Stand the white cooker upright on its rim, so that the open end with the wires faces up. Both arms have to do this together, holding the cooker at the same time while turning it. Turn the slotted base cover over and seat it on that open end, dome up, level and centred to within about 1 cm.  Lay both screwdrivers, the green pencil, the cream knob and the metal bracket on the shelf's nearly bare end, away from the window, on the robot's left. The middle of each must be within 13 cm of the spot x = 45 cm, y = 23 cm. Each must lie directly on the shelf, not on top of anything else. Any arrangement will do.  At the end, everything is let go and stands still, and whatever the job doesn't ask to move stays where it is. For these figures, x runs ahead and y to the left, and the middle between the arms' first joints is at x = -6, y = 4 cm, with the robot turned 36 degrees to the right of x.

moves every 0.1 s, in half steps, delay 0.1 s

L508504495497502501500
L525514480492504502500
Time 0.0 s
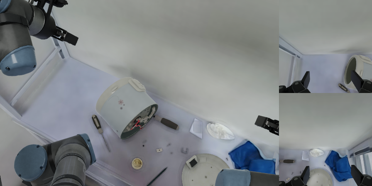C562 R600668313520588542590501456087 L443664393523588541588499453088

L551530459482508502500
L577546433471514508500
L600558405462518511500
L612566380456524519500
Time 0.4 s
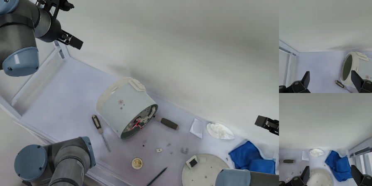C562 R600668313520588542590501456087 L450669388523592533586496449088

L613570359454526527500
L607568347455528533500
L592562345459528538500
L573552354466528538500
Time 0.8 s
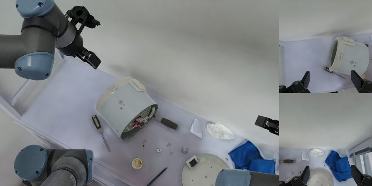C562 R600668313520588542590501456087 L463677371515598512581494441087

L553542375474524536500
L535528406484520528500
L520518439490514520500
L511508464495508511500
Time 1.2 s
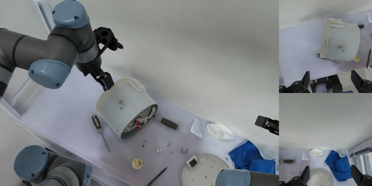C562 R600668313520588542590501456087 L469682357502600501575499434087

L505504482498504506500
L503500492
hold
hold
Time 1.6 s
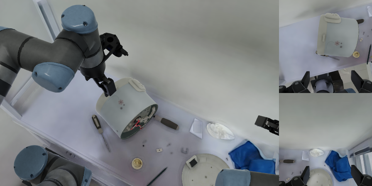C562 R600668313520588542590501456087 L470682354500600500574500433087

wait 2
R484510499495500504500
R446536496481498514500
R392568482464498526500
R346592462444498535500
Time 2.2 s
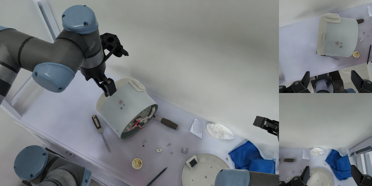C562 R597670312517591539590502456087 L470682355500600500574500433087

R321602438431502536500
R326592420427504531500
R358570422438504522500
R403544439455504514500
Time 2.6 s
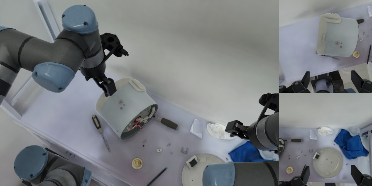C562 R576682305503599512589503455087 L470682355500600500574500433087

R442524460472502506500
R471512479486502503500
R485506490492502502500
R493502496
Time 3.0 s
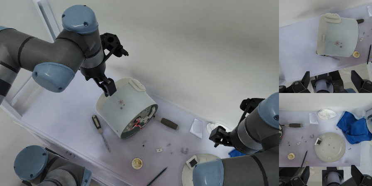C562 R569685301500600501589500454087 L470682354500600500574500433087

hold
hold
hold
hold
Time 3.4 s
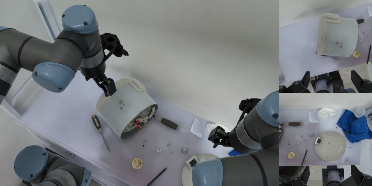C562 R569685300500600500589500453087 L470682355500600500574500433087

hold
L511506505500506500500
L545522522501524498500
L594546542502550497500
L655578556506580494500
L712610555507606493500
L682596540506590494500
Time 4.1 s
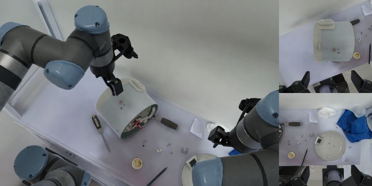C562 R569685300500600500588500453087 L482688360501600501557500418087

L710618518509600494500
L725634492509606494500
L680612484506584494500
L688622465506588494500
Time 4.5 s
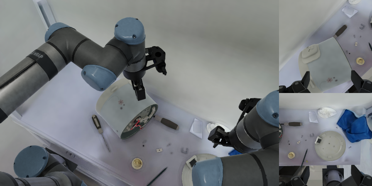C562 R569685300500600500588500453087 L508702362505600503518502402087

L670616451506580494500
L643600450506568494500
L603574460505548496500
L562548471504530498500
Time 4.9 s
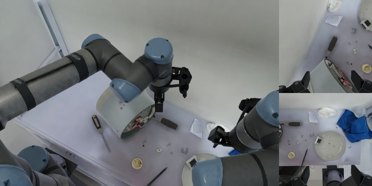C562 R569685300500600500588500453087 L527715357508600504487505401087

L533526483501516498500
L515514491500508500500
L508506495
L504504498
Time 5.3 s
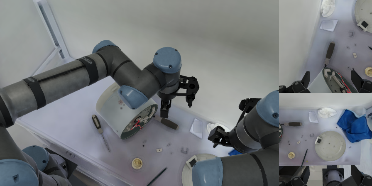C562 R569685300500600500588500453087 L530718356509600504481505402087

hold
hold
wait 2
L512548503501510503500
L528656504498534511500
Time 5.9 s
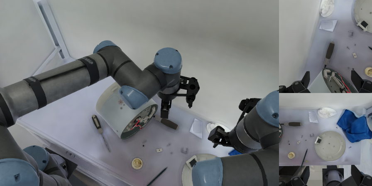C562 R569685300500600500588500453087 L531719355509600503480505402087

L534762496495556518500
L528742494495552518500
L514736485496552517500
L504662486497536512500
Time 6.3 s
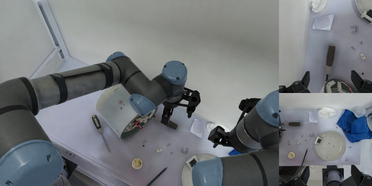C562 R569685300500600500588500453087 L535744356503600501461502408087

L499604490497522508500
L497558493499512504500
L498530496501506503500
L497514498
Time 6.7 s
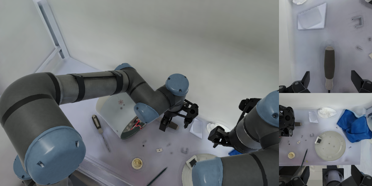C562 R569685300500600500588500453087 L535756354500600500453500412087

L498508499
L498504499
hold
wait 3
L492506505500500500474
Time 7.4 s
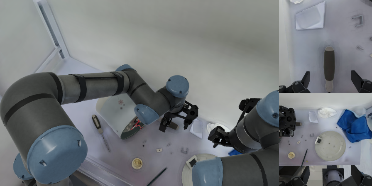C562 R569685300500600500588500453087 L535757354500600500452500412087

L488510507500500500474
L488522507500500500474
L490532508
L494528506500500500486
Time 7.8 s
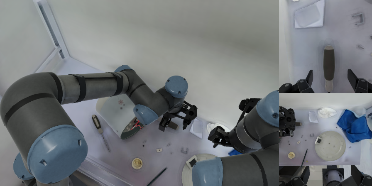C562 R569685300500600500588500453087 L534759355500600500452500412061

L498534503
L499536502
L499530502
L499526502
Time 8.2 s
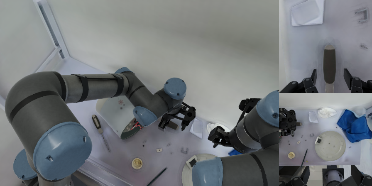C562 R569685300500600500588500453087 L534763355500600500452500412062

L499520502
L499514502498500499460
L499508502498500499460
L499504502498500499460
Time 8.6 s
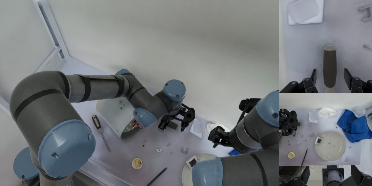C562 R569685300500600500588500453087 L534765355500600500452500412062

hold
L502500501500500500460
L502500501500500500465
L513498499500500500470
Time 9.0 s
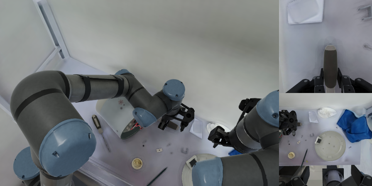C562 R569685300500600500588500453087 L534766355500600500452500413030

L524498496500500500470
L532496495500500500470
L540494493
L545494493
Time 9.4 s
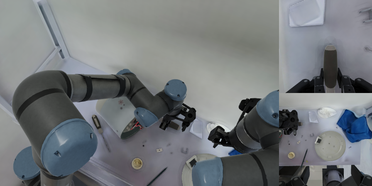C562 R569685300500600500588500453087 L536765355500600500452500413030

L545494493
L545494493
L543494492
L542492494
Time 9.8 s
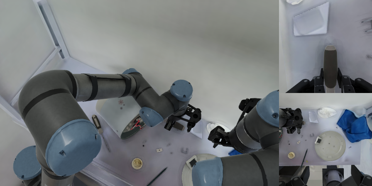C562 R569685300500600500588500453087 L541765354500600500452500413030

L535494494
L532486495
L532478495
L525478495
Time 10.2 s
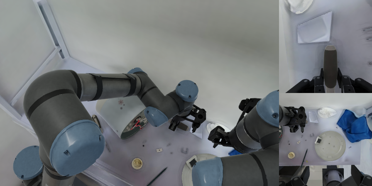C562 R569685300500600500588500453087 L545764353500600500452500413030

L528474494
L528470494
L525474495
L528472494
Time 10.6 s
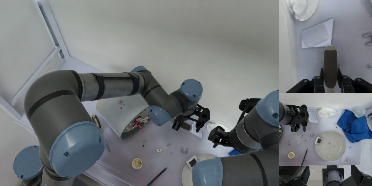C562 R569685300500600500588500453087 L548761353500600500452500413030

L528468494
L525474495
L518480495
L511486498
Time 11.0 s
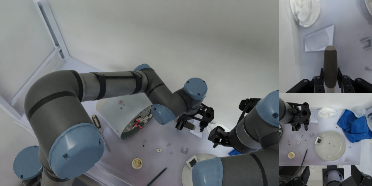C562 R569685300500600500588500453087 L551758352500600500452500413030

L507492497
L506494499
L503496499
L503496499
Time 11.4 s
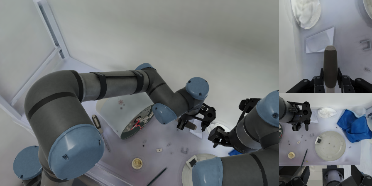C562 R569685300500600500588500453087 L552757352500600500452500413030

L503496499
L503496499
L503496499
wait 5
L505476503499504497490
L518406512502512487490
L533304519503526473490
L537186520508542458490
L531222515507536464490
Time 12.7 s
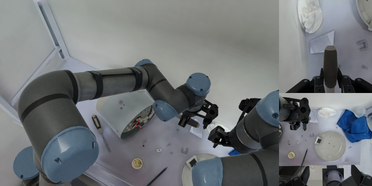C562 R569685300500600500588500453087 L555743353506600500446504416030

L518286509506528473490
L501230496510536466490
L495292492509528472490
L473196473516542460490
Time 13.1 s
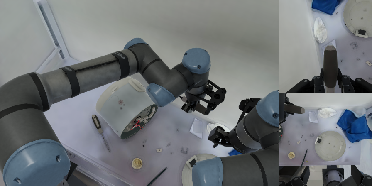C562 R569685300500600500588500453087 L557711354521598501436515425030

L473258475514534468490
L446190451521542461490
L452262457517532470490
L427226436523538465490
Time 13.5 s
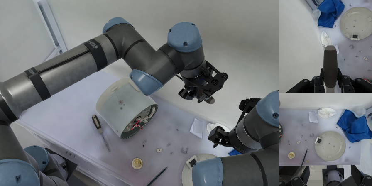C562 R569685300500600500588500453087 L552675350537593504428531439030

L441296447517530473490
L428288434520532473490
L436324441517526478490
L451372454514520483490
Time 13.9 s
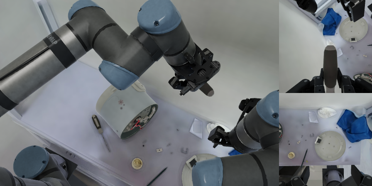C562 R569685300500600500588500453087 L545652343547588505425543450030

L468418469509512489490
L480456482504506493490
L491480492
L495490497
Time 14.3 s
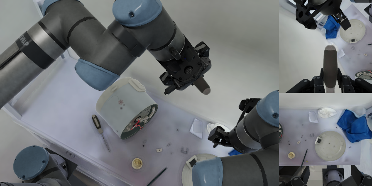C562 R569685300500600500588500453087 L541642340551586506425548455030

L498496499
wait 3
L495506511
L482524536502496504490
L457552573505490508490
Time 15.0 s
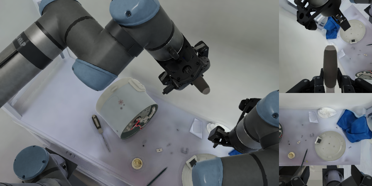C562 R569685300500600500588500453087 L541642340551586506425548455030

L426590614506484513490
L387626655507478519490
L344662685506472523490
L367634649504476519490
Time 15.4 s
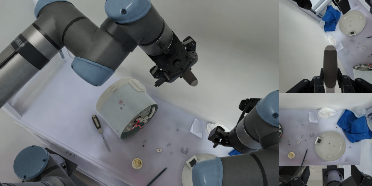C562 R569685300500600500588500453087 L531653355546588512425545451030

L334658656504472524490
L373618611502480518490
L330650621500476522490
L284682622500470526490
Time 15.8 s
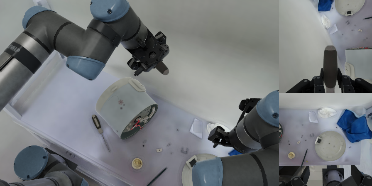C562 R569685300500600500588500453087 L511672374535592518427539443030

L315652597499476521490
L273682588495470526490
L329638558495478518490
L291668545492474523490
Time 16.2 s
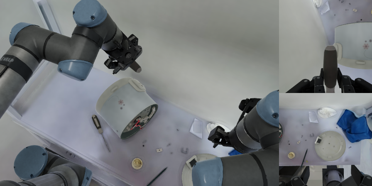C562 R569685300500600500588500453087 L489689384525595520431532435030

L341628528494480517490
L300662513490476520490
L272688487486472522490
L313656483486478517490
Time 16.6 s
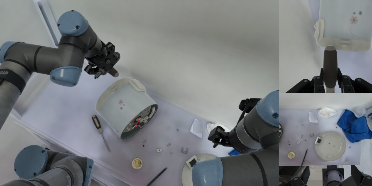C562 R569685300500600500588500453087 L467707388515597519435524428030

L296676458484474518490
L299684431479474517490
L344648439484478513490
L348656418481478511490
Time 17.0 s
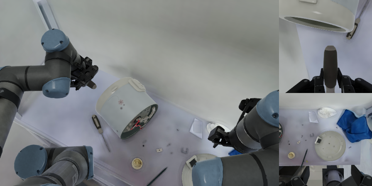C562 R569685300500600500588500453087 L442728383506599513442514420030

L363652403482478510490
L373652391480478509490
L391644389481478507490
L417622400482482505490
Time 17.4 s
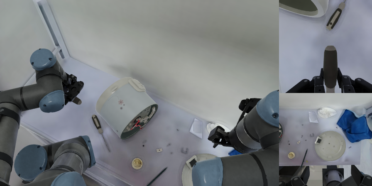C562 R569685300500600500588500453087 L426746372501600506449506414030

L443592422486486503490
L466560447490492501490
L482536469494496501490
L490518482
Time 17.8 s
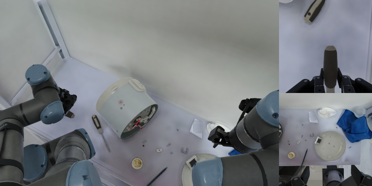C562 R569685300500600500588500453087 L420756364500600501453501412030

L497510491
L499506494
L499504497
hold
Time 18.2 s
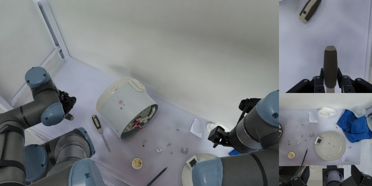C562 R569685300500600500588500453087 L419757363500600500454500411030

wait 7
L500512500
L500524500
L500524500
L500530500
L500532500
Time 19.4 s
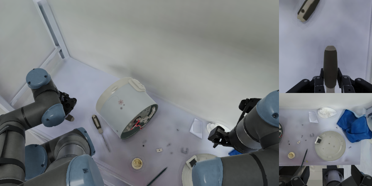C562 R569685300500600500588500453087 L419760362500600500454500411030

L500530500
L500528500
L500522500
L500516500500498500516
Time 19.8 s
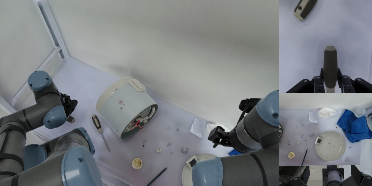C562 R569685300500600500588500453087 L419764362500600500454500411030

L500508500500498500516
L500504500500498500516
L500502500500500500516
L499488502500500500515
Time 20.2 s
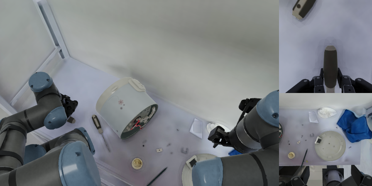C562 R569685300500600500588500453087 L419765362500600500454500411046

L499476502
L499464502
L499454502
L499450502500500500526
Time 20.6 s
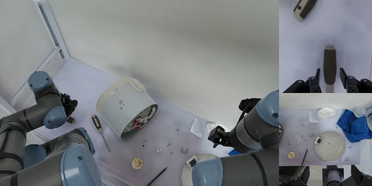C562 R569685300500600500588500453087 L419762362500600500454499411046

L499448502500500500526
L499460502500500500526
L499470502500500500526
L499482502500500500515
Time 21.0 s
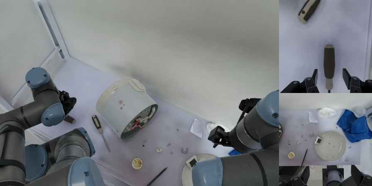C562 R569685300500600500588500453087 L419757362500600499454499411072

L499490502
L499494502
L499496502
L499496502
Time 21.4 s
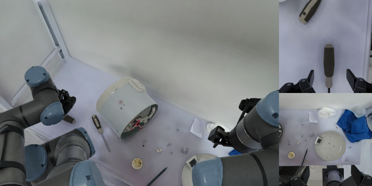C562 R569685300500600500588500453087 L419756362500600499454499411072

L499496502
L499496502
L499496502
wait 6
L505496508503500499500
L513478528509500501500
L529448557517500504500
L556412594528500504500
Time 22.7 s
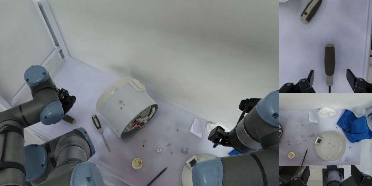C562 R569685300500600500588500453087 L420754364499600501454501411072

L591374624539500502500
L637336644550502497500
L620362616542502494500
L662336615546504487500
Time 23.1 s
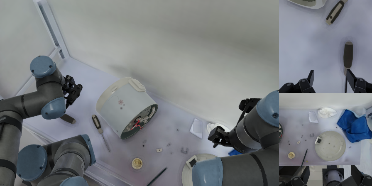C562 R569685300500600500588500453087 L430739379498598518454515413072

L702310603549504477500
L671344578540504479500
L716312564542506468500
L666360539531506475500
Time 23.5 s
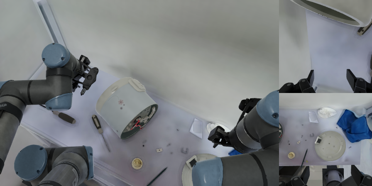C562 R569685300500600500588500453087 L451719390506593535454534418072

L708328521533508464500
L661368509525508473500
L703334489527510463500
L730310462525514454500
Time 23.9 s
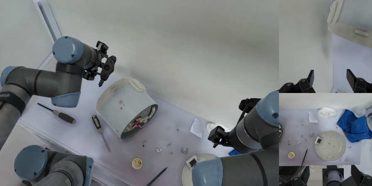C562 R569685300500600500588500453087 L473700393519586547457550425072

L690344461519512460500
L700332439517514456500
L691338424512514455500
L675348418511514457500
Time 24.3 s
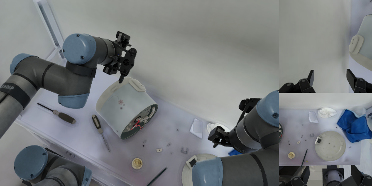C562 R569685300500600500588500453087 L500678387538576553464564432072

L642374425507512464500
L595414445505510474500
L556448465503506485500
L529474481501504491500
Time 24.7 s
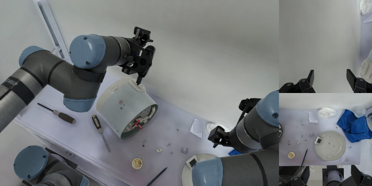C562 R569685300500600500588500453087 L513666380549570553469570435072

L515488491
L508496495
L504498498
hold
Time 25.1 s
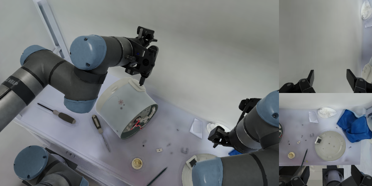C562 R569685300500600500588500453087 L514664379550569552470571436072

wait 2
L510532488493500503500
L533614450475502510500
L552728388451502520500
L545718394454502520500
L538808324437500535500
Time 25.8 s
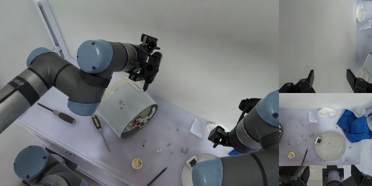C562 R569685300500600500588500453087 L520683370547578541466559427072

L522740357453500529500
L511682388466500523500
L484740330456500538500
L482688362466500530500
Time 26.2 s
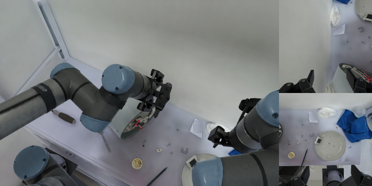C562 R569685300500600500588500453087 L522707356539588528461543418072

L444764289454498549500
L447708329465498539500
L454656370475498531500
L418680339473500542500
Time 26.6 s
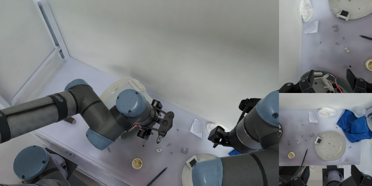C562 R569685300500600500588500453087 L518734335523596512456522413072

L389690323473500549500
L400660349477500542500
L404634368482500538500
L431586415490500527500
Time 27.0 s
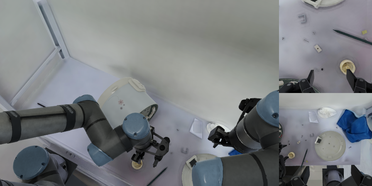C562 R569685300500600500588500453087 L507753317507600502454505411072

L456552447495500516500
L474528471496500509500
L485516486
L490508493
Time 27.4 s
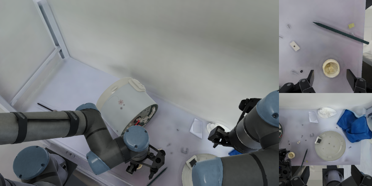C562 R569685300500600500588500453087 L502759311501600500454500411072

L493506496
L495504497
L497504498
L497504498
L497504498
L497502498
L497502498
L497502498
L497502498
hold
L498512499
L498520499
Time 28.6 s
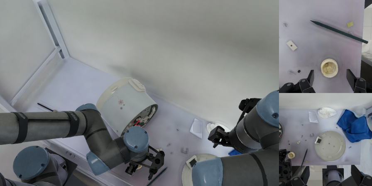C562 R569685300500600500588500453087 L502760310500600499454499411072

L500520500
L502524501
L501526503
L501526503
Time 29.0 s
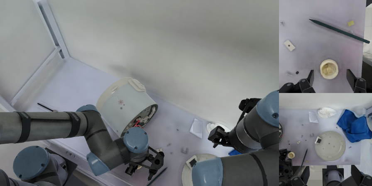C562 R569685300500600500588500453087 L501762310500600499454499411072

L501524503
L501522503
L502514501501500498460
L502510501501500498460
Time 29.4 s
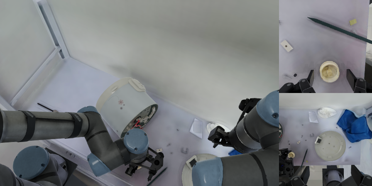C562 R569685300500600500588500453087 L501765310500600499454499411072

L502504501501500498460
hold
L502500501500500500460
L502500501500500500460
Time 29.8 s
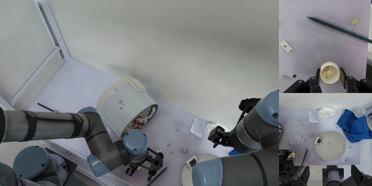C562 R569685300500600500588500453087 L501766310500600500454500411041

L502488501500500500460
L502476501500500500460
L502474501500500500460
L503464502
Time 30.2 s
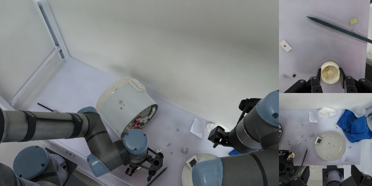C562 R569685300500600500588500453087 L501764310500600499454499411041

L503458502
L503462502
L503472502
L503482502
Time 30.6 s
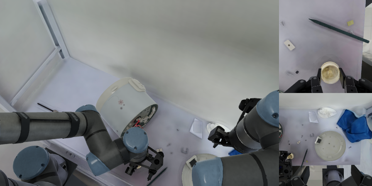C562 R569685300500600500588500453087 L501760310500600499454499411041

L503488502
L503492502
L503494502
L503496502
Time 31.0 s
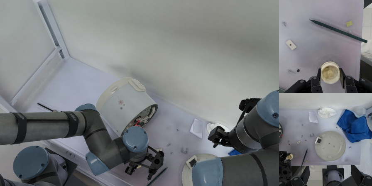C562 R569685300500600500588500453087 L501759310500600499454499411041

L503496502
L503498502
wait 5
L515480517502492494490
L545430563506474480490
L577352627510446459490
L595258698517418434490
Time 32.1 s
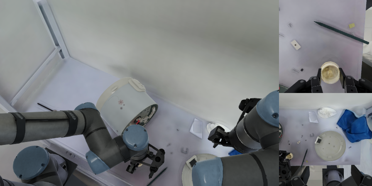C562 R569685300500600500588500453087 L505755314505600501459503409041

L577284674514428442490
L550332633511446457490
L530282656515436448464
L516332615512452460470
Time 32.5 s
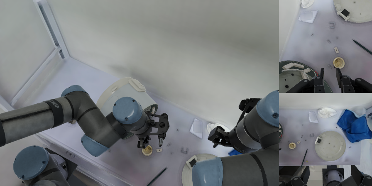C562 R569685300500600500588500453087 L514730335526596511489515402016

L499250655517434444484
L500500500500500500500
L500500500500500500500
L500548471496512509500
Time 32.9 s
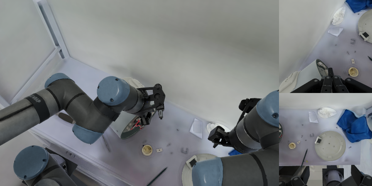C562 R569685300500600500588500453087 L516713346536591520507519402000

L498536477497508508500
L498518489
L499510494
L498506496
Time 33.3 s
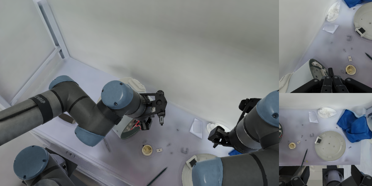C562 R569685300500600500588500453087 L516717343534592518503518402000

L498506496
L497504498
L498504499
L499510487499506504540
L498516477497510508540
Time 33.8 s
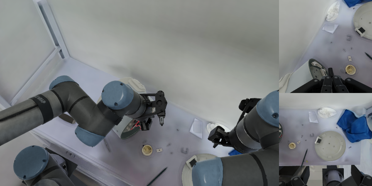C562 R569685300500600500588500453087 L516717343534592518503518402000

L500518471498512511540
L500520467497512512540
L500518467497512512540
L499518468498512511540
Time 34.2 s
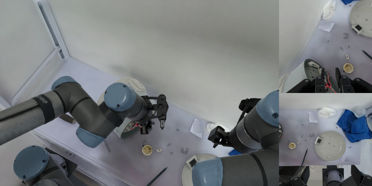C562 R569685300500600500588500453087 L516719340531594515497517401040

L500518471498512511532
L499516473497512508532
L499516476497510508524
L499514476497510508510
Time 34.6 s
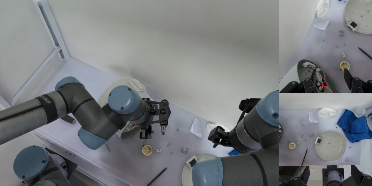C562 R569685300500600500588500453087 L516721337528595513492516402070

L500512478497508508500
L499512480497508508500
L499510483498506506500
L500510486498506506500
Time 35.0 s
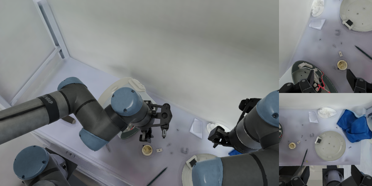C562 R569685300500600500588500453087 L516723334526596511488515402072

L499508487499506504500
L499508487499504504500
L499508487499504504500
L499506490
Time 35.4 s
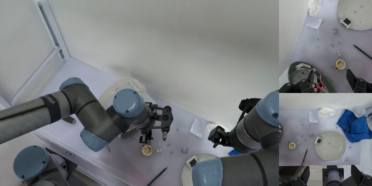C562 R569685300500600500588500453087 L516723333524596510486514402072

L499506490499504504500
L499506490
L499506490
L498506492499504504500
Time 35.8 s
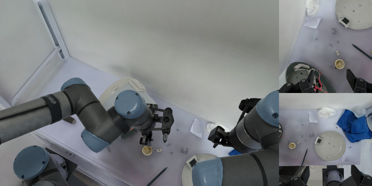C562 R569685300500600500588500453087 L516724332523597510484514402072

L498506492
L498506492
L498506492498504503500
L498506492
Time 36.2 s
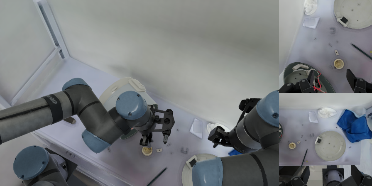C562 R569685300500600500588500453087 L516724331522597510483514402072

L499506490
L499506490498504503500
L500504493
L499504494
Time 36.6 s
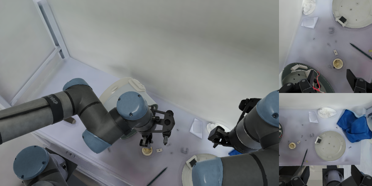C562 R569685300500600500588500453087 L516725330522597509482513403072

L498502496
L499502497
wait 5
L499522497499504504500
L500574493498516513500
L494638484495530526500
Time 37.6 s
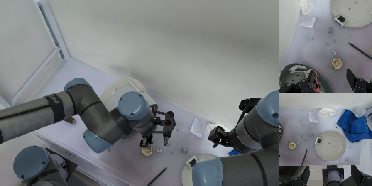C562 R569685300500600500588500453087 L516726330520598508480512403072

L484696473493544536500
L472720465490550541500
L468696465490544537500
L473640473493532526500
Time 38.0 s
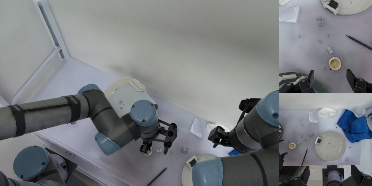C562 R569685300500600500588500453087 L515749327507600502462505408072

L479588481495520516500
L488546490497510508500
L493522493498506503500
L495510497
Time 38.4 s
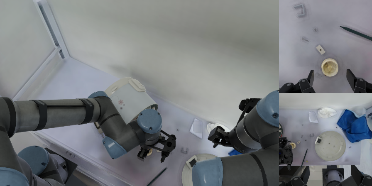C562 R569685300500600500588500453087 L513759324500600500454500411072

L497506498
L498504499
hold
hold
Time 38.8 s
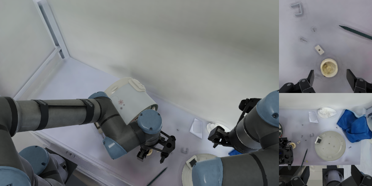C562 R569685300500600500588500453087 L512760324500600500454500411072

hold
L500512500
L499520502
L499520502
L499524502
L499526502
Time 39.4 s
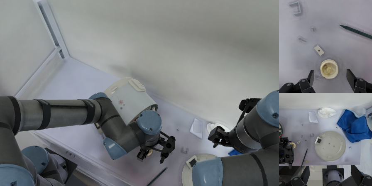C562 R569685300500600500588500453087 L512762324500600500454500411072

L499524502
L500524500
L500520500
L500514500500498500460
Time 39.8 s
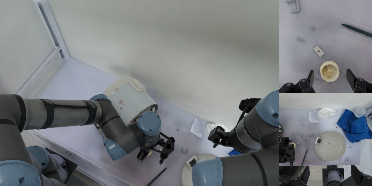C562 R569685300500600500588500453087 L512765324500600500454500411072

L500508500500498500460
L500504500500498500460
hold
L500500500500500500460
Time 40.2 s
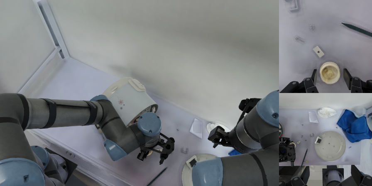C562 R569685300500600500588500453087 L512766324500600500454500411045

L500500500500500500460
L500488500502500501460
L500476500502500501460
L500474500502500501460
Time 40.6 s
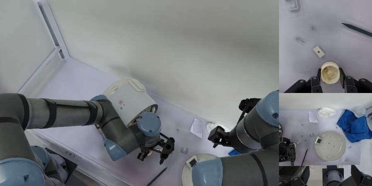C562 R569685300500600500588500453087 L512765324500600500454499411041

L502462501
L502458501
L502462501
L502470501
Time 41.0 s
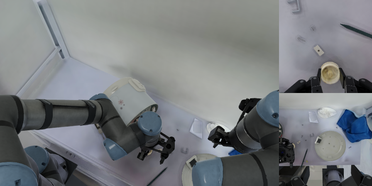C562 R569685300500600500588500453087 L512761324499600500454500411041

L501480503
L501488503
L501492503
L502494501
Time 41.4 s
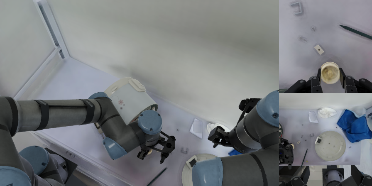C562 R569685300500600500588500453087 L512759324499600500454500411041

L502496501
L502496501
L502496501
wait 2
L508480513501496496490
L526430541503484481490
L543356581508466462490
L552266622514448442490
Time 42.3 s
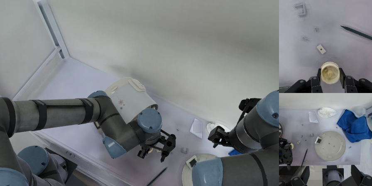C562 R569685300500600500588500453087 L514755327504600501458502409041

L543292607512454448490
L527228623517444437490
L513292590512458453490
L493234598518450440490
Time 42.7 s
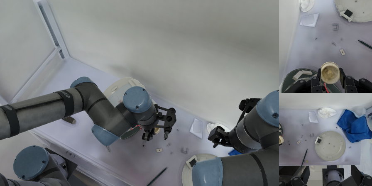C562 R569685300500600500588500453087 L519727341526596510480515403041

L489294572513462454490
L467242572519456445490
L470302550516468458490
L453270543517464452490
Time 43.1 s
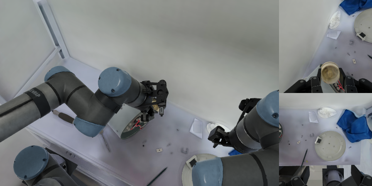C562 R569685300500600500588500453087 L517699351543588522501524403041

L444272528520464451490
L446300517518470457490
L458352509514478468490
L473408501508486481490
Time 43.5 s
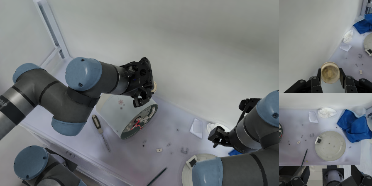C562 R569685300500600500588500453087 L511674354554576535519529406041

L486450500504492491490
L493476500502496494490
L497488501
L498494499
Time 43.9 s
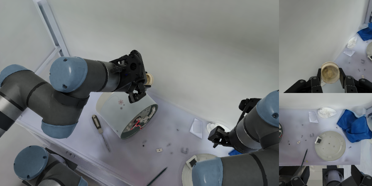C562 R569685300500600500588500453087 L509668354556573538524530407041

hold
hold
hold
hold
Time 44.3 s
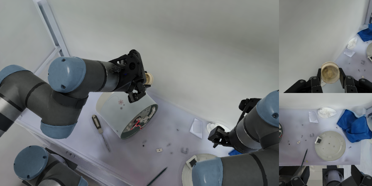C562 R569685300500600500588500453087 L509668354557573538524530408041

hold
L495516518498496503490
L479558565489482510490
L448618631477462516490
L401692696462440525490
L409670670467446521490
L358722696456430527490
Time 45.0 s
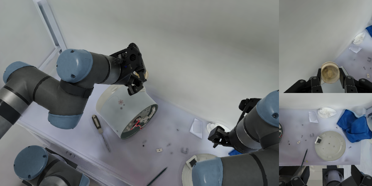C562 R569685300500600500588500453087 L503683370545580539537523410041

L384670642465446520490
L329720656456432524490
L364670614466446519490
L308720616454432523490
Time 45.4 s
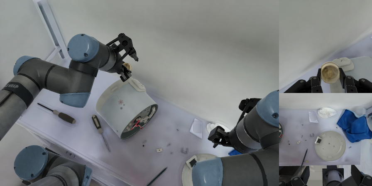C562 R569685300500600500588500453087 L487706389527590534558513419041

L347670581465446518490
L298712571454434520490
L343662546464448515490
L309690529456438517490
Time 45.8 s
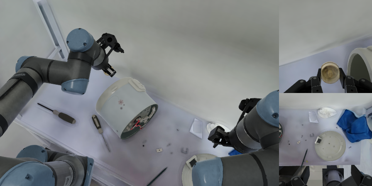C562 R569685300500600500588500453087 L463731401511597522577505437041

L355642513466454511490
L336658496461448513490
L342652483462450511490
L362630477467456510490
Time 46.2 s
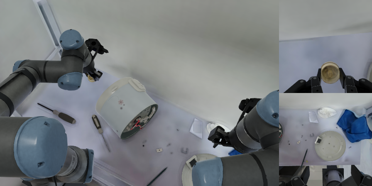C562 R569685300500600500588500453087 L446748402504599510588501452041

L402594479476468508490
L439558484485480505490
L468532491492490502490
L484516495496496502490
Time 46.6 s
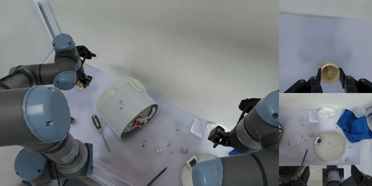C562 R569685300500600500588500453087 L435758399500600501593500463041

L492508497
L497504498
hold
hold
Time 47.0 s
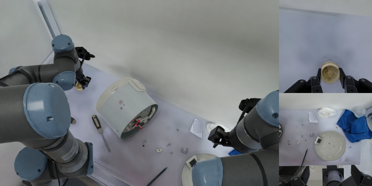C562 R569685300500600500588500453087 L434759399500600500593500464041

hold
R500500500500500500460 L500510500
R500500500500500500460 L500518500
R500500500500500500460 L500526500
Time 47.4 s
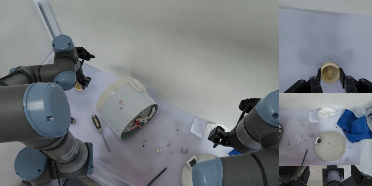C562 R569685300500600500588500453087 L434760399500600500593500464041

L500530500
R500500500500500500460 L500526500
R500500500500500500460 L500524500
R500500500500500500471 L500520500
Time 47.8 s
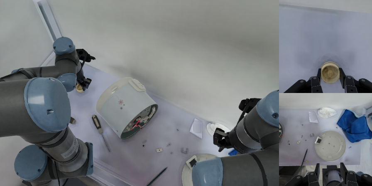C562 R569685300500600500588500453047 L434763399500600500593500464041

R500500500500500500472 L500514500500500500516
R500500500500500500479 L499508502500500500516
R500500500500500500492 L499504502498500499516
L499502502499500497516
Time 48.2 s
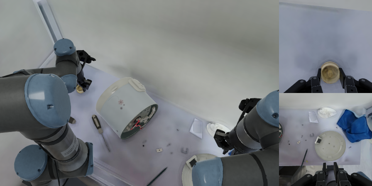C562 R569685300500600500588500453019 L434765399499600500593500464041

L500494500501500498515
L501488503
L501482503
L502480501
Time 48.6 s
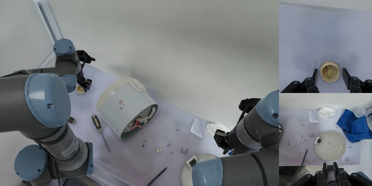C562 R569685300500600500588500453019 L434764399500600500593500464056

L501480503
L501480503
L501482503
L501484503500498500463
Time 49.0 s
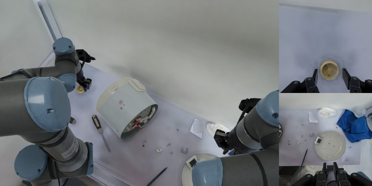C562 R569685300500600500588500453019 L434763399500600500593500464056

L501484503500498500463
L501486503500500500463
L501486503
L501486503500500500475
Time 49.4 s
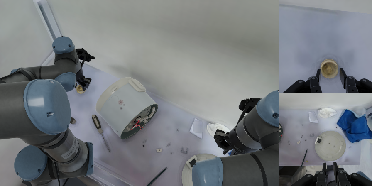C562 R569685300500600500588500453019 L434761399500600500593500464029

L501486503500500500490
L501488503
L498488503
L498488503
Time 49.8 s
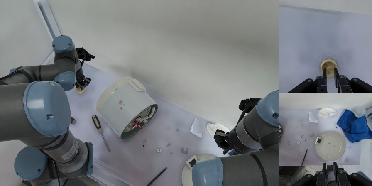C562 R569685300500600500588500453019 L434760399500600499593500464019

L498488503
L499488502
L499488502
L501488503
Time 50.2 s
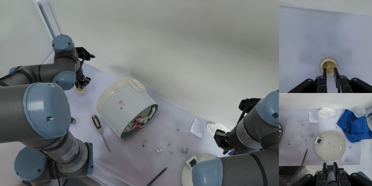C562 R569685300500600500588500453019 L434759399500600499593500464019

L499488504
L499490504
L499492504
L499494502
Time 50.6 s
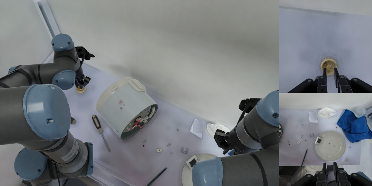C562 R569685300500600500588500453019 L434758399500600499593500464019

L499496502
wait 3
L507492507504502501500
L531472518513506502500
L572440533528514501500
L621398545545524501500
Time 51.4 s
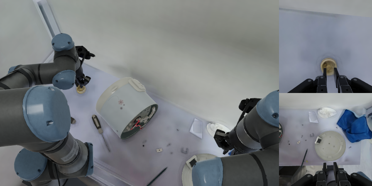C562 R569685300500600500588500453019 L436756400499600502593501463019

L675352547563532498500
L728306534576540493500
L691336522563532491500
L722302492570536484500
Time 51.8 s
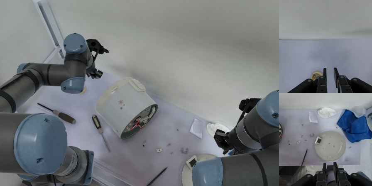C562 R569685300500600500588500453019 L457739405502596528587512453019

L666350484552528486500
L699308451560534477500
L651352455546526480500
L686306416556534469500
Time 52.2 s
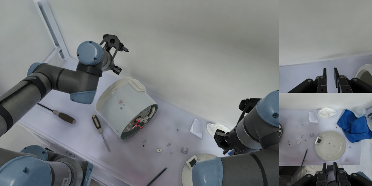C562 R569685300500600500588500453019 L479719403513586549582518445019

L642348428542526475500
L667304387550534463500
L625348407536526471500
L640312367542532461500
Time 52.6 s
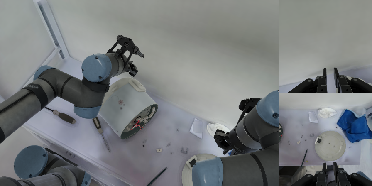C562 R569685300500600500588500453019 L498698393530573562577520439019

L600356394531524470500
L607330362535530461500
L597322344533532457500
L575356370526526464500
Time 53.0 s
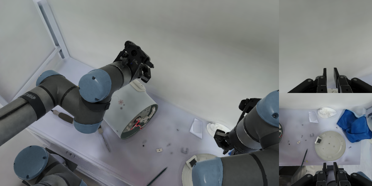C562 R569685300500600500588500453019 L512679378547558567572519433019

L562364371523524465500
L542396399517520473500
L528426428512514482500
L517454456508508488500
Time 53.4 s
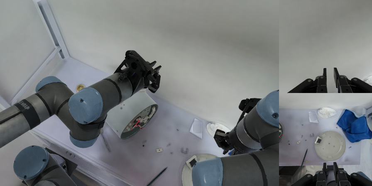C562 R569685300500600500588500453019 L519663363561544566567516428019

L509474475504504493500
L505486489
L502492494
L502496497
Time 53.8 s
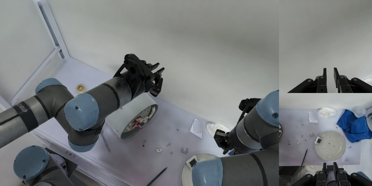C562 R569685300500600500588500453019 L520661361563542566567515427019

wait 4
L503514499499500504500
L512554500502502516500
L521616497501504534500
L528688487506510557500
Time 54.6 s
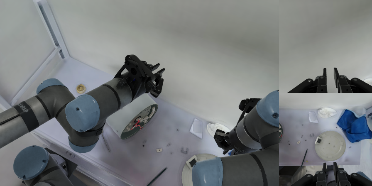C562 R569685300500600500588500453019 L521663361562543566566518427019

L525760469510516580500
L518720469510514569500
L505758448515520586500
L483782427523526601500
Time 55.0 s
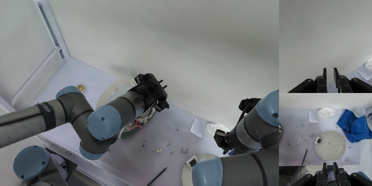C562 R569685300500600500588500453019 L524690358550557565554538425019

L479728436519524584500
L454750417527532598500
L425752406533540610500
L432698422528534590500
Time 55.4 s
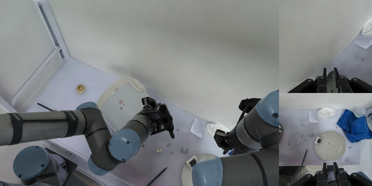C562 R569685300500600500588500453019 L521721349533568566526561425019

L408698414535540599500
L392678413542546604500
L378664413548550610500
L373638420550552607500
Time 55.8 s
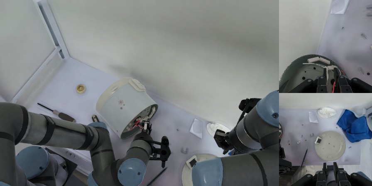C562 R569685300500600500588500453019 L510745339516567572484574434019

L385604435544546593500
L411570454535536571500
L439542472524524547500
L464522486513514528500
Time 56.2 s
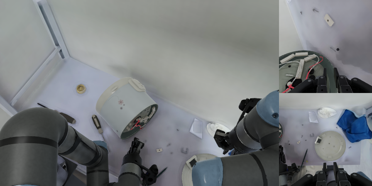C562 R569685300500600500588500453019 L498757331507558581447571454019

L480512494507508514500
L489506498503504507500
L494504498
L496502499
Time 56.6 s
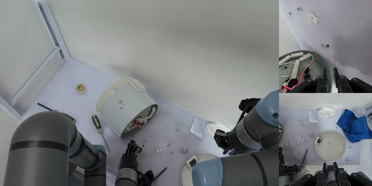C562 R569685300500600500588500453019 L496758330506556583442570458019

L496502499
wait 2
R499502504503498499500
R496506514503494499500
R493514529506490499500
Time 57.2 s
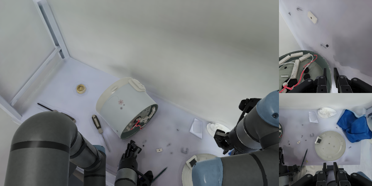C562 R569686301500600500589500454019 L496758330506556583442569458019

R487522549510484499500
R481534569513478499500
R474544588517472499500
R467554602520464499500
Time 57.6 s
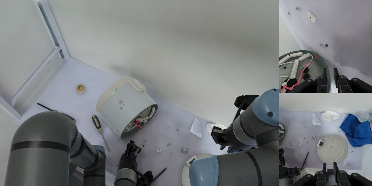C562 R567689308500600506592502462019 L495758330506556583441569458019

R461562615523458498500
R452570624525454498500
R445576631528450497500
R439582634531446496500
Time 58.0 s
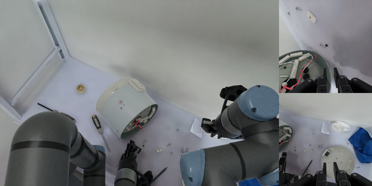C562 R562696321499599514597504477019 L495758330506556583441569458019

R434584634533442493500
R429588631536440492500
R425588623537438491500
R422588616538436489500
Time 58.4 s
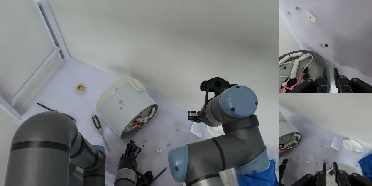C562 R555706337496596528600504501019 L495758330506556583441569458019

R420586605539436487500
R420582593542436487500
R420578579543438485500
R421572566543440485500
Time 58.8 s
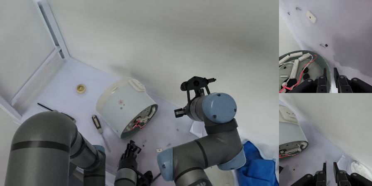C562 R545716350492591542596496528019 L495758330506556583441569458019

R425566553543442482500
R429558540543444482500
R434552528541446481500
R440544518540450483500
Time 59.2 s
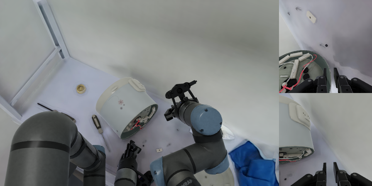C562 R536724356486583555586483548019 L495758330506556583441569458019

R447536508537454484500
R451530502537458484500
R457524496534462484500
R465518491530466486500
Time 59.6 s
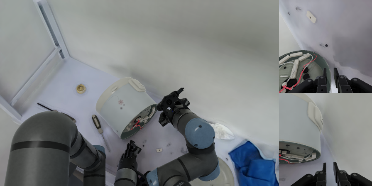C562 R530728358480574564574469560019 L495758330506556583442569458019

R470514490527470489500
R476510489521476490500
R483506489517482492500
R487504491513486494500
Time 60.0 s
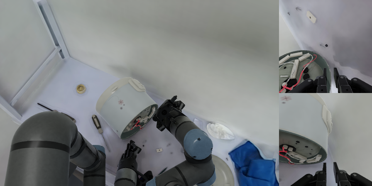C562 R526729357476568569565459564019 L495758330506556583442569458019

R492502495508492495500
R495502497505496496500
hold
hold
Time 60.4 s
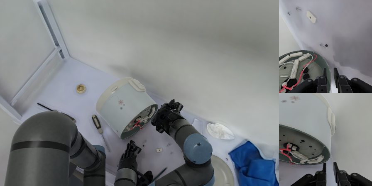C562 R525729356475567570562456565019 L495758330506556583442569458019

hold
hold
hold
hold
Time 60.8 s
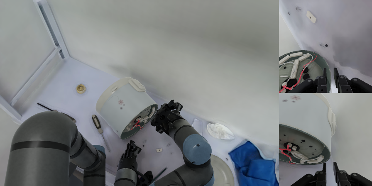C562 R525730356475566570562455564019 L495758330506556583442569458019

hold
R496500507 L497500505
R491502511 L493500510
R487502516 L488500514
R487500516 L488500514
R486500517 L487502516
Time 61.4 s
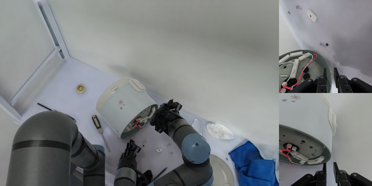C562 R524730357475567570562455565019 L495758332506556583442569458019

R487500516 L488502514
R487500516 L488502514
R487500516502498501500 L488502514
R487500516 L488500514
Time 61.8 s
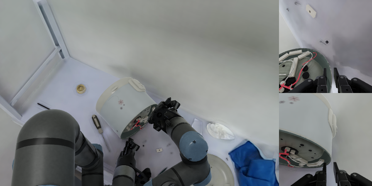C562 R523730359475567570562455565019 L493758333506556583442569458019

R490498512 L491500511
R491498511 L492500509
R493498510 L493502507
R493498510 L493502507
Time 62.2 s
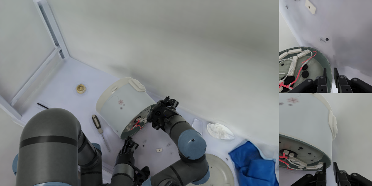C562 R522730360474566570561455565019 L493758334506556583442569458019

R493500510 L493502507
R493500510 L493502507
R492500509 L493502507
R492498509 L493502507
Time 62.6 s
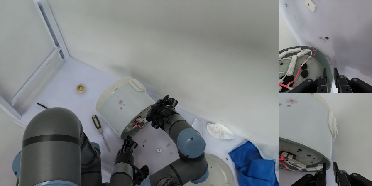C562 R521731361474566570561455565019 L492758335506556583442569458019

R493498507 L494502506
R495498508 L494500506
R495500508 L494500506
R495500508 L494500506
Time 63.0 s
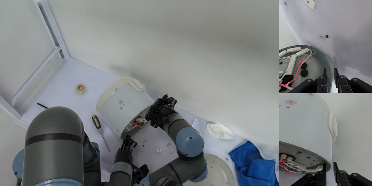C562 R520731362474566570561455565019 L491758336506556583442569458019

R495500508 L494502506
R493498507 L494502506
R493498507 L494502506
R494498506499500502481 L495500504500498500481
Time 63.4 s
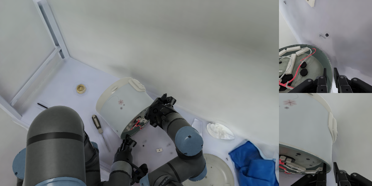C562 R520731363474566570561455565019 L491758337506556583442569458019

R497498505499500502481 L496500502500498500481
R498498503499500502481 L496500502500498500481
hold
R500498500500500500492 L499498502502500501492
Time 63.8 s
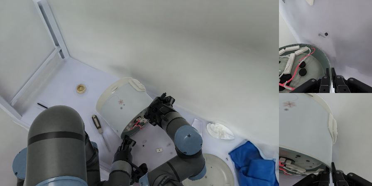C562 R519730363474566570561455565007 L490759337506556583442569457007

R500500500500500500493 L499498502502500501493
R500500500500500500493 L499498502502500501493
L499498502502500501493
R498494503495498497493 L503492499497498498493
R498488506492496495493 L509486497494496494493
R498478511489494491493 L515476495489494491493
R498470513486492488493 L522468493485492486493
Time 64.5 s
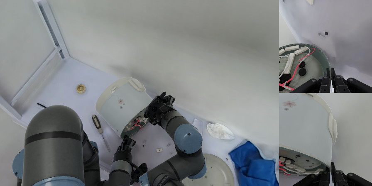C562 R519730364474568569560456566007 L490758337505557582442569456007

R498468513487492487493 L522466493485492486493
R497464515485490486493 L522462493487490484493
R495462516485490486493 L523460494485490483493
R496462517484490485493 L523458494485488483493
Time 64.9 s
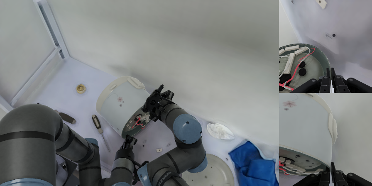C562 R519726366476573564555456571007 L493754336506561579448569450007

R497468512487492487493 L519466496487492487493
R496468514487492487493 L519464496487490484493
R495468516485490486493 L521464497487490484493
R494466517485490483493 L522460495485490483493
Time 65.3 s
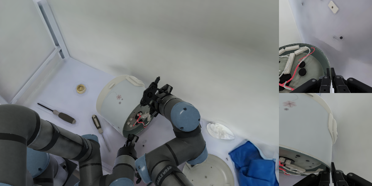C562 R518723367478578558550458575007 L495750335507566575454569444007

R496470514487490487493 L518466498487492484493
R495470516487490484493 L521464497485490483493
R494470517485488483493 L523464498484490480493
R491470521483488479493 L527462499483488479493
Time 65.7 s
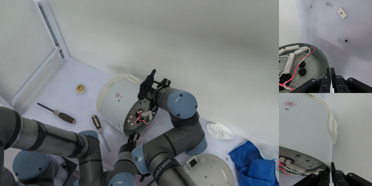C562 R518719369481583553544459580007 L498746335508570571461568438007

R491474518485490483493 L524466499484488480493
R490476520483488479493 L524466499483488479493
R489476521483488479493 L526464500482486476493
R486474522482486476493 L529462500481486474493
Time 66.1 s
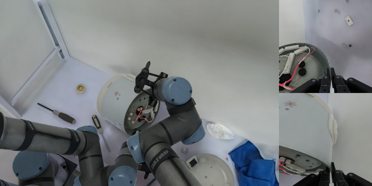C562 R517716372486588546537462585007 L501742334511574567470566432006

R488480518484488480493 L522468500485488479493
R487480520484488477493 L523466501484488477493
R486480522482488476493 L525466502485488476493
R486482522483486475493 L524466504483486475493
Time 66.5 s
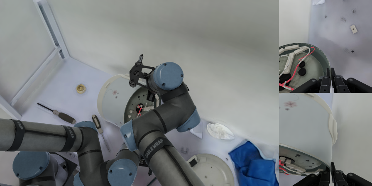C562 R515714374492592539529465589007 L503738334515577562480564426006

R482482524481484471493 L527462506481484471493
R478482526480484468493 L529462507480482468493
R479484525482484469493 L526462507480484468493
R474488526480482465493 L528462509480482465493
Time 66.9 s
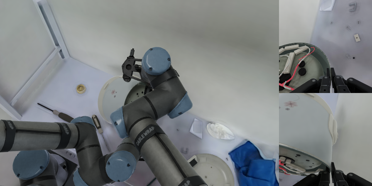C562 R513712377503595530518470594007 L507734335521580556494559419006

R473490527478482464493 L527460510479482462493
R477494521482484469493 L522468510482484469493
R474496521483484467493 L524468511483484467493
R471500522482482465493 L523468513482482465493
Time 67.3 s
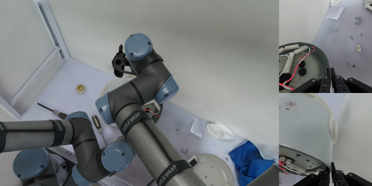C562 R510711380513596524509475596007 L509730336527581552506553415006

R475500520485484469493 L518472512485484469493
R471506519484484466493 L517474514485484464493
R469508518482482465493 L516476515484482463493
R473508516486484470493 L513480513487484468493
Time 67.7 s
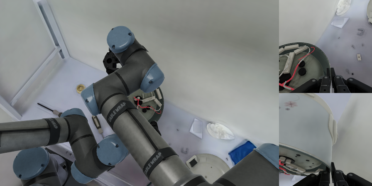C562 R507711383524595519499481598007 L512727337535580549518545413006

R471512515486484467493 L512480515487484465493
R470516514487484465493 L511482517487484465493
R473516511489486469493 L509484515489486469493
R472520510489484466493 L509486515489484466493
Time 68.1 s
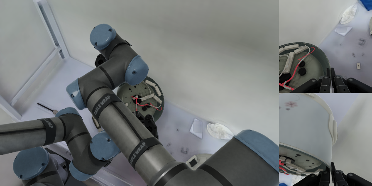C562 R503713385538591515490488599007 L513725339544577547531536412006

R472522510489484466493 L506488516490484465493
R472524510489484466493 L506490516490484465493
R470528509489484466493 L504492517490484465493
R471532508490484465493 L502496516491484466493
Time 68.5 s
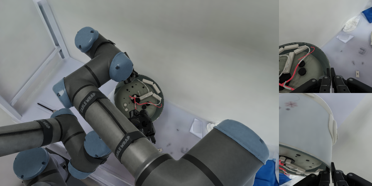C562 R500716386547587514483493598007 L514724340551573546540528413006

R471534508490484465493 L501498517491484466493
R478528505491488473493 L500500514493486474493
R479528503493488474493 L498502513495488475493
R480530501495490475493 L497506512495488475493
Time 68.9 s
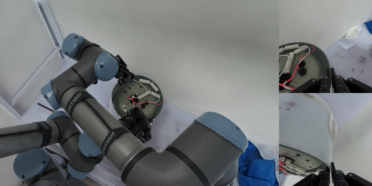C562 R497719387558581514476500597007 L515724342557567547548519414006

R480534501495488475493 L497508512495488475493
R483528501495490478493 L496508509495490478493
R483530501495490478493 L496508509497490479493
R486528500494492480493 L496508509497490479493
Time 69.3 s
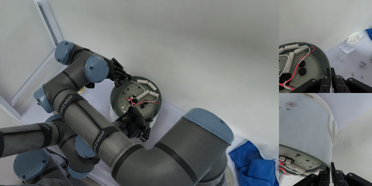C562 R494723387564575515472504596007 L514725343561563548553512416006

R486528500496492481493 L496508509498490482493
R488524500496494483493 L497508508496492483493
R491520499497494486493 L496506507497492486493
R494512498499496490514 L497504505499494490514
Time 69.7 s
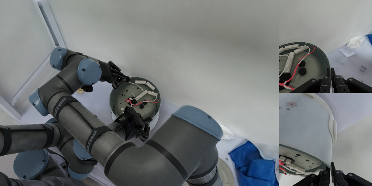C562 R493726387569570516470508595007 L514726344564559549557507418006

R497508498499498494513 L498502503499496494513
R498502499499498497513 L498500503499498497513
R501500498499500497513 L498500503501498498513
R500490500500500500507 L500490500500500500508
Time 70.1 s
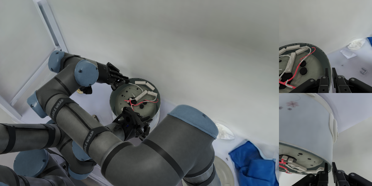C562 R492727387571569517469509595020 L514726345565557550558506419020

R500478500 L498478499
R499468502 L498468499
R499460502 L500460500
R499452502500500500510 L500456500500500500510
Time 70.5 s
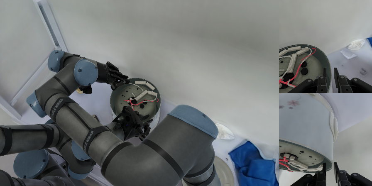C562 R492725387571569516469509595020 L514723345564557550558506419020

R499450502500500500510 L501454498500500500510
R502460501500500500510 L501464498500500500510
R502472501500500500510 L501476498500500500510
R500482500 L501486498
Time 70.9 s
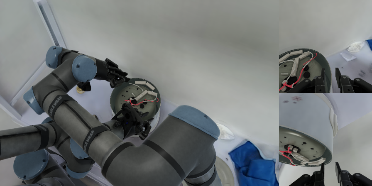C562 R492720387571568516469510595030 L514719345564558551558506419030

R500488500 L501492498
R500492500 L500496500
R500494500
R502494501
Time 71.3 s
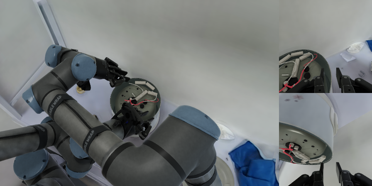C562 R492720387571568516469510595030 L514718345564558551558506419030

R502494501
R502496501
hold
hold
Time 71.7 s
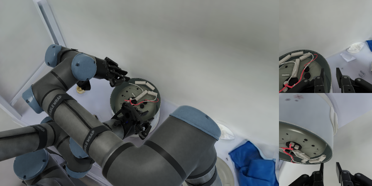C562 R493719387571569516469509595030 L514718345564557550558506419030

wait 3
R520498494499504504500
R576496475496516514500
R651494444489534531500
R726494399484550550500
R698494409486544543500
R726498370486554558500
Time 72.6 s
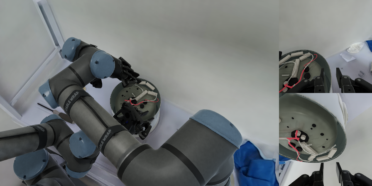C562 R512718380562578503482510598030 L514718345564557550558506419030

R730502337489558569500
R683504362493546558500
R680506338498550565500
R658510331502546566500
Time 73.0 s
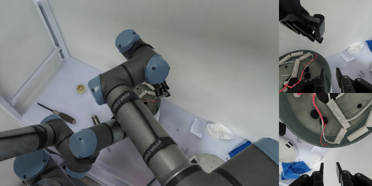C562 R539718361537592488502512599030 L514718345564557550558506419030

R636512331506544564500
R604510358507536555500
R566508399506524538500
R537506440505514522500
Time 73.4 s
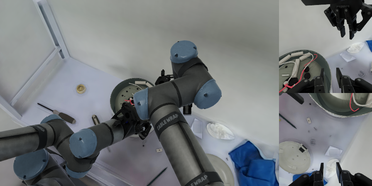C562 R552719345514598486514512598030 L514718345564557550558506419030

R516504468502508511500
R508504484501504506500
R503504492
R501502496
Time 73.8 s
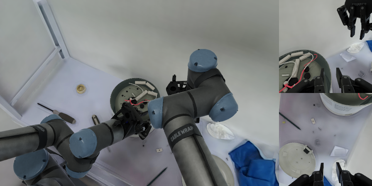C562 R554719341509599487517511598030 L514718345564557550558506419030

hold
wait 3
R529550481491500503500
R595652428472502513500
R647744359456506527500
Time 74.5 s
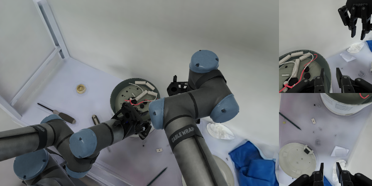C562 R556722340508599485517513598030 L514718345564557550558506419030

R634724368462506525500
R600670391471506522500
R577640393477506521500
R548590426484504513500
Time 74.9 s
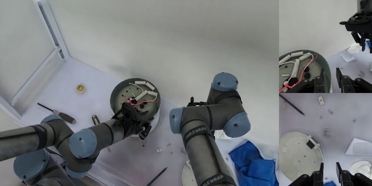C562 R572749324497595470517530594030 L514718345564557550558506419030

R532562447489502510500
R518536469494502506500
R508518484
R504510493
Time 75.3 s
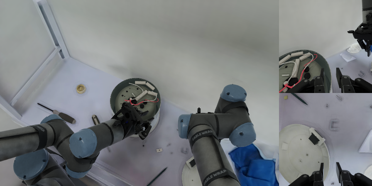C562 R575754319494594467517534592030 L514718345564557550558506419030

R502506497
R501504498
hold
hold
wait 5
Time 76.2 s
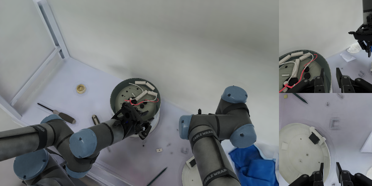C562 R576755319494594466517534592030 L514718345564557550558506419030

R499510497 L500500500500500500530
R497520493500498500500 L500500500500500500530
R497522493 L500500500500500500530
R497528491 L500500500500500500530
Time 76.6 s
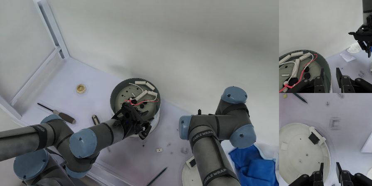C562 R576757318494594466517534592030 L514718345564557550558506419041

R497528491 L500500500500500500518
R498530489
R498526492
R498524492
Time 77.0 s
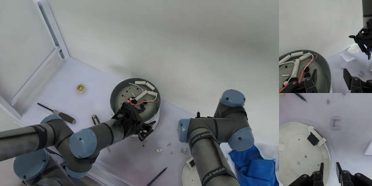C562 R575760317494594466517534592030 L514718345564557550558506419060

R498522492
R499516494500500500470
R498510496500500500470
R499506497500500500470
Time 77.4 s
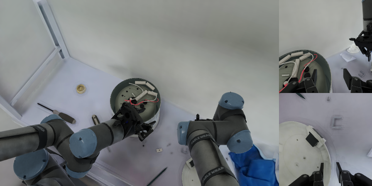C562 R575762316494594466516534592024 L514718345564557550558506419060

hold
R500500500500500500481
R500500500500500500494
R500494500500500500494
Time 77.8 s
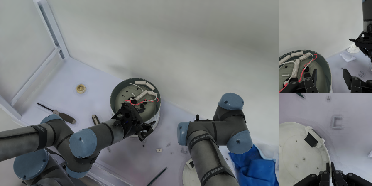C562 R575763316494594466516534592006 L514718345564557550558506419060

R500490500500500500494
R500486500
R499482502
R499480502
R499480502
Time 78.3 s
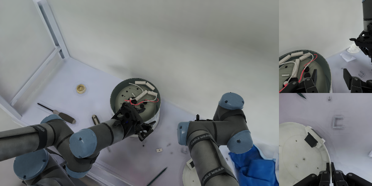C562 R575761316494594466516535592006 L514718345564557550558506419060

R499482502
R499484502
R501486503
R501486503
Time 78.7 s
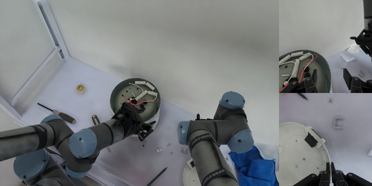C562 R575760316494594466516535592006 L514718345564557550558506419060

R501486503
R499488502
R499488502
R499488502
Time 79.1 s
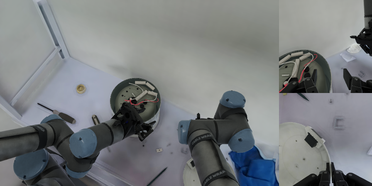C562 R575758316494594466516535592006 L514718345564557550558506419060

R499488502
R499488502
R501488503
R501488503
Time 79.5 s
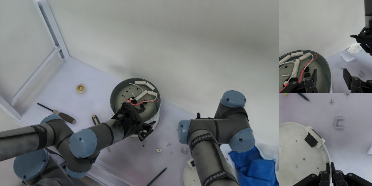C562 R575757316494594466516535592006 L514718345564557550558506419060

R501488503
R499488502
R499490502
R499492502
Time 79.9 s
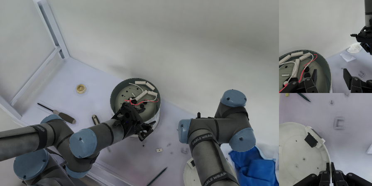C562 R575756316494594466516535592006 L514718345564557550558506419060

R499494502
R499496502
hold
hold
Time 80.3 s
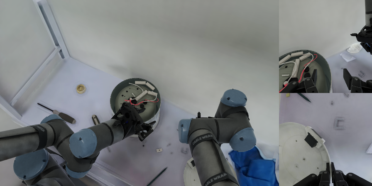C562 R575756316494594466516535592006 L514718345564557550558506419060

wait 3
R492482516504494501494
R462430554517476506494
R416346600536452514494
R355242635557422523494
R369268613551430521494
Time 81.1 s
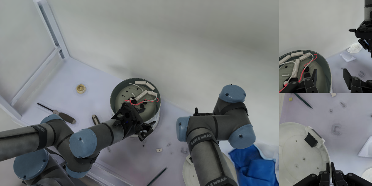C562 R569745324494596474504526596006 L514718345564557550558506419060

R398318579538446515494
R364254562550430518494
R396308539539446513494
R345198518560416522494
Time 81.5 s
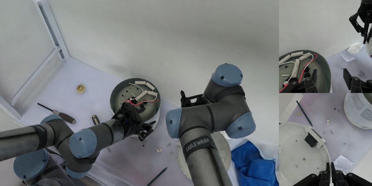C562 R552714336491599494472503596006 L514718345564557550558506419060

R376256503548432517494
R406312494537448512494
R384236451553428518494
R411294454541442515494
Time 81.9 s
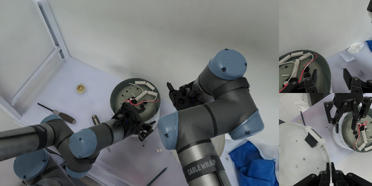C562 R539689336484598508451485586006 L514718345564557550558506419060

R389198396561416520494
R417262408548432517494
R440320423537450512494
R448280375548436514494
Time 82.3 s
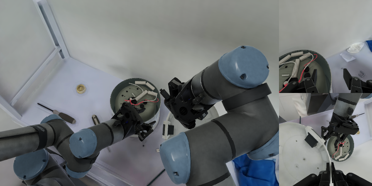C562 R527658327472593523430464562006 L514718345564557550558506419060

R461250333557426518494
R470286352550436516494
R488290335551436517494
R502340361542448513494
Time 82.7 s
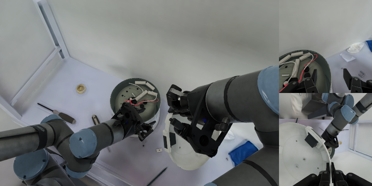C562 R522632310459585532421449533006 L514718345564557550558506419060

R506390399530464510494
R507432435520476506494
R504464464509488504494
R504482483504494501494
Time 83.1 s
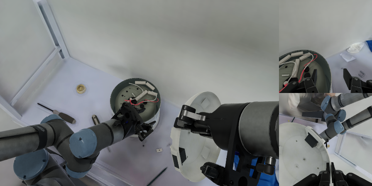C562 R523619299451580535419443515006 L514718345564557550558506419060

R502492494
R501496498
R500500500
hold
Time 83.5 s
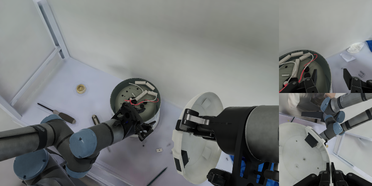C562 R523618298450579535419443514006 L514718345564557550558506419060

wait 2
L507486493506504499500
L525452473518516498500
L548396441538532496500
L569330397562550493500
L581264347584564488500
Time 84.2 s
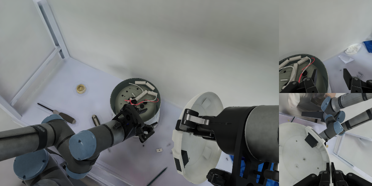C562 R523618298450579535419443514006 L517711340569552550551513415060

L563298367573554488500
L551260330581558481500
L530320369560542484500
L513278334570548477500
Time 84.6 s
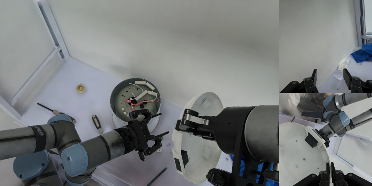C562 R523618298450579535419443514006 L525685323583532545531539414060

L502330372553536482500
L481288339562540474500
L478336376547530478500
L456304352554532473500
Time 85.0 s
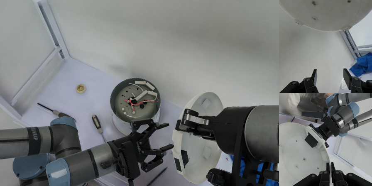C562 R523618298450579535419443514006 L525660303593513535521559422060

L434292345554532468500
L442332376542524472500
L431340386539522473500
L441376414529516478500
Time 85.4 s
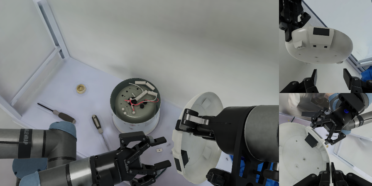C562 R523618298451579535419443514006 L519641289597498526520570432060

L454414442520512484500
L471444464512508489500
L483468482506504494500
L491484492
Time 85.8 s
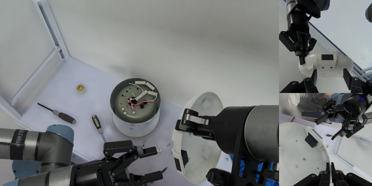C562 R523618298450579535419443514006 L514631282597490521521574436060

L496490495
L497494498
L498496499
hold
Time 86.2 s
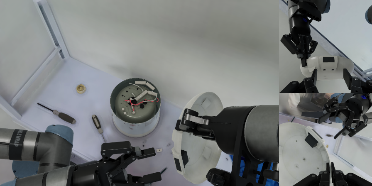C562 R523618298450579535419443514006 L514630282597489521522574437060

hold
L517496504499500497500
L550494511499498494500
L566492517499498494500
L560494515
L543496511
L524498506
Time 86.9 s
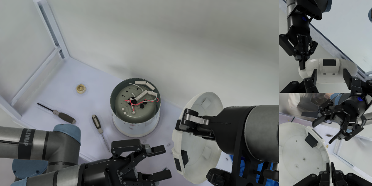C562 R523618298450579535419443514006 L521629283597488521524574437060

L512498503
L506498502
hold
hold
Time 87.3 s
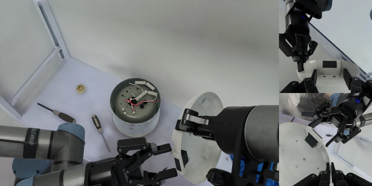C562 R523618298450579535419443514006 L522629283597487522524573436060

hold
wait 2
L500500500500500500460
L500500500500500500460
L500500500500500500460
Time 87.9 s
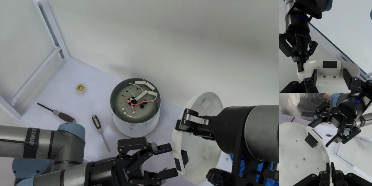C562 R523618298450579535419443514006 L522629284597487522524573436060

hold
L500500500500500500460
L500500500500500500460
L500500500500500500460
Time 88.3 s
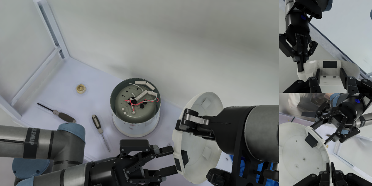C562 R523618298450579535419443514006 L522629284597487522524573436046

L500500500500500500460
R500498500500500500524
R500498500500500500524
R500498500500500500524
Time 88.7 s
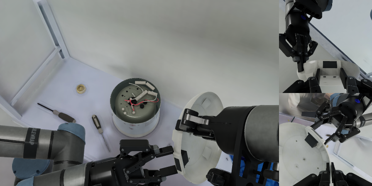C562 R523618298450579535419443514006 L522629284597487522524573436046

R500498500500500500524
R500500500500500500516
hold
hold
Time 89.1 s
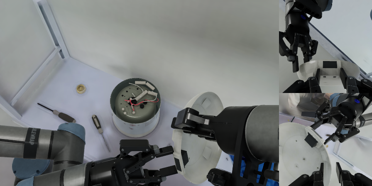C562 R523618298450579535419443514030 L522629284597487522524573436046

hold
R509486494
R526460481
R536446474
R531452477
R523466484
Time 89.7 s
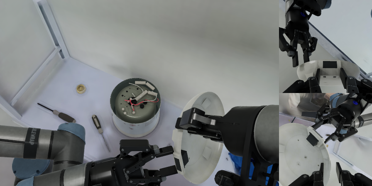C562 R526613295450579535419443514030 L522629284597487522524573436046

R514480490
R506490494
R502496497
hold
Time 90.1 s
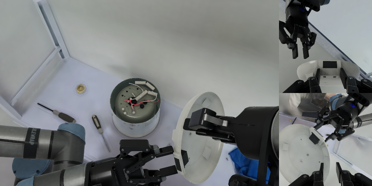C562 R528611294450579535419443514030 L522629284597487522524573436046

hold
R497502501
R498504503
R498504503
R499504502
R499502502
R499504502
R499502502
R497502501 L502506504503498502490
R496502502 L512526518507494512490
R496504502 L526554536517486525490
R499502502 L541592562527478544490
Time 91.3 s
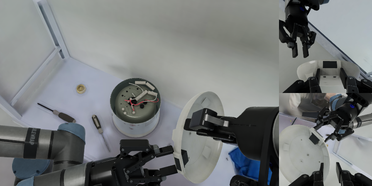C562 R527611294450579535419443514030 L523630285597489523523575438046

R499502502 L550630588536470562490
L550666614547466581490
L541696634555464598490
L525720652562464614490
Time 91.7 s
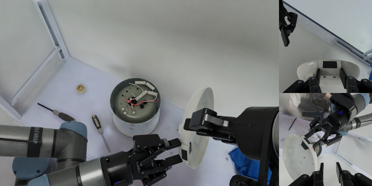C562 R528611294450579535419443514030 L529646295593510535508588453046

L512676620550474592490
L490684625550478602490
L468690630551482612490
L442704641555486629490
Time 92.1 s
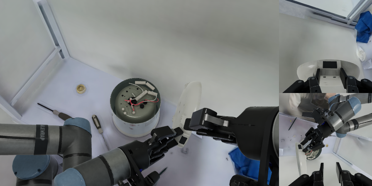C562 R527611294450579535419443514030 L530673313575541553467591475046

L415708645556492641490
L425658611541496613490
L411646604536500614490
L399634596530504615490
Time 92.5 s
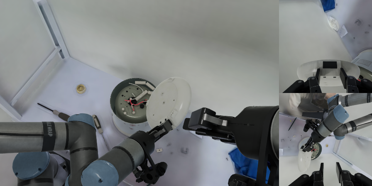C562 R527611295450579535419443514030 L521695328546561565426566490046

L387626593527508620490
L382614586522512620490
L387594574517512609490
L402572558510512590490
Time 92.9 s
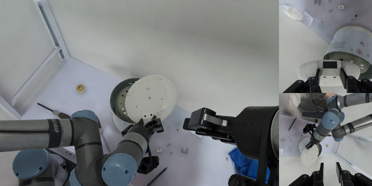C562 R527611295450579535419443514030 L507709339516569570403524498046

L426550540506508568490
L452530526502506544490
L471518515501504527490
L486508507501502513490
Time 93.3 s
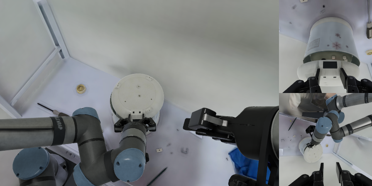C562 R527611294450579535419443514030 L500714343502570571400502501046

L495502504501500506490
hold
hold
hold
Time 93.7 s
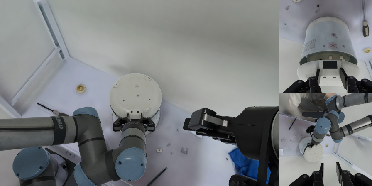C562 R527611294450579535419443514030 L500714343501570572400500501046

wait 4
L498510499
L497520498499502497490
L496520499
L496528499
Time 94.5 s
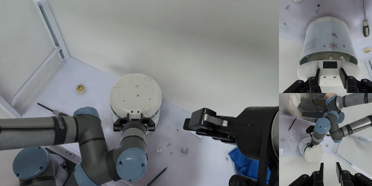C562 R527611294450579535419443514030 L500715343502570572400501501046

L497530501
L497528501
L498526499
L498520499499500502514
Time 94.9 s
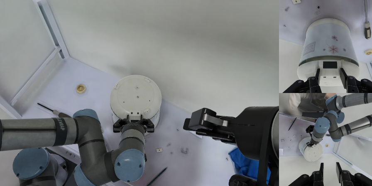C562 R527611294450579535419443514030 L500718343502570572400502502046

L498512499499500502514
L498508499499500502514
L498506499500500500514
L497496493500500500513
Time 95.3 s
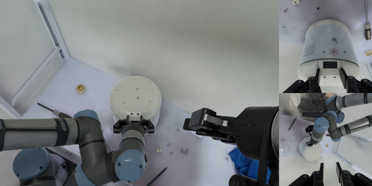C562 R527611294450579535419443514030 L500719343502570571400501502061

L497486486
L497478479
L498470475
L499466473
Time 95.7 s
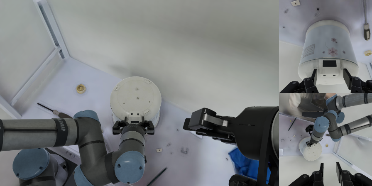C562 R527611294450579535419443514030 L499717341502570571400501502060

L498464470
L498472477
L498480484
L498490492
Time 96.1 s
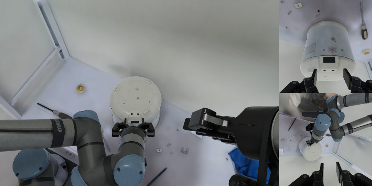C562 R527611294450579535419443514030 L499714338502570571400501502060

L499494494
hold
hold
hold
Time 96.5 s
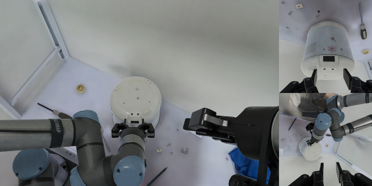C562 R527611294450579535419443514030 L499713337502570571400501502060

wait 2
L511500498496496495500
L540498493489488481500
L580496483476478463500
L620494473466466447500
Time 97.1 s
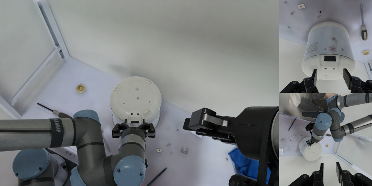C562 R527611294450579535419443514030 L502713337503572570400506499060

L648490467458458437500
L652488465458456437500
L629488470463462447500
L592490479474474464500
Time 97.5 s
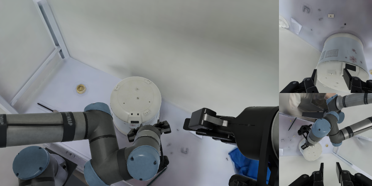C562 R527611294450579535419443514030 L518711333512580559406529480060

L556494487483484479500
L530498494490492489500
L516500498496496495500
L507502500
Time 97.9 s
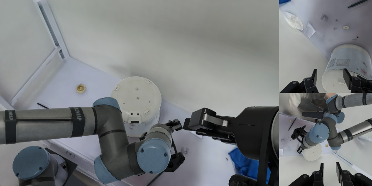C562 R527611294450579535419443514030 L525710331516583554411535472060

L504502501
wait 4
L506508499498498499500
L518526498491490496500
L536554492478478493500
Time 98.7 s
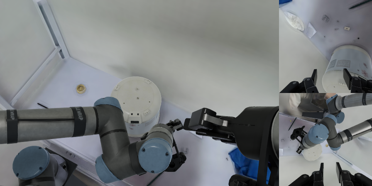C562 R527611294450579535419443514030 L526711331516583554411536471060

L557586489466464490500
L575618484454450487500
L587646480444436487500
L595666476438424488500
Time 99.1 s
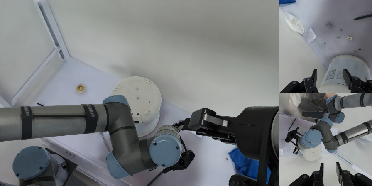C562 R527611294450579535419443514030 L533722330512589543419534452060

L596680474434414491500
L592684472435408493500
L583678471437410497500
L571662472444414502500
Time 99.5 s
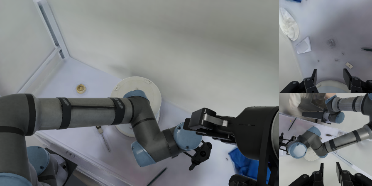C562 R527611294450579535419443514030 L545743327505598521443520420060

L557636475453426503500
L541602481466444504500
L527568489476464504500
L513540494486478503500
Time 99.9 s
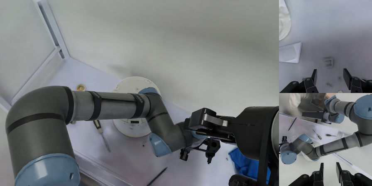C562 R527611294450579535419443514030 L551758324501600503468503405060

L507522497492488502500
L503510499496494502500
L500504500
hold
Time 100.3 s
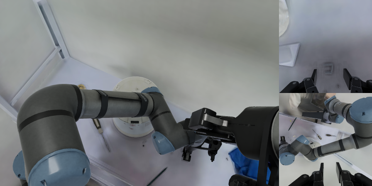C562 R527611294450579535419443514030 L552761324500600500473500404060

hold
hold
hold
L500510500500498500488
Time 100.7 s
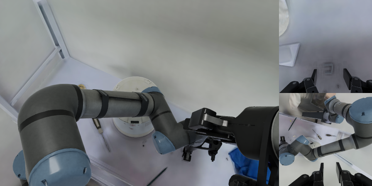C562 R527611294450579535419443514030 L552761324499600500473500404060

L503518499500498500488
L503516499500498500488
L503520499
L501522498500498500500
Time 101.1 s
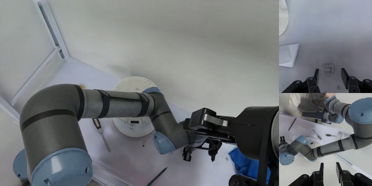C562 R527611294450579535419443514030 L553762324499600500474500403047

L501522498
L501522498
L499520497
L499514497500498500460
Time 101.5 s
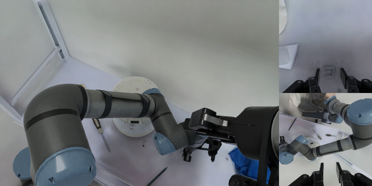C562 R527611294450579535419443514030 L553765324499600500475500403048

L499510497500498500460
L499506497500498500460
L499504497
L499502497500500500464
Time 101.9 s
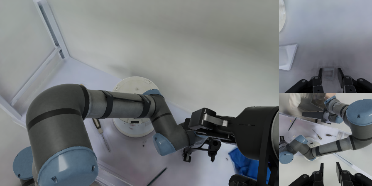C562 R527611294450579535419443514030 L553765324499600500475500403021

L499502497500500500479
L498490499500500500480
L498480499500500500480
L498470499
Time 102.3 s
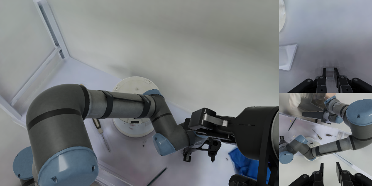C562 R527611294450579535419443514030 L553765323499600500475500403021

L500458500
L503464499
L503474499
L501484498
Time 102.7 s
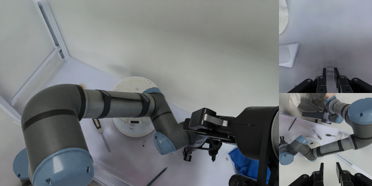C562 R527611294450579535419443514030 L553762323499600500476500403021

L500490500
L500494500
L500494500
L500496500
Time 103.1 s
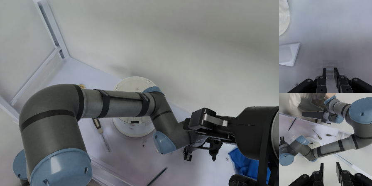C562 R527611294450579535419443514030 L553760324499600500476500403021

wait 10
L501486517501496496490
L496444564504482483490
L481384631507462467490
L457320698512440448490
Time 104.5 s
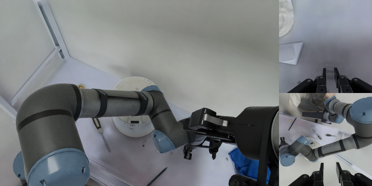C562 R527611294450579535419443514030 L553757328503600501479501402021

L459340674512448455490
L428304706516436446490
L439354652512452460490
L411326673517442452490
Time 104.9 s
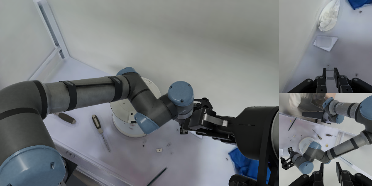C562 R527611294450579535419443514030 L547735351522597509504509400021

L387312677521438449490
L404346640519450460490
L394350629519452460490
L412384595516462468490
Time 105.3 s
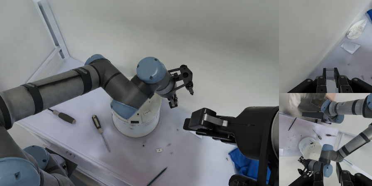C562 R527611294450579535419443514030 L535715370536590523529513405021

L436418566513474477490
L459448540509484487490
L479472522504490493490
L488488511502496497490
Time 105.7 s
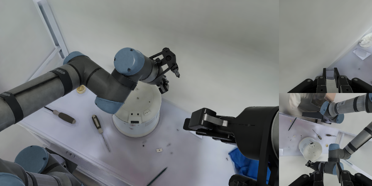C562 R527611294450579535419443514030 L528706377541585532540515409021

L494494506
L498498503
hold
hold
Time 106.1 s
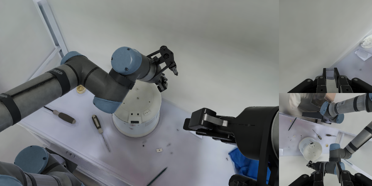C562 R527611294450579535419443514030 L527705378542585533540515410021

hold
L481506514499492502490
L430518550499474504490
L353534593499448509490
L266552629497422515490
L292544610498432513490
L239554611497416515490
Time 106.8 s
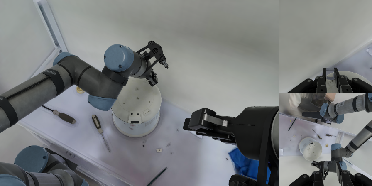C562 R527611294450579535419443514030 L506710391528587541561517423021

L301542575498436511490
L258550571498422513490
L234552556497416515490
L283542540497430512490
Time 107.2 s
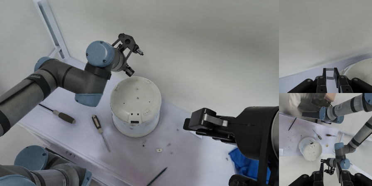C562 R527611294450579535419443514030 L482715400512588546579520442021

L286540525497432512490
L331532510498446511490
L379524502498462506490
L423516500499476504490
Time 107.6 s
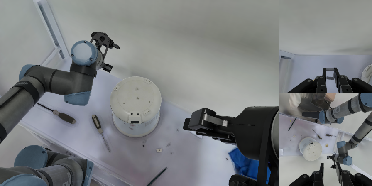C562 R527611294450579535419443514030 L458719403496588546590523464021

L458510499499486502490
L479504499499494502490
L491502499
L496500499
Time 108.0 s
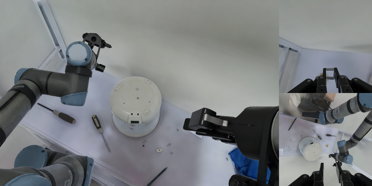C562 R527611294450579535419443514030 L453720403493588546592524469021

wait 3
L486518507494492498490
L450566522479470491490
L401630535460442481490
L355690539441412469490
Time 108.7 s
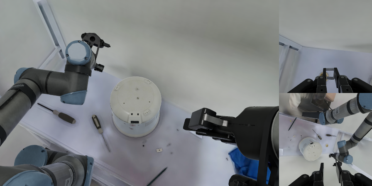C562 R527611294450579535419443514030 L449724404491591541594521474021

L372666531451424473490
L356686516444410468490
L361678500445410467490
L378656492452420471490
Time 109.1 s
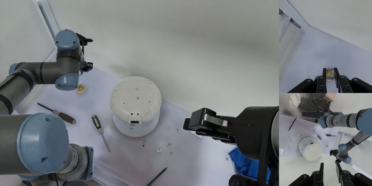C562 R527611294450579535419443514030 L432746408493598516600507506021

L413612491465440477490
L446570491478462486490
L472538496488480492490
L487518498495490497490
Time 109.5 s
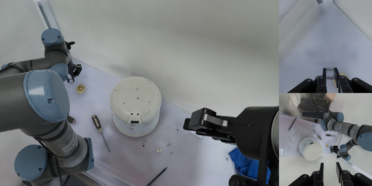C562 R527611294450579535419443514030 L422760407500600500596500529021

L494508498
L497504501
hold
hold
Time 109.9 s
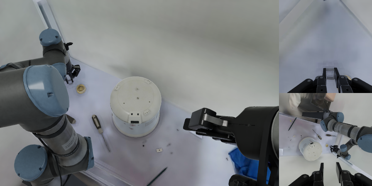C562 R527611294450579535419443514030 L421760407500600500595500531021

hold
L500510500
L500518500
L500524500
L501524498
L501524498
L501520498
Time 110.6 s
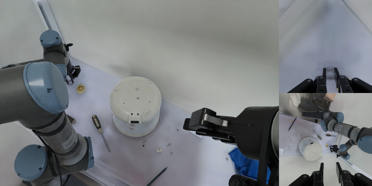C562 R527611294450579535419443514030 L421763407500600500595500531021

L501516498500500500516
L501510498500500500516
L501506498500500500516
L501504498500500500516
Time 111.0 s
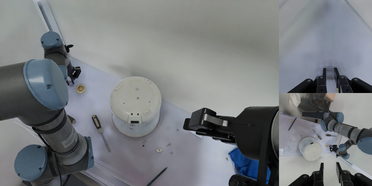C562 R527611294450579535419443514030 L421765407500600500595500531023

L501490498500500500514
L501478498
L501466498498500499523
L502456501500500500523
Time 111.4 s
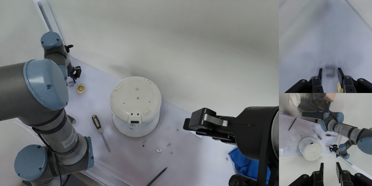C562 R527611294450579535419443514030 L421764407500600500595500531037

L502462501500500500523
L502472501500500500523
L500482500500500500512
L500490500
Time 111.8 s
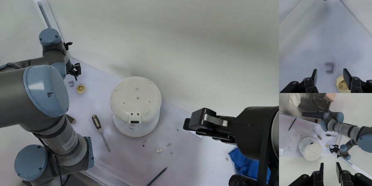C562 R527611294450579535419443514030 L421760407500600500595500531059

L500494500
hold
hold
hold
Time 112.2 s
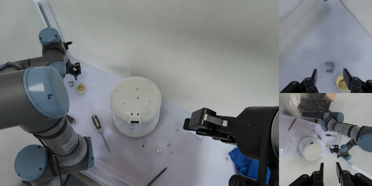C562 R527611294450579535419443514030 L421759407500600500595500531059

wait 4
L519500479498500496500
L562494423490494486500
L617490347479488474500
L668488268466480464500
L645490296470482469500
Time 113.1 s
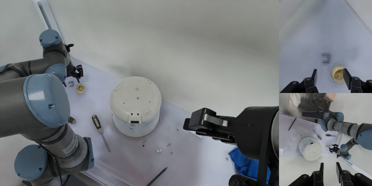C562 R527611294450579535419443514030 L430758396507600495594495534059

L657492263462478466500
L612496325473484475500
L611498315470482476500
L591500342474484481500
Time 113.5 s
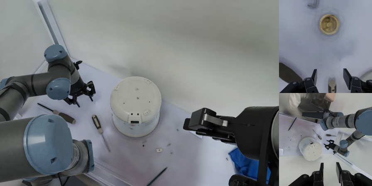C562 R527611294450579535419443514030 L448756368522596482589488543059

L568502382481488485500
L544502421487492491500
L524502456492496495500
L513502477
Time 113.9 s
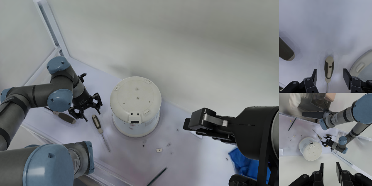C562 R527611294450579535419443514030 L454756358527594477587487547060

L506502487
L503502492
L502502494
L502502497
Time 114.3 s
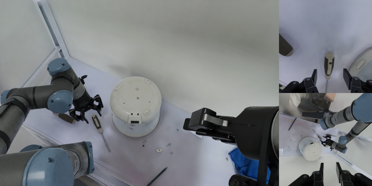C562 R527611294450579535419443514030 L455756357527593476587487547060

L502502497
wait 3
L503514495
L506524494
L506528494
L507532493
L507534493
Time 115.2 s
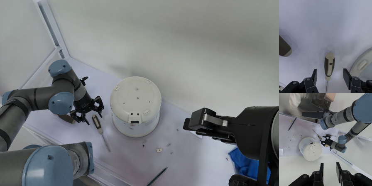C562 R527611294450579535419443514030 L456759356527593476587487548060

L507534493
L506530494
L506526494
L505516496500500500460
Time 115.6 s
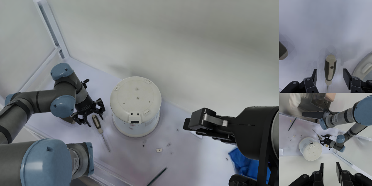C562 R527611294450579535419443514030 L456763355527593476587487548060

L504510498500500500460
L503506499500500500460
hold
L500502500500500500460
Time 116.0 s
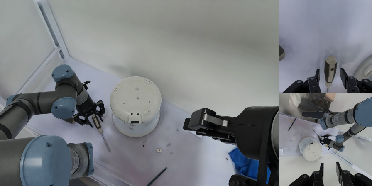C562 R527611294450579535419443514030 L457764354527593476587487548029

L500500500500500500468
L500490500500500500474
L500478500500500500474
L500468500500500500474
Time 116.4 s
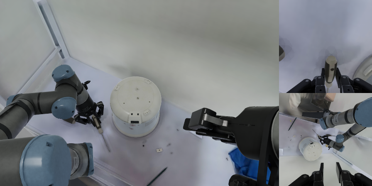C562 R527611294450579535419443514030 L457764354527593475587487548026

L499460504
L499456504
L499454502
L499464502
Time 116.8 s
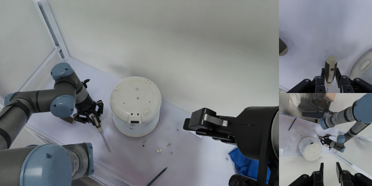C562 R527611294450579535419443514030 L457759354527593476587487548026

L499474502
L499484502
L501492503
L499496504
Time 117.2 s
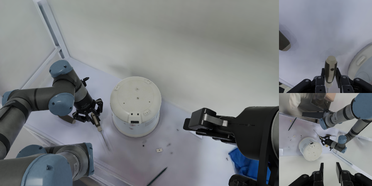C562 R527611294450579535419443514030 L457756354527593476587487548026

hold
hold
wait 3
L491502511500494500490
L467502536500480500490
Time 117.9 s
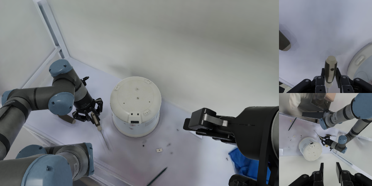C562 R527611294450579535419443514030 L457756355528593476587487548026

L434500569500460500490
L390500603500440500490
L348500623500422500490
L312500628500412500490
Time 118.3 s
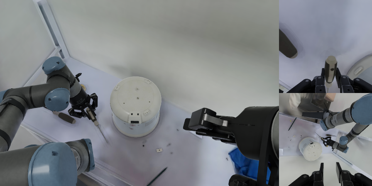C562 R527611294450579535419443514030 L448756363531593481577487562026

L295500617500410500490
L302500595500416500490
L338500566500434500490
L388500539500454500490
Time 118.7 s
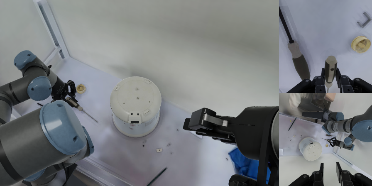C562 R527611294450579535419443514030 L425756377536593493550487585026

L432500520500474500490
L463500509500486500490
L482500505500494500490
L492500502
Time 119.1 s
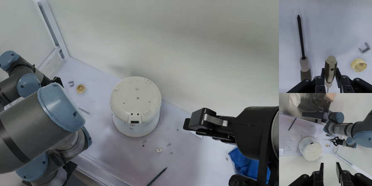C562 R527611294450579535419443514030 L417756380537593497541487590026

hold
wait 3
L500512500
L500524500
L500524500
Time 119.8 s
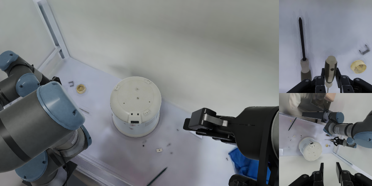C562 R527611294450579535419443514030 L416756380536593497540487591026

L502530497
L502532497
L502530497
L502528497
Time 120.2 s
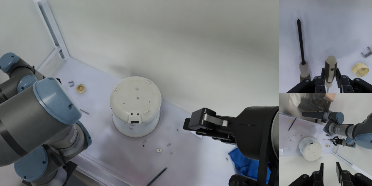C562 R527611294450579535419443514030 L416760380536593497540487591026

L501524498
L501518498500500500516
L501512498500500500516
L501506498500500500516
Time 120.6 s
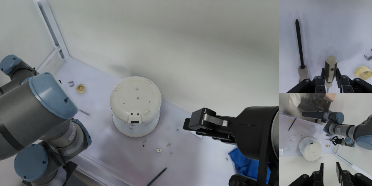C562 R527611294450579535419443514030 L416762380536593498540487591026

L501504498500500500516
L502490497500500500515
L504478498
L504468498
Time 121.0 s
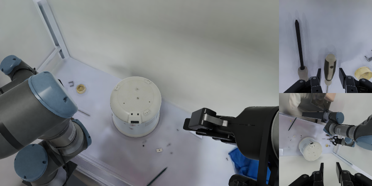C562 R527611294450579535419443514030 L416762380536593498540487591042

L501458498
L500454500500500500492
L501452498500500500492
L500464500500500500492
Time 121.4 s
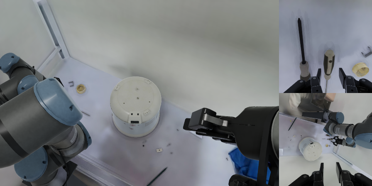C562 R527611294450579535419443514030 L416757380536593498540487591042

L501474498
L500486500
L501492498
L502496501
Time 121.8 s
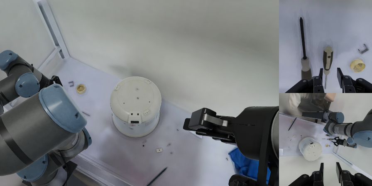C562 R527611294450579535419443514030 L416754380536593498540487591034

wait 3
L503498502
L512492510503508502500
L526480522507516507500
L544468536512528510500
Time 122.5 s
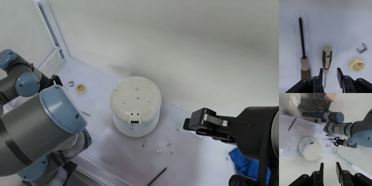C562 R527611294450579535419443514030 L417754381536593498541486590034

L566450553520538518500
L592434565526550519500
L622416573534558522500
L654398574538566522500
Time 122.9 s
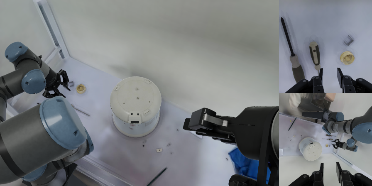C562 R527611294450579535419443514030 L426748387529596500557483580034

L688380570543572521500
L719364557548578517500
L678390538539560513500
L699380517542562508500
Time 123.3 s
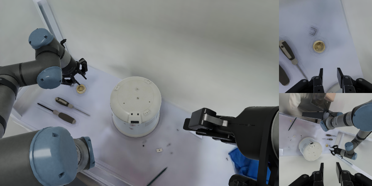C562 R527611294450579535419443514030 L450732396522597511581475553034

L717368496544564505500
L676394490536552504500
L702376469539556499500
L715364445541560496500
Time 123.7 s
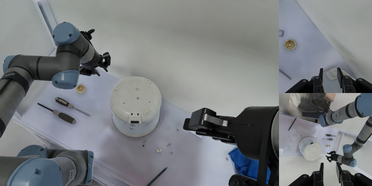C562 R527611294450579535419443514030 L471720396524595520590471531034

L674390449532548495500
L687376426536552492500
L691368405535552490500
L695360384536554488500
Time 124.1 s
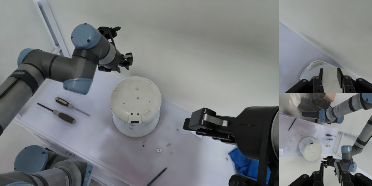C562 R527611294450579535419443514030 L494706389531591527594466506034

L652388403528542490500
L640392395527540489500
L620402397522536488500
L604410403519532489500
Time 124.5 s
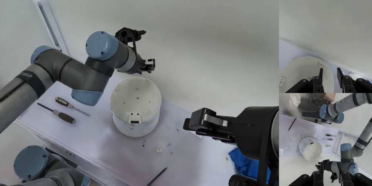C562 R527611294450579535419443514030 L513692376541586531591462484034

L580428421515526491500
L552450446510518492500
L531470468506510494500
L515484484504506498500
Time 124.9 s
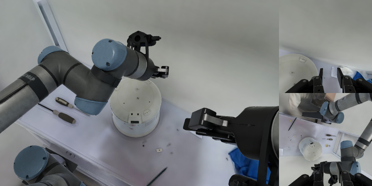C562 R527611294450579535419443514030 L522684367547582532588460473034

L508492491
L502494497
L501496498
hold
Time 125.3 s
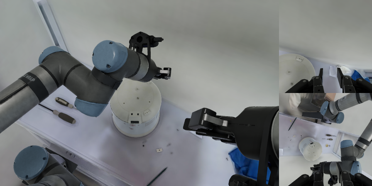C562 R527611294450579535419443514030 L523683366548582532587460471034

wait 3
L508520488498504503500
L528572454492514512500
L553646401485528526500
L569732332477546542500
L558704349482540538500
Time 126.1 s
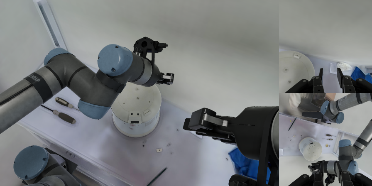C562 R527611294450579535419443514030 L528693359545586525587464466034

L547752296480552549500
L527690341485540538500
L506732294484550550500
L497678340489540538500
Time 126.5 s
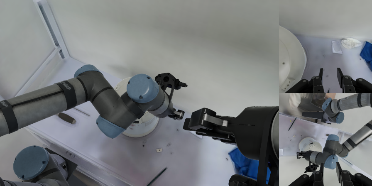C562 R527611294450579535419443514030 L534719338532594511585477452034

L471712299490550548500
L469662346493538536500
L444682323493546543500
L428676324496546543500
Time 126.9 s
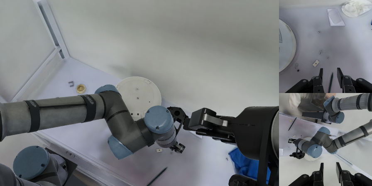C562 R527611294450579535419443514030 L531742317516599502577489438034

L436638363497536534500
L441612390499530528500
L459572431500518519500
L474544459500512512500
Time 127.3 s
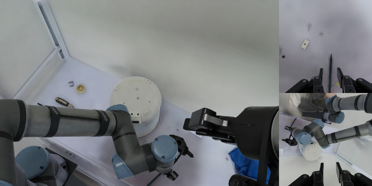C562 R527611294450579535419443514030 L524758300503600500568498427034

L484524477500506507500
L490514489
L494508494
L495506497
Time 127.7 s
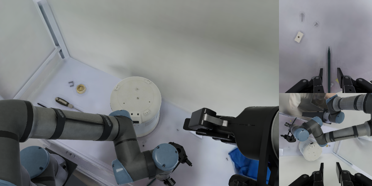C562 R527611294450579535419443514030 L523760298500600500566500425034

L497504498
L496504499
L496504499
L497504501
L497504501
L497504501
L497504501
L497504501
L498502499
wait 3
L498508499
L497516498
L497516498
L497520498
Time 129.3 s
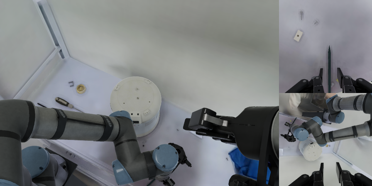C562 R527611294450579535419443514030 L522762297499600500566500425034

L497522498
L498520499
L498520499
L501518498
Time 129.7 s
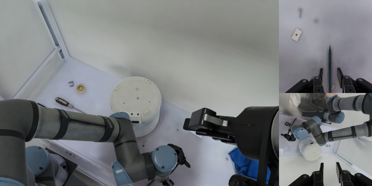C562 R527611294450579535419443514030 L522764297499600500566500425034

L501512498501500498466
L501508498501500498466
L500504500501500498466
hold
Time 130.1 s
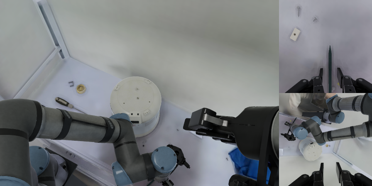C562 R527611294450579535419443514030 L522766297500600500566500425022

L500500500500500500478
L500500500500500500493
L500488500500500500495
L500478500500500500495
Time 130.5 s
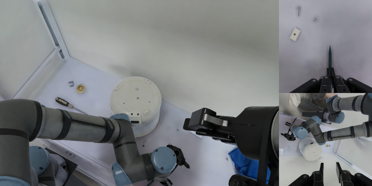C562 R527611294450579535419443514030 L521766297500600500566500425005

L500466500500500500495
L504458501
L504464501
L504474501
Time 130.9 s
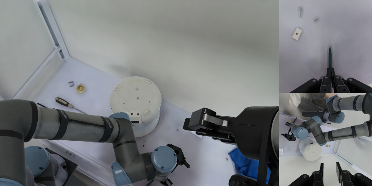C562 R527611294450579535419443514030 L521762297499600500566500425005

L503482499
L503490499
L503492499
L503494499
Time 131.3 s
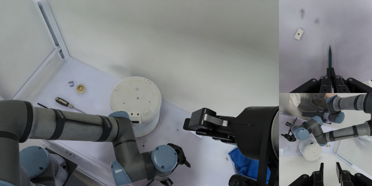C562 R527611294450579535419443514030 L521761297499600500566500425005

L503496499
L503496502
L503496502
L503496502
L503496502
L503496502
L503496499
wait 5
L510482521502496494495
L534428580508482481495
L557348666516464460495
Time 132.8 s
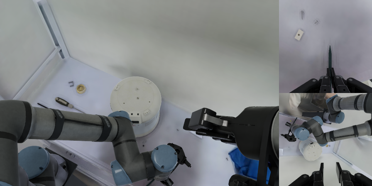C562 R527611294450579535419443514030 L522759298501600501567500426005

L552356658515466462495
L547278736528448446495
L529322686523460458495
L500244753534444444495
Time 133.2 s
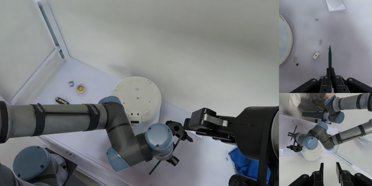C562 R527611294450579535419443514030 L529739320518598510578492438005

L488296698528456456495
L484344649522466466495
L443280690533452457495
L450326646526462467495
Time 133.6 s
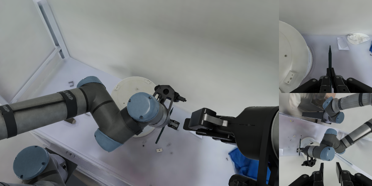C562 R527611294450579535419443514030 L527712346533590527586483453005

L399244692541446455495
L411296647535458465495
L370250659543448459495
L395312613534460470495
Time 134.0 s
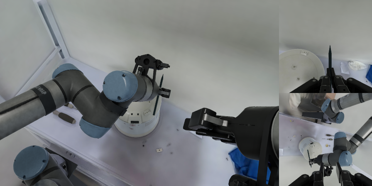C562 R527611294450579535419443514030 L516685365540578548591474467005

L375298604537458469495
L388330580531464475495
L413374556524474482495
L442418534515482488495
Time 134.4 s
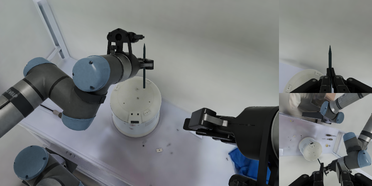C562 R527611294450579535419443514030 L504664376539567563592468477005

L467456517509490494495
L485478509505496496495
L492490505
L497496505
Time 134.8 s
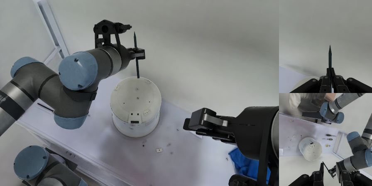C562 R527611294450579535419443514030 L501661377539564566592467479005

hold
hold
hold
hold
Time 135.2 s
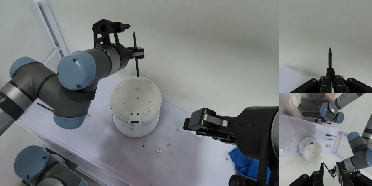C562 R527611294450579535419443514030 L501660378539564566592466478005

L493514510496496502495
L475546539491488503495
L447596578480474509495
L405656620467458510495
L357714650452440512495
L374682623460450510495
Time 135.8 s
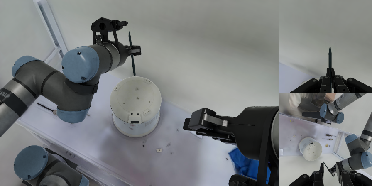C562 R527611294450579535419443514030 L491676390527573563595468496005

L333716625450438508495
L371662585463454505495
L326702584453440503495
L364656559463454502495
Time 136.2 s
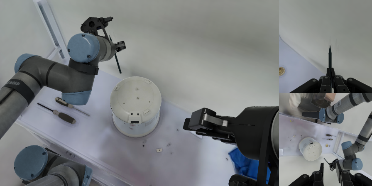C562 R527611294450579535419443514030 L476696402513583555594472520005

L316698552452440500495
L357652533462454499495
L314692517452438497495
L357646507463452498495
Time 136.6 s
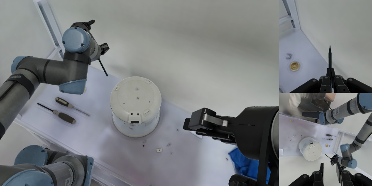C562 R527611294450579535419443514030 L456717408502591541587478544005

L323678485454438494495
L308694461449430491495
L343658462458442492495
L342664442455438488495
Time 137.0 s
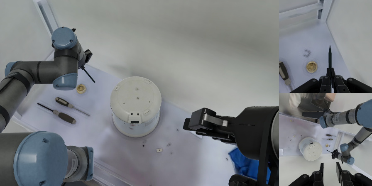C562 R527611294450579535419443514030 L435738407496597523572487568005

L358650429457440486495
L374636423459444485495
L402608431467454488495
L436572449478468490495
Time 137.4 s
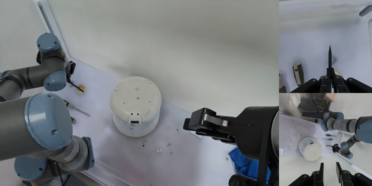C562 R527611294450579535419443514030 L418755399498600506553496585005

L464544467487482494495
L483524482492490497495
L492512490
L498506496
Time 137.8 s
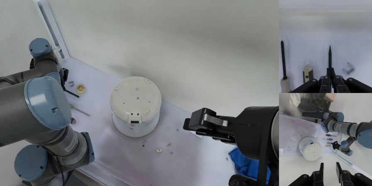C562 R527611294450579535419443514030 L414760395500600500546500589005

hold
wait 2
L498508499
L500516500
L500522500
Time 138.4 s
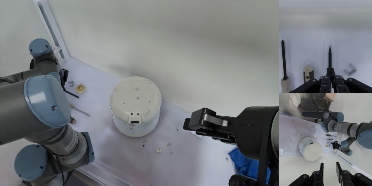C562 R527611294450579535419443514030 L414761395500600500546500589005

L500524500
L500522500
L500520500
L500514500500500500516
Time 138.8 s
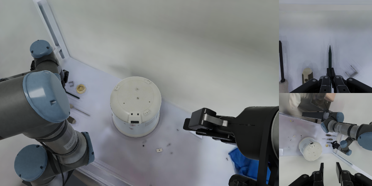C562 R527611294450579535419443514030 L414764395500600500546500589005

L500510500500500500516
L500506500500500500516
L500502500500500500516
L500490500500500500509
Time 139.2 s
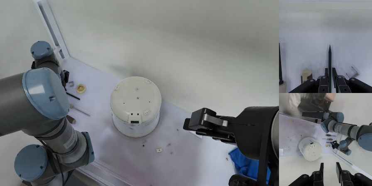C562 R527611294450579535419443514030 L414765395500600500546500589021

L501476498
L501464498500500500519
L499454502503500499519
L499462502503500499518
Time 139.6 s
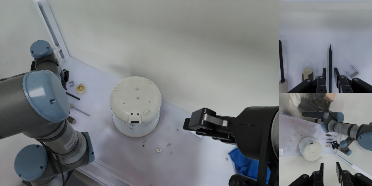C562 R527611294450579535419443514030 L414762395500600499546501589021

L499472502503500499518
L499484502500500500507
L499490502
L499496502
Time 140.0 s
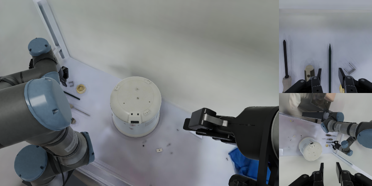C562 R527611294450579535419443514030 L414759395500600500546500589040

hold
hold
hold
hold
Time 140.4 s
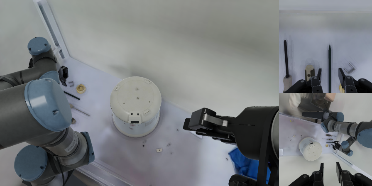C562 R527611294450579535419443514030 L414759395500600500546500589040

L504488501
L512452500
L526402493
L540352483
L551318466
L555312452
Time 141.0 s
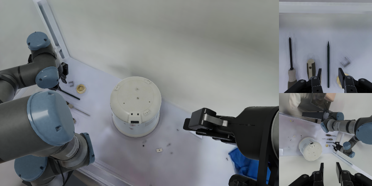C562 R527611294450579535419443514030 L417746394500600499546500589040

L549340451
L535388461
L522432474
L513464484
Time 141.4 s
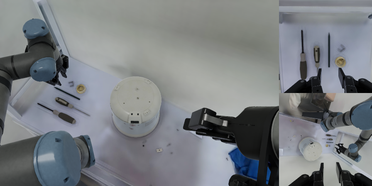C562 R527611294450579535419443514030 L422729389500600499546500589040

L505484492
L502492497
L501496498
hold
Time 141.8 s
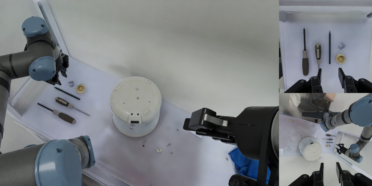C562 R527611294450579535419443514030 L423727388500600499546500589040

hold
hold
hold
hold
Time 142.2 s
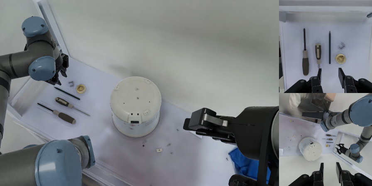C562 R527611294450579535419443514030 L423727388500600499546500589040

hold
hold
hold
hold
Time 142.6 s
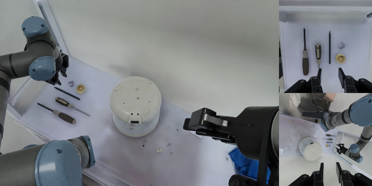C562 R527611294450579535419443514030 L423726388500600499546500589040

hold
hold
hold
hold
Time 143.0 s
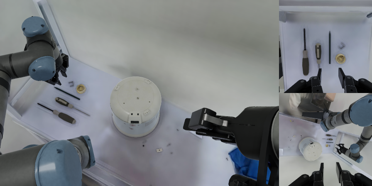C562 R527611294450579535419443514030 L423726388500600499546500589040

done
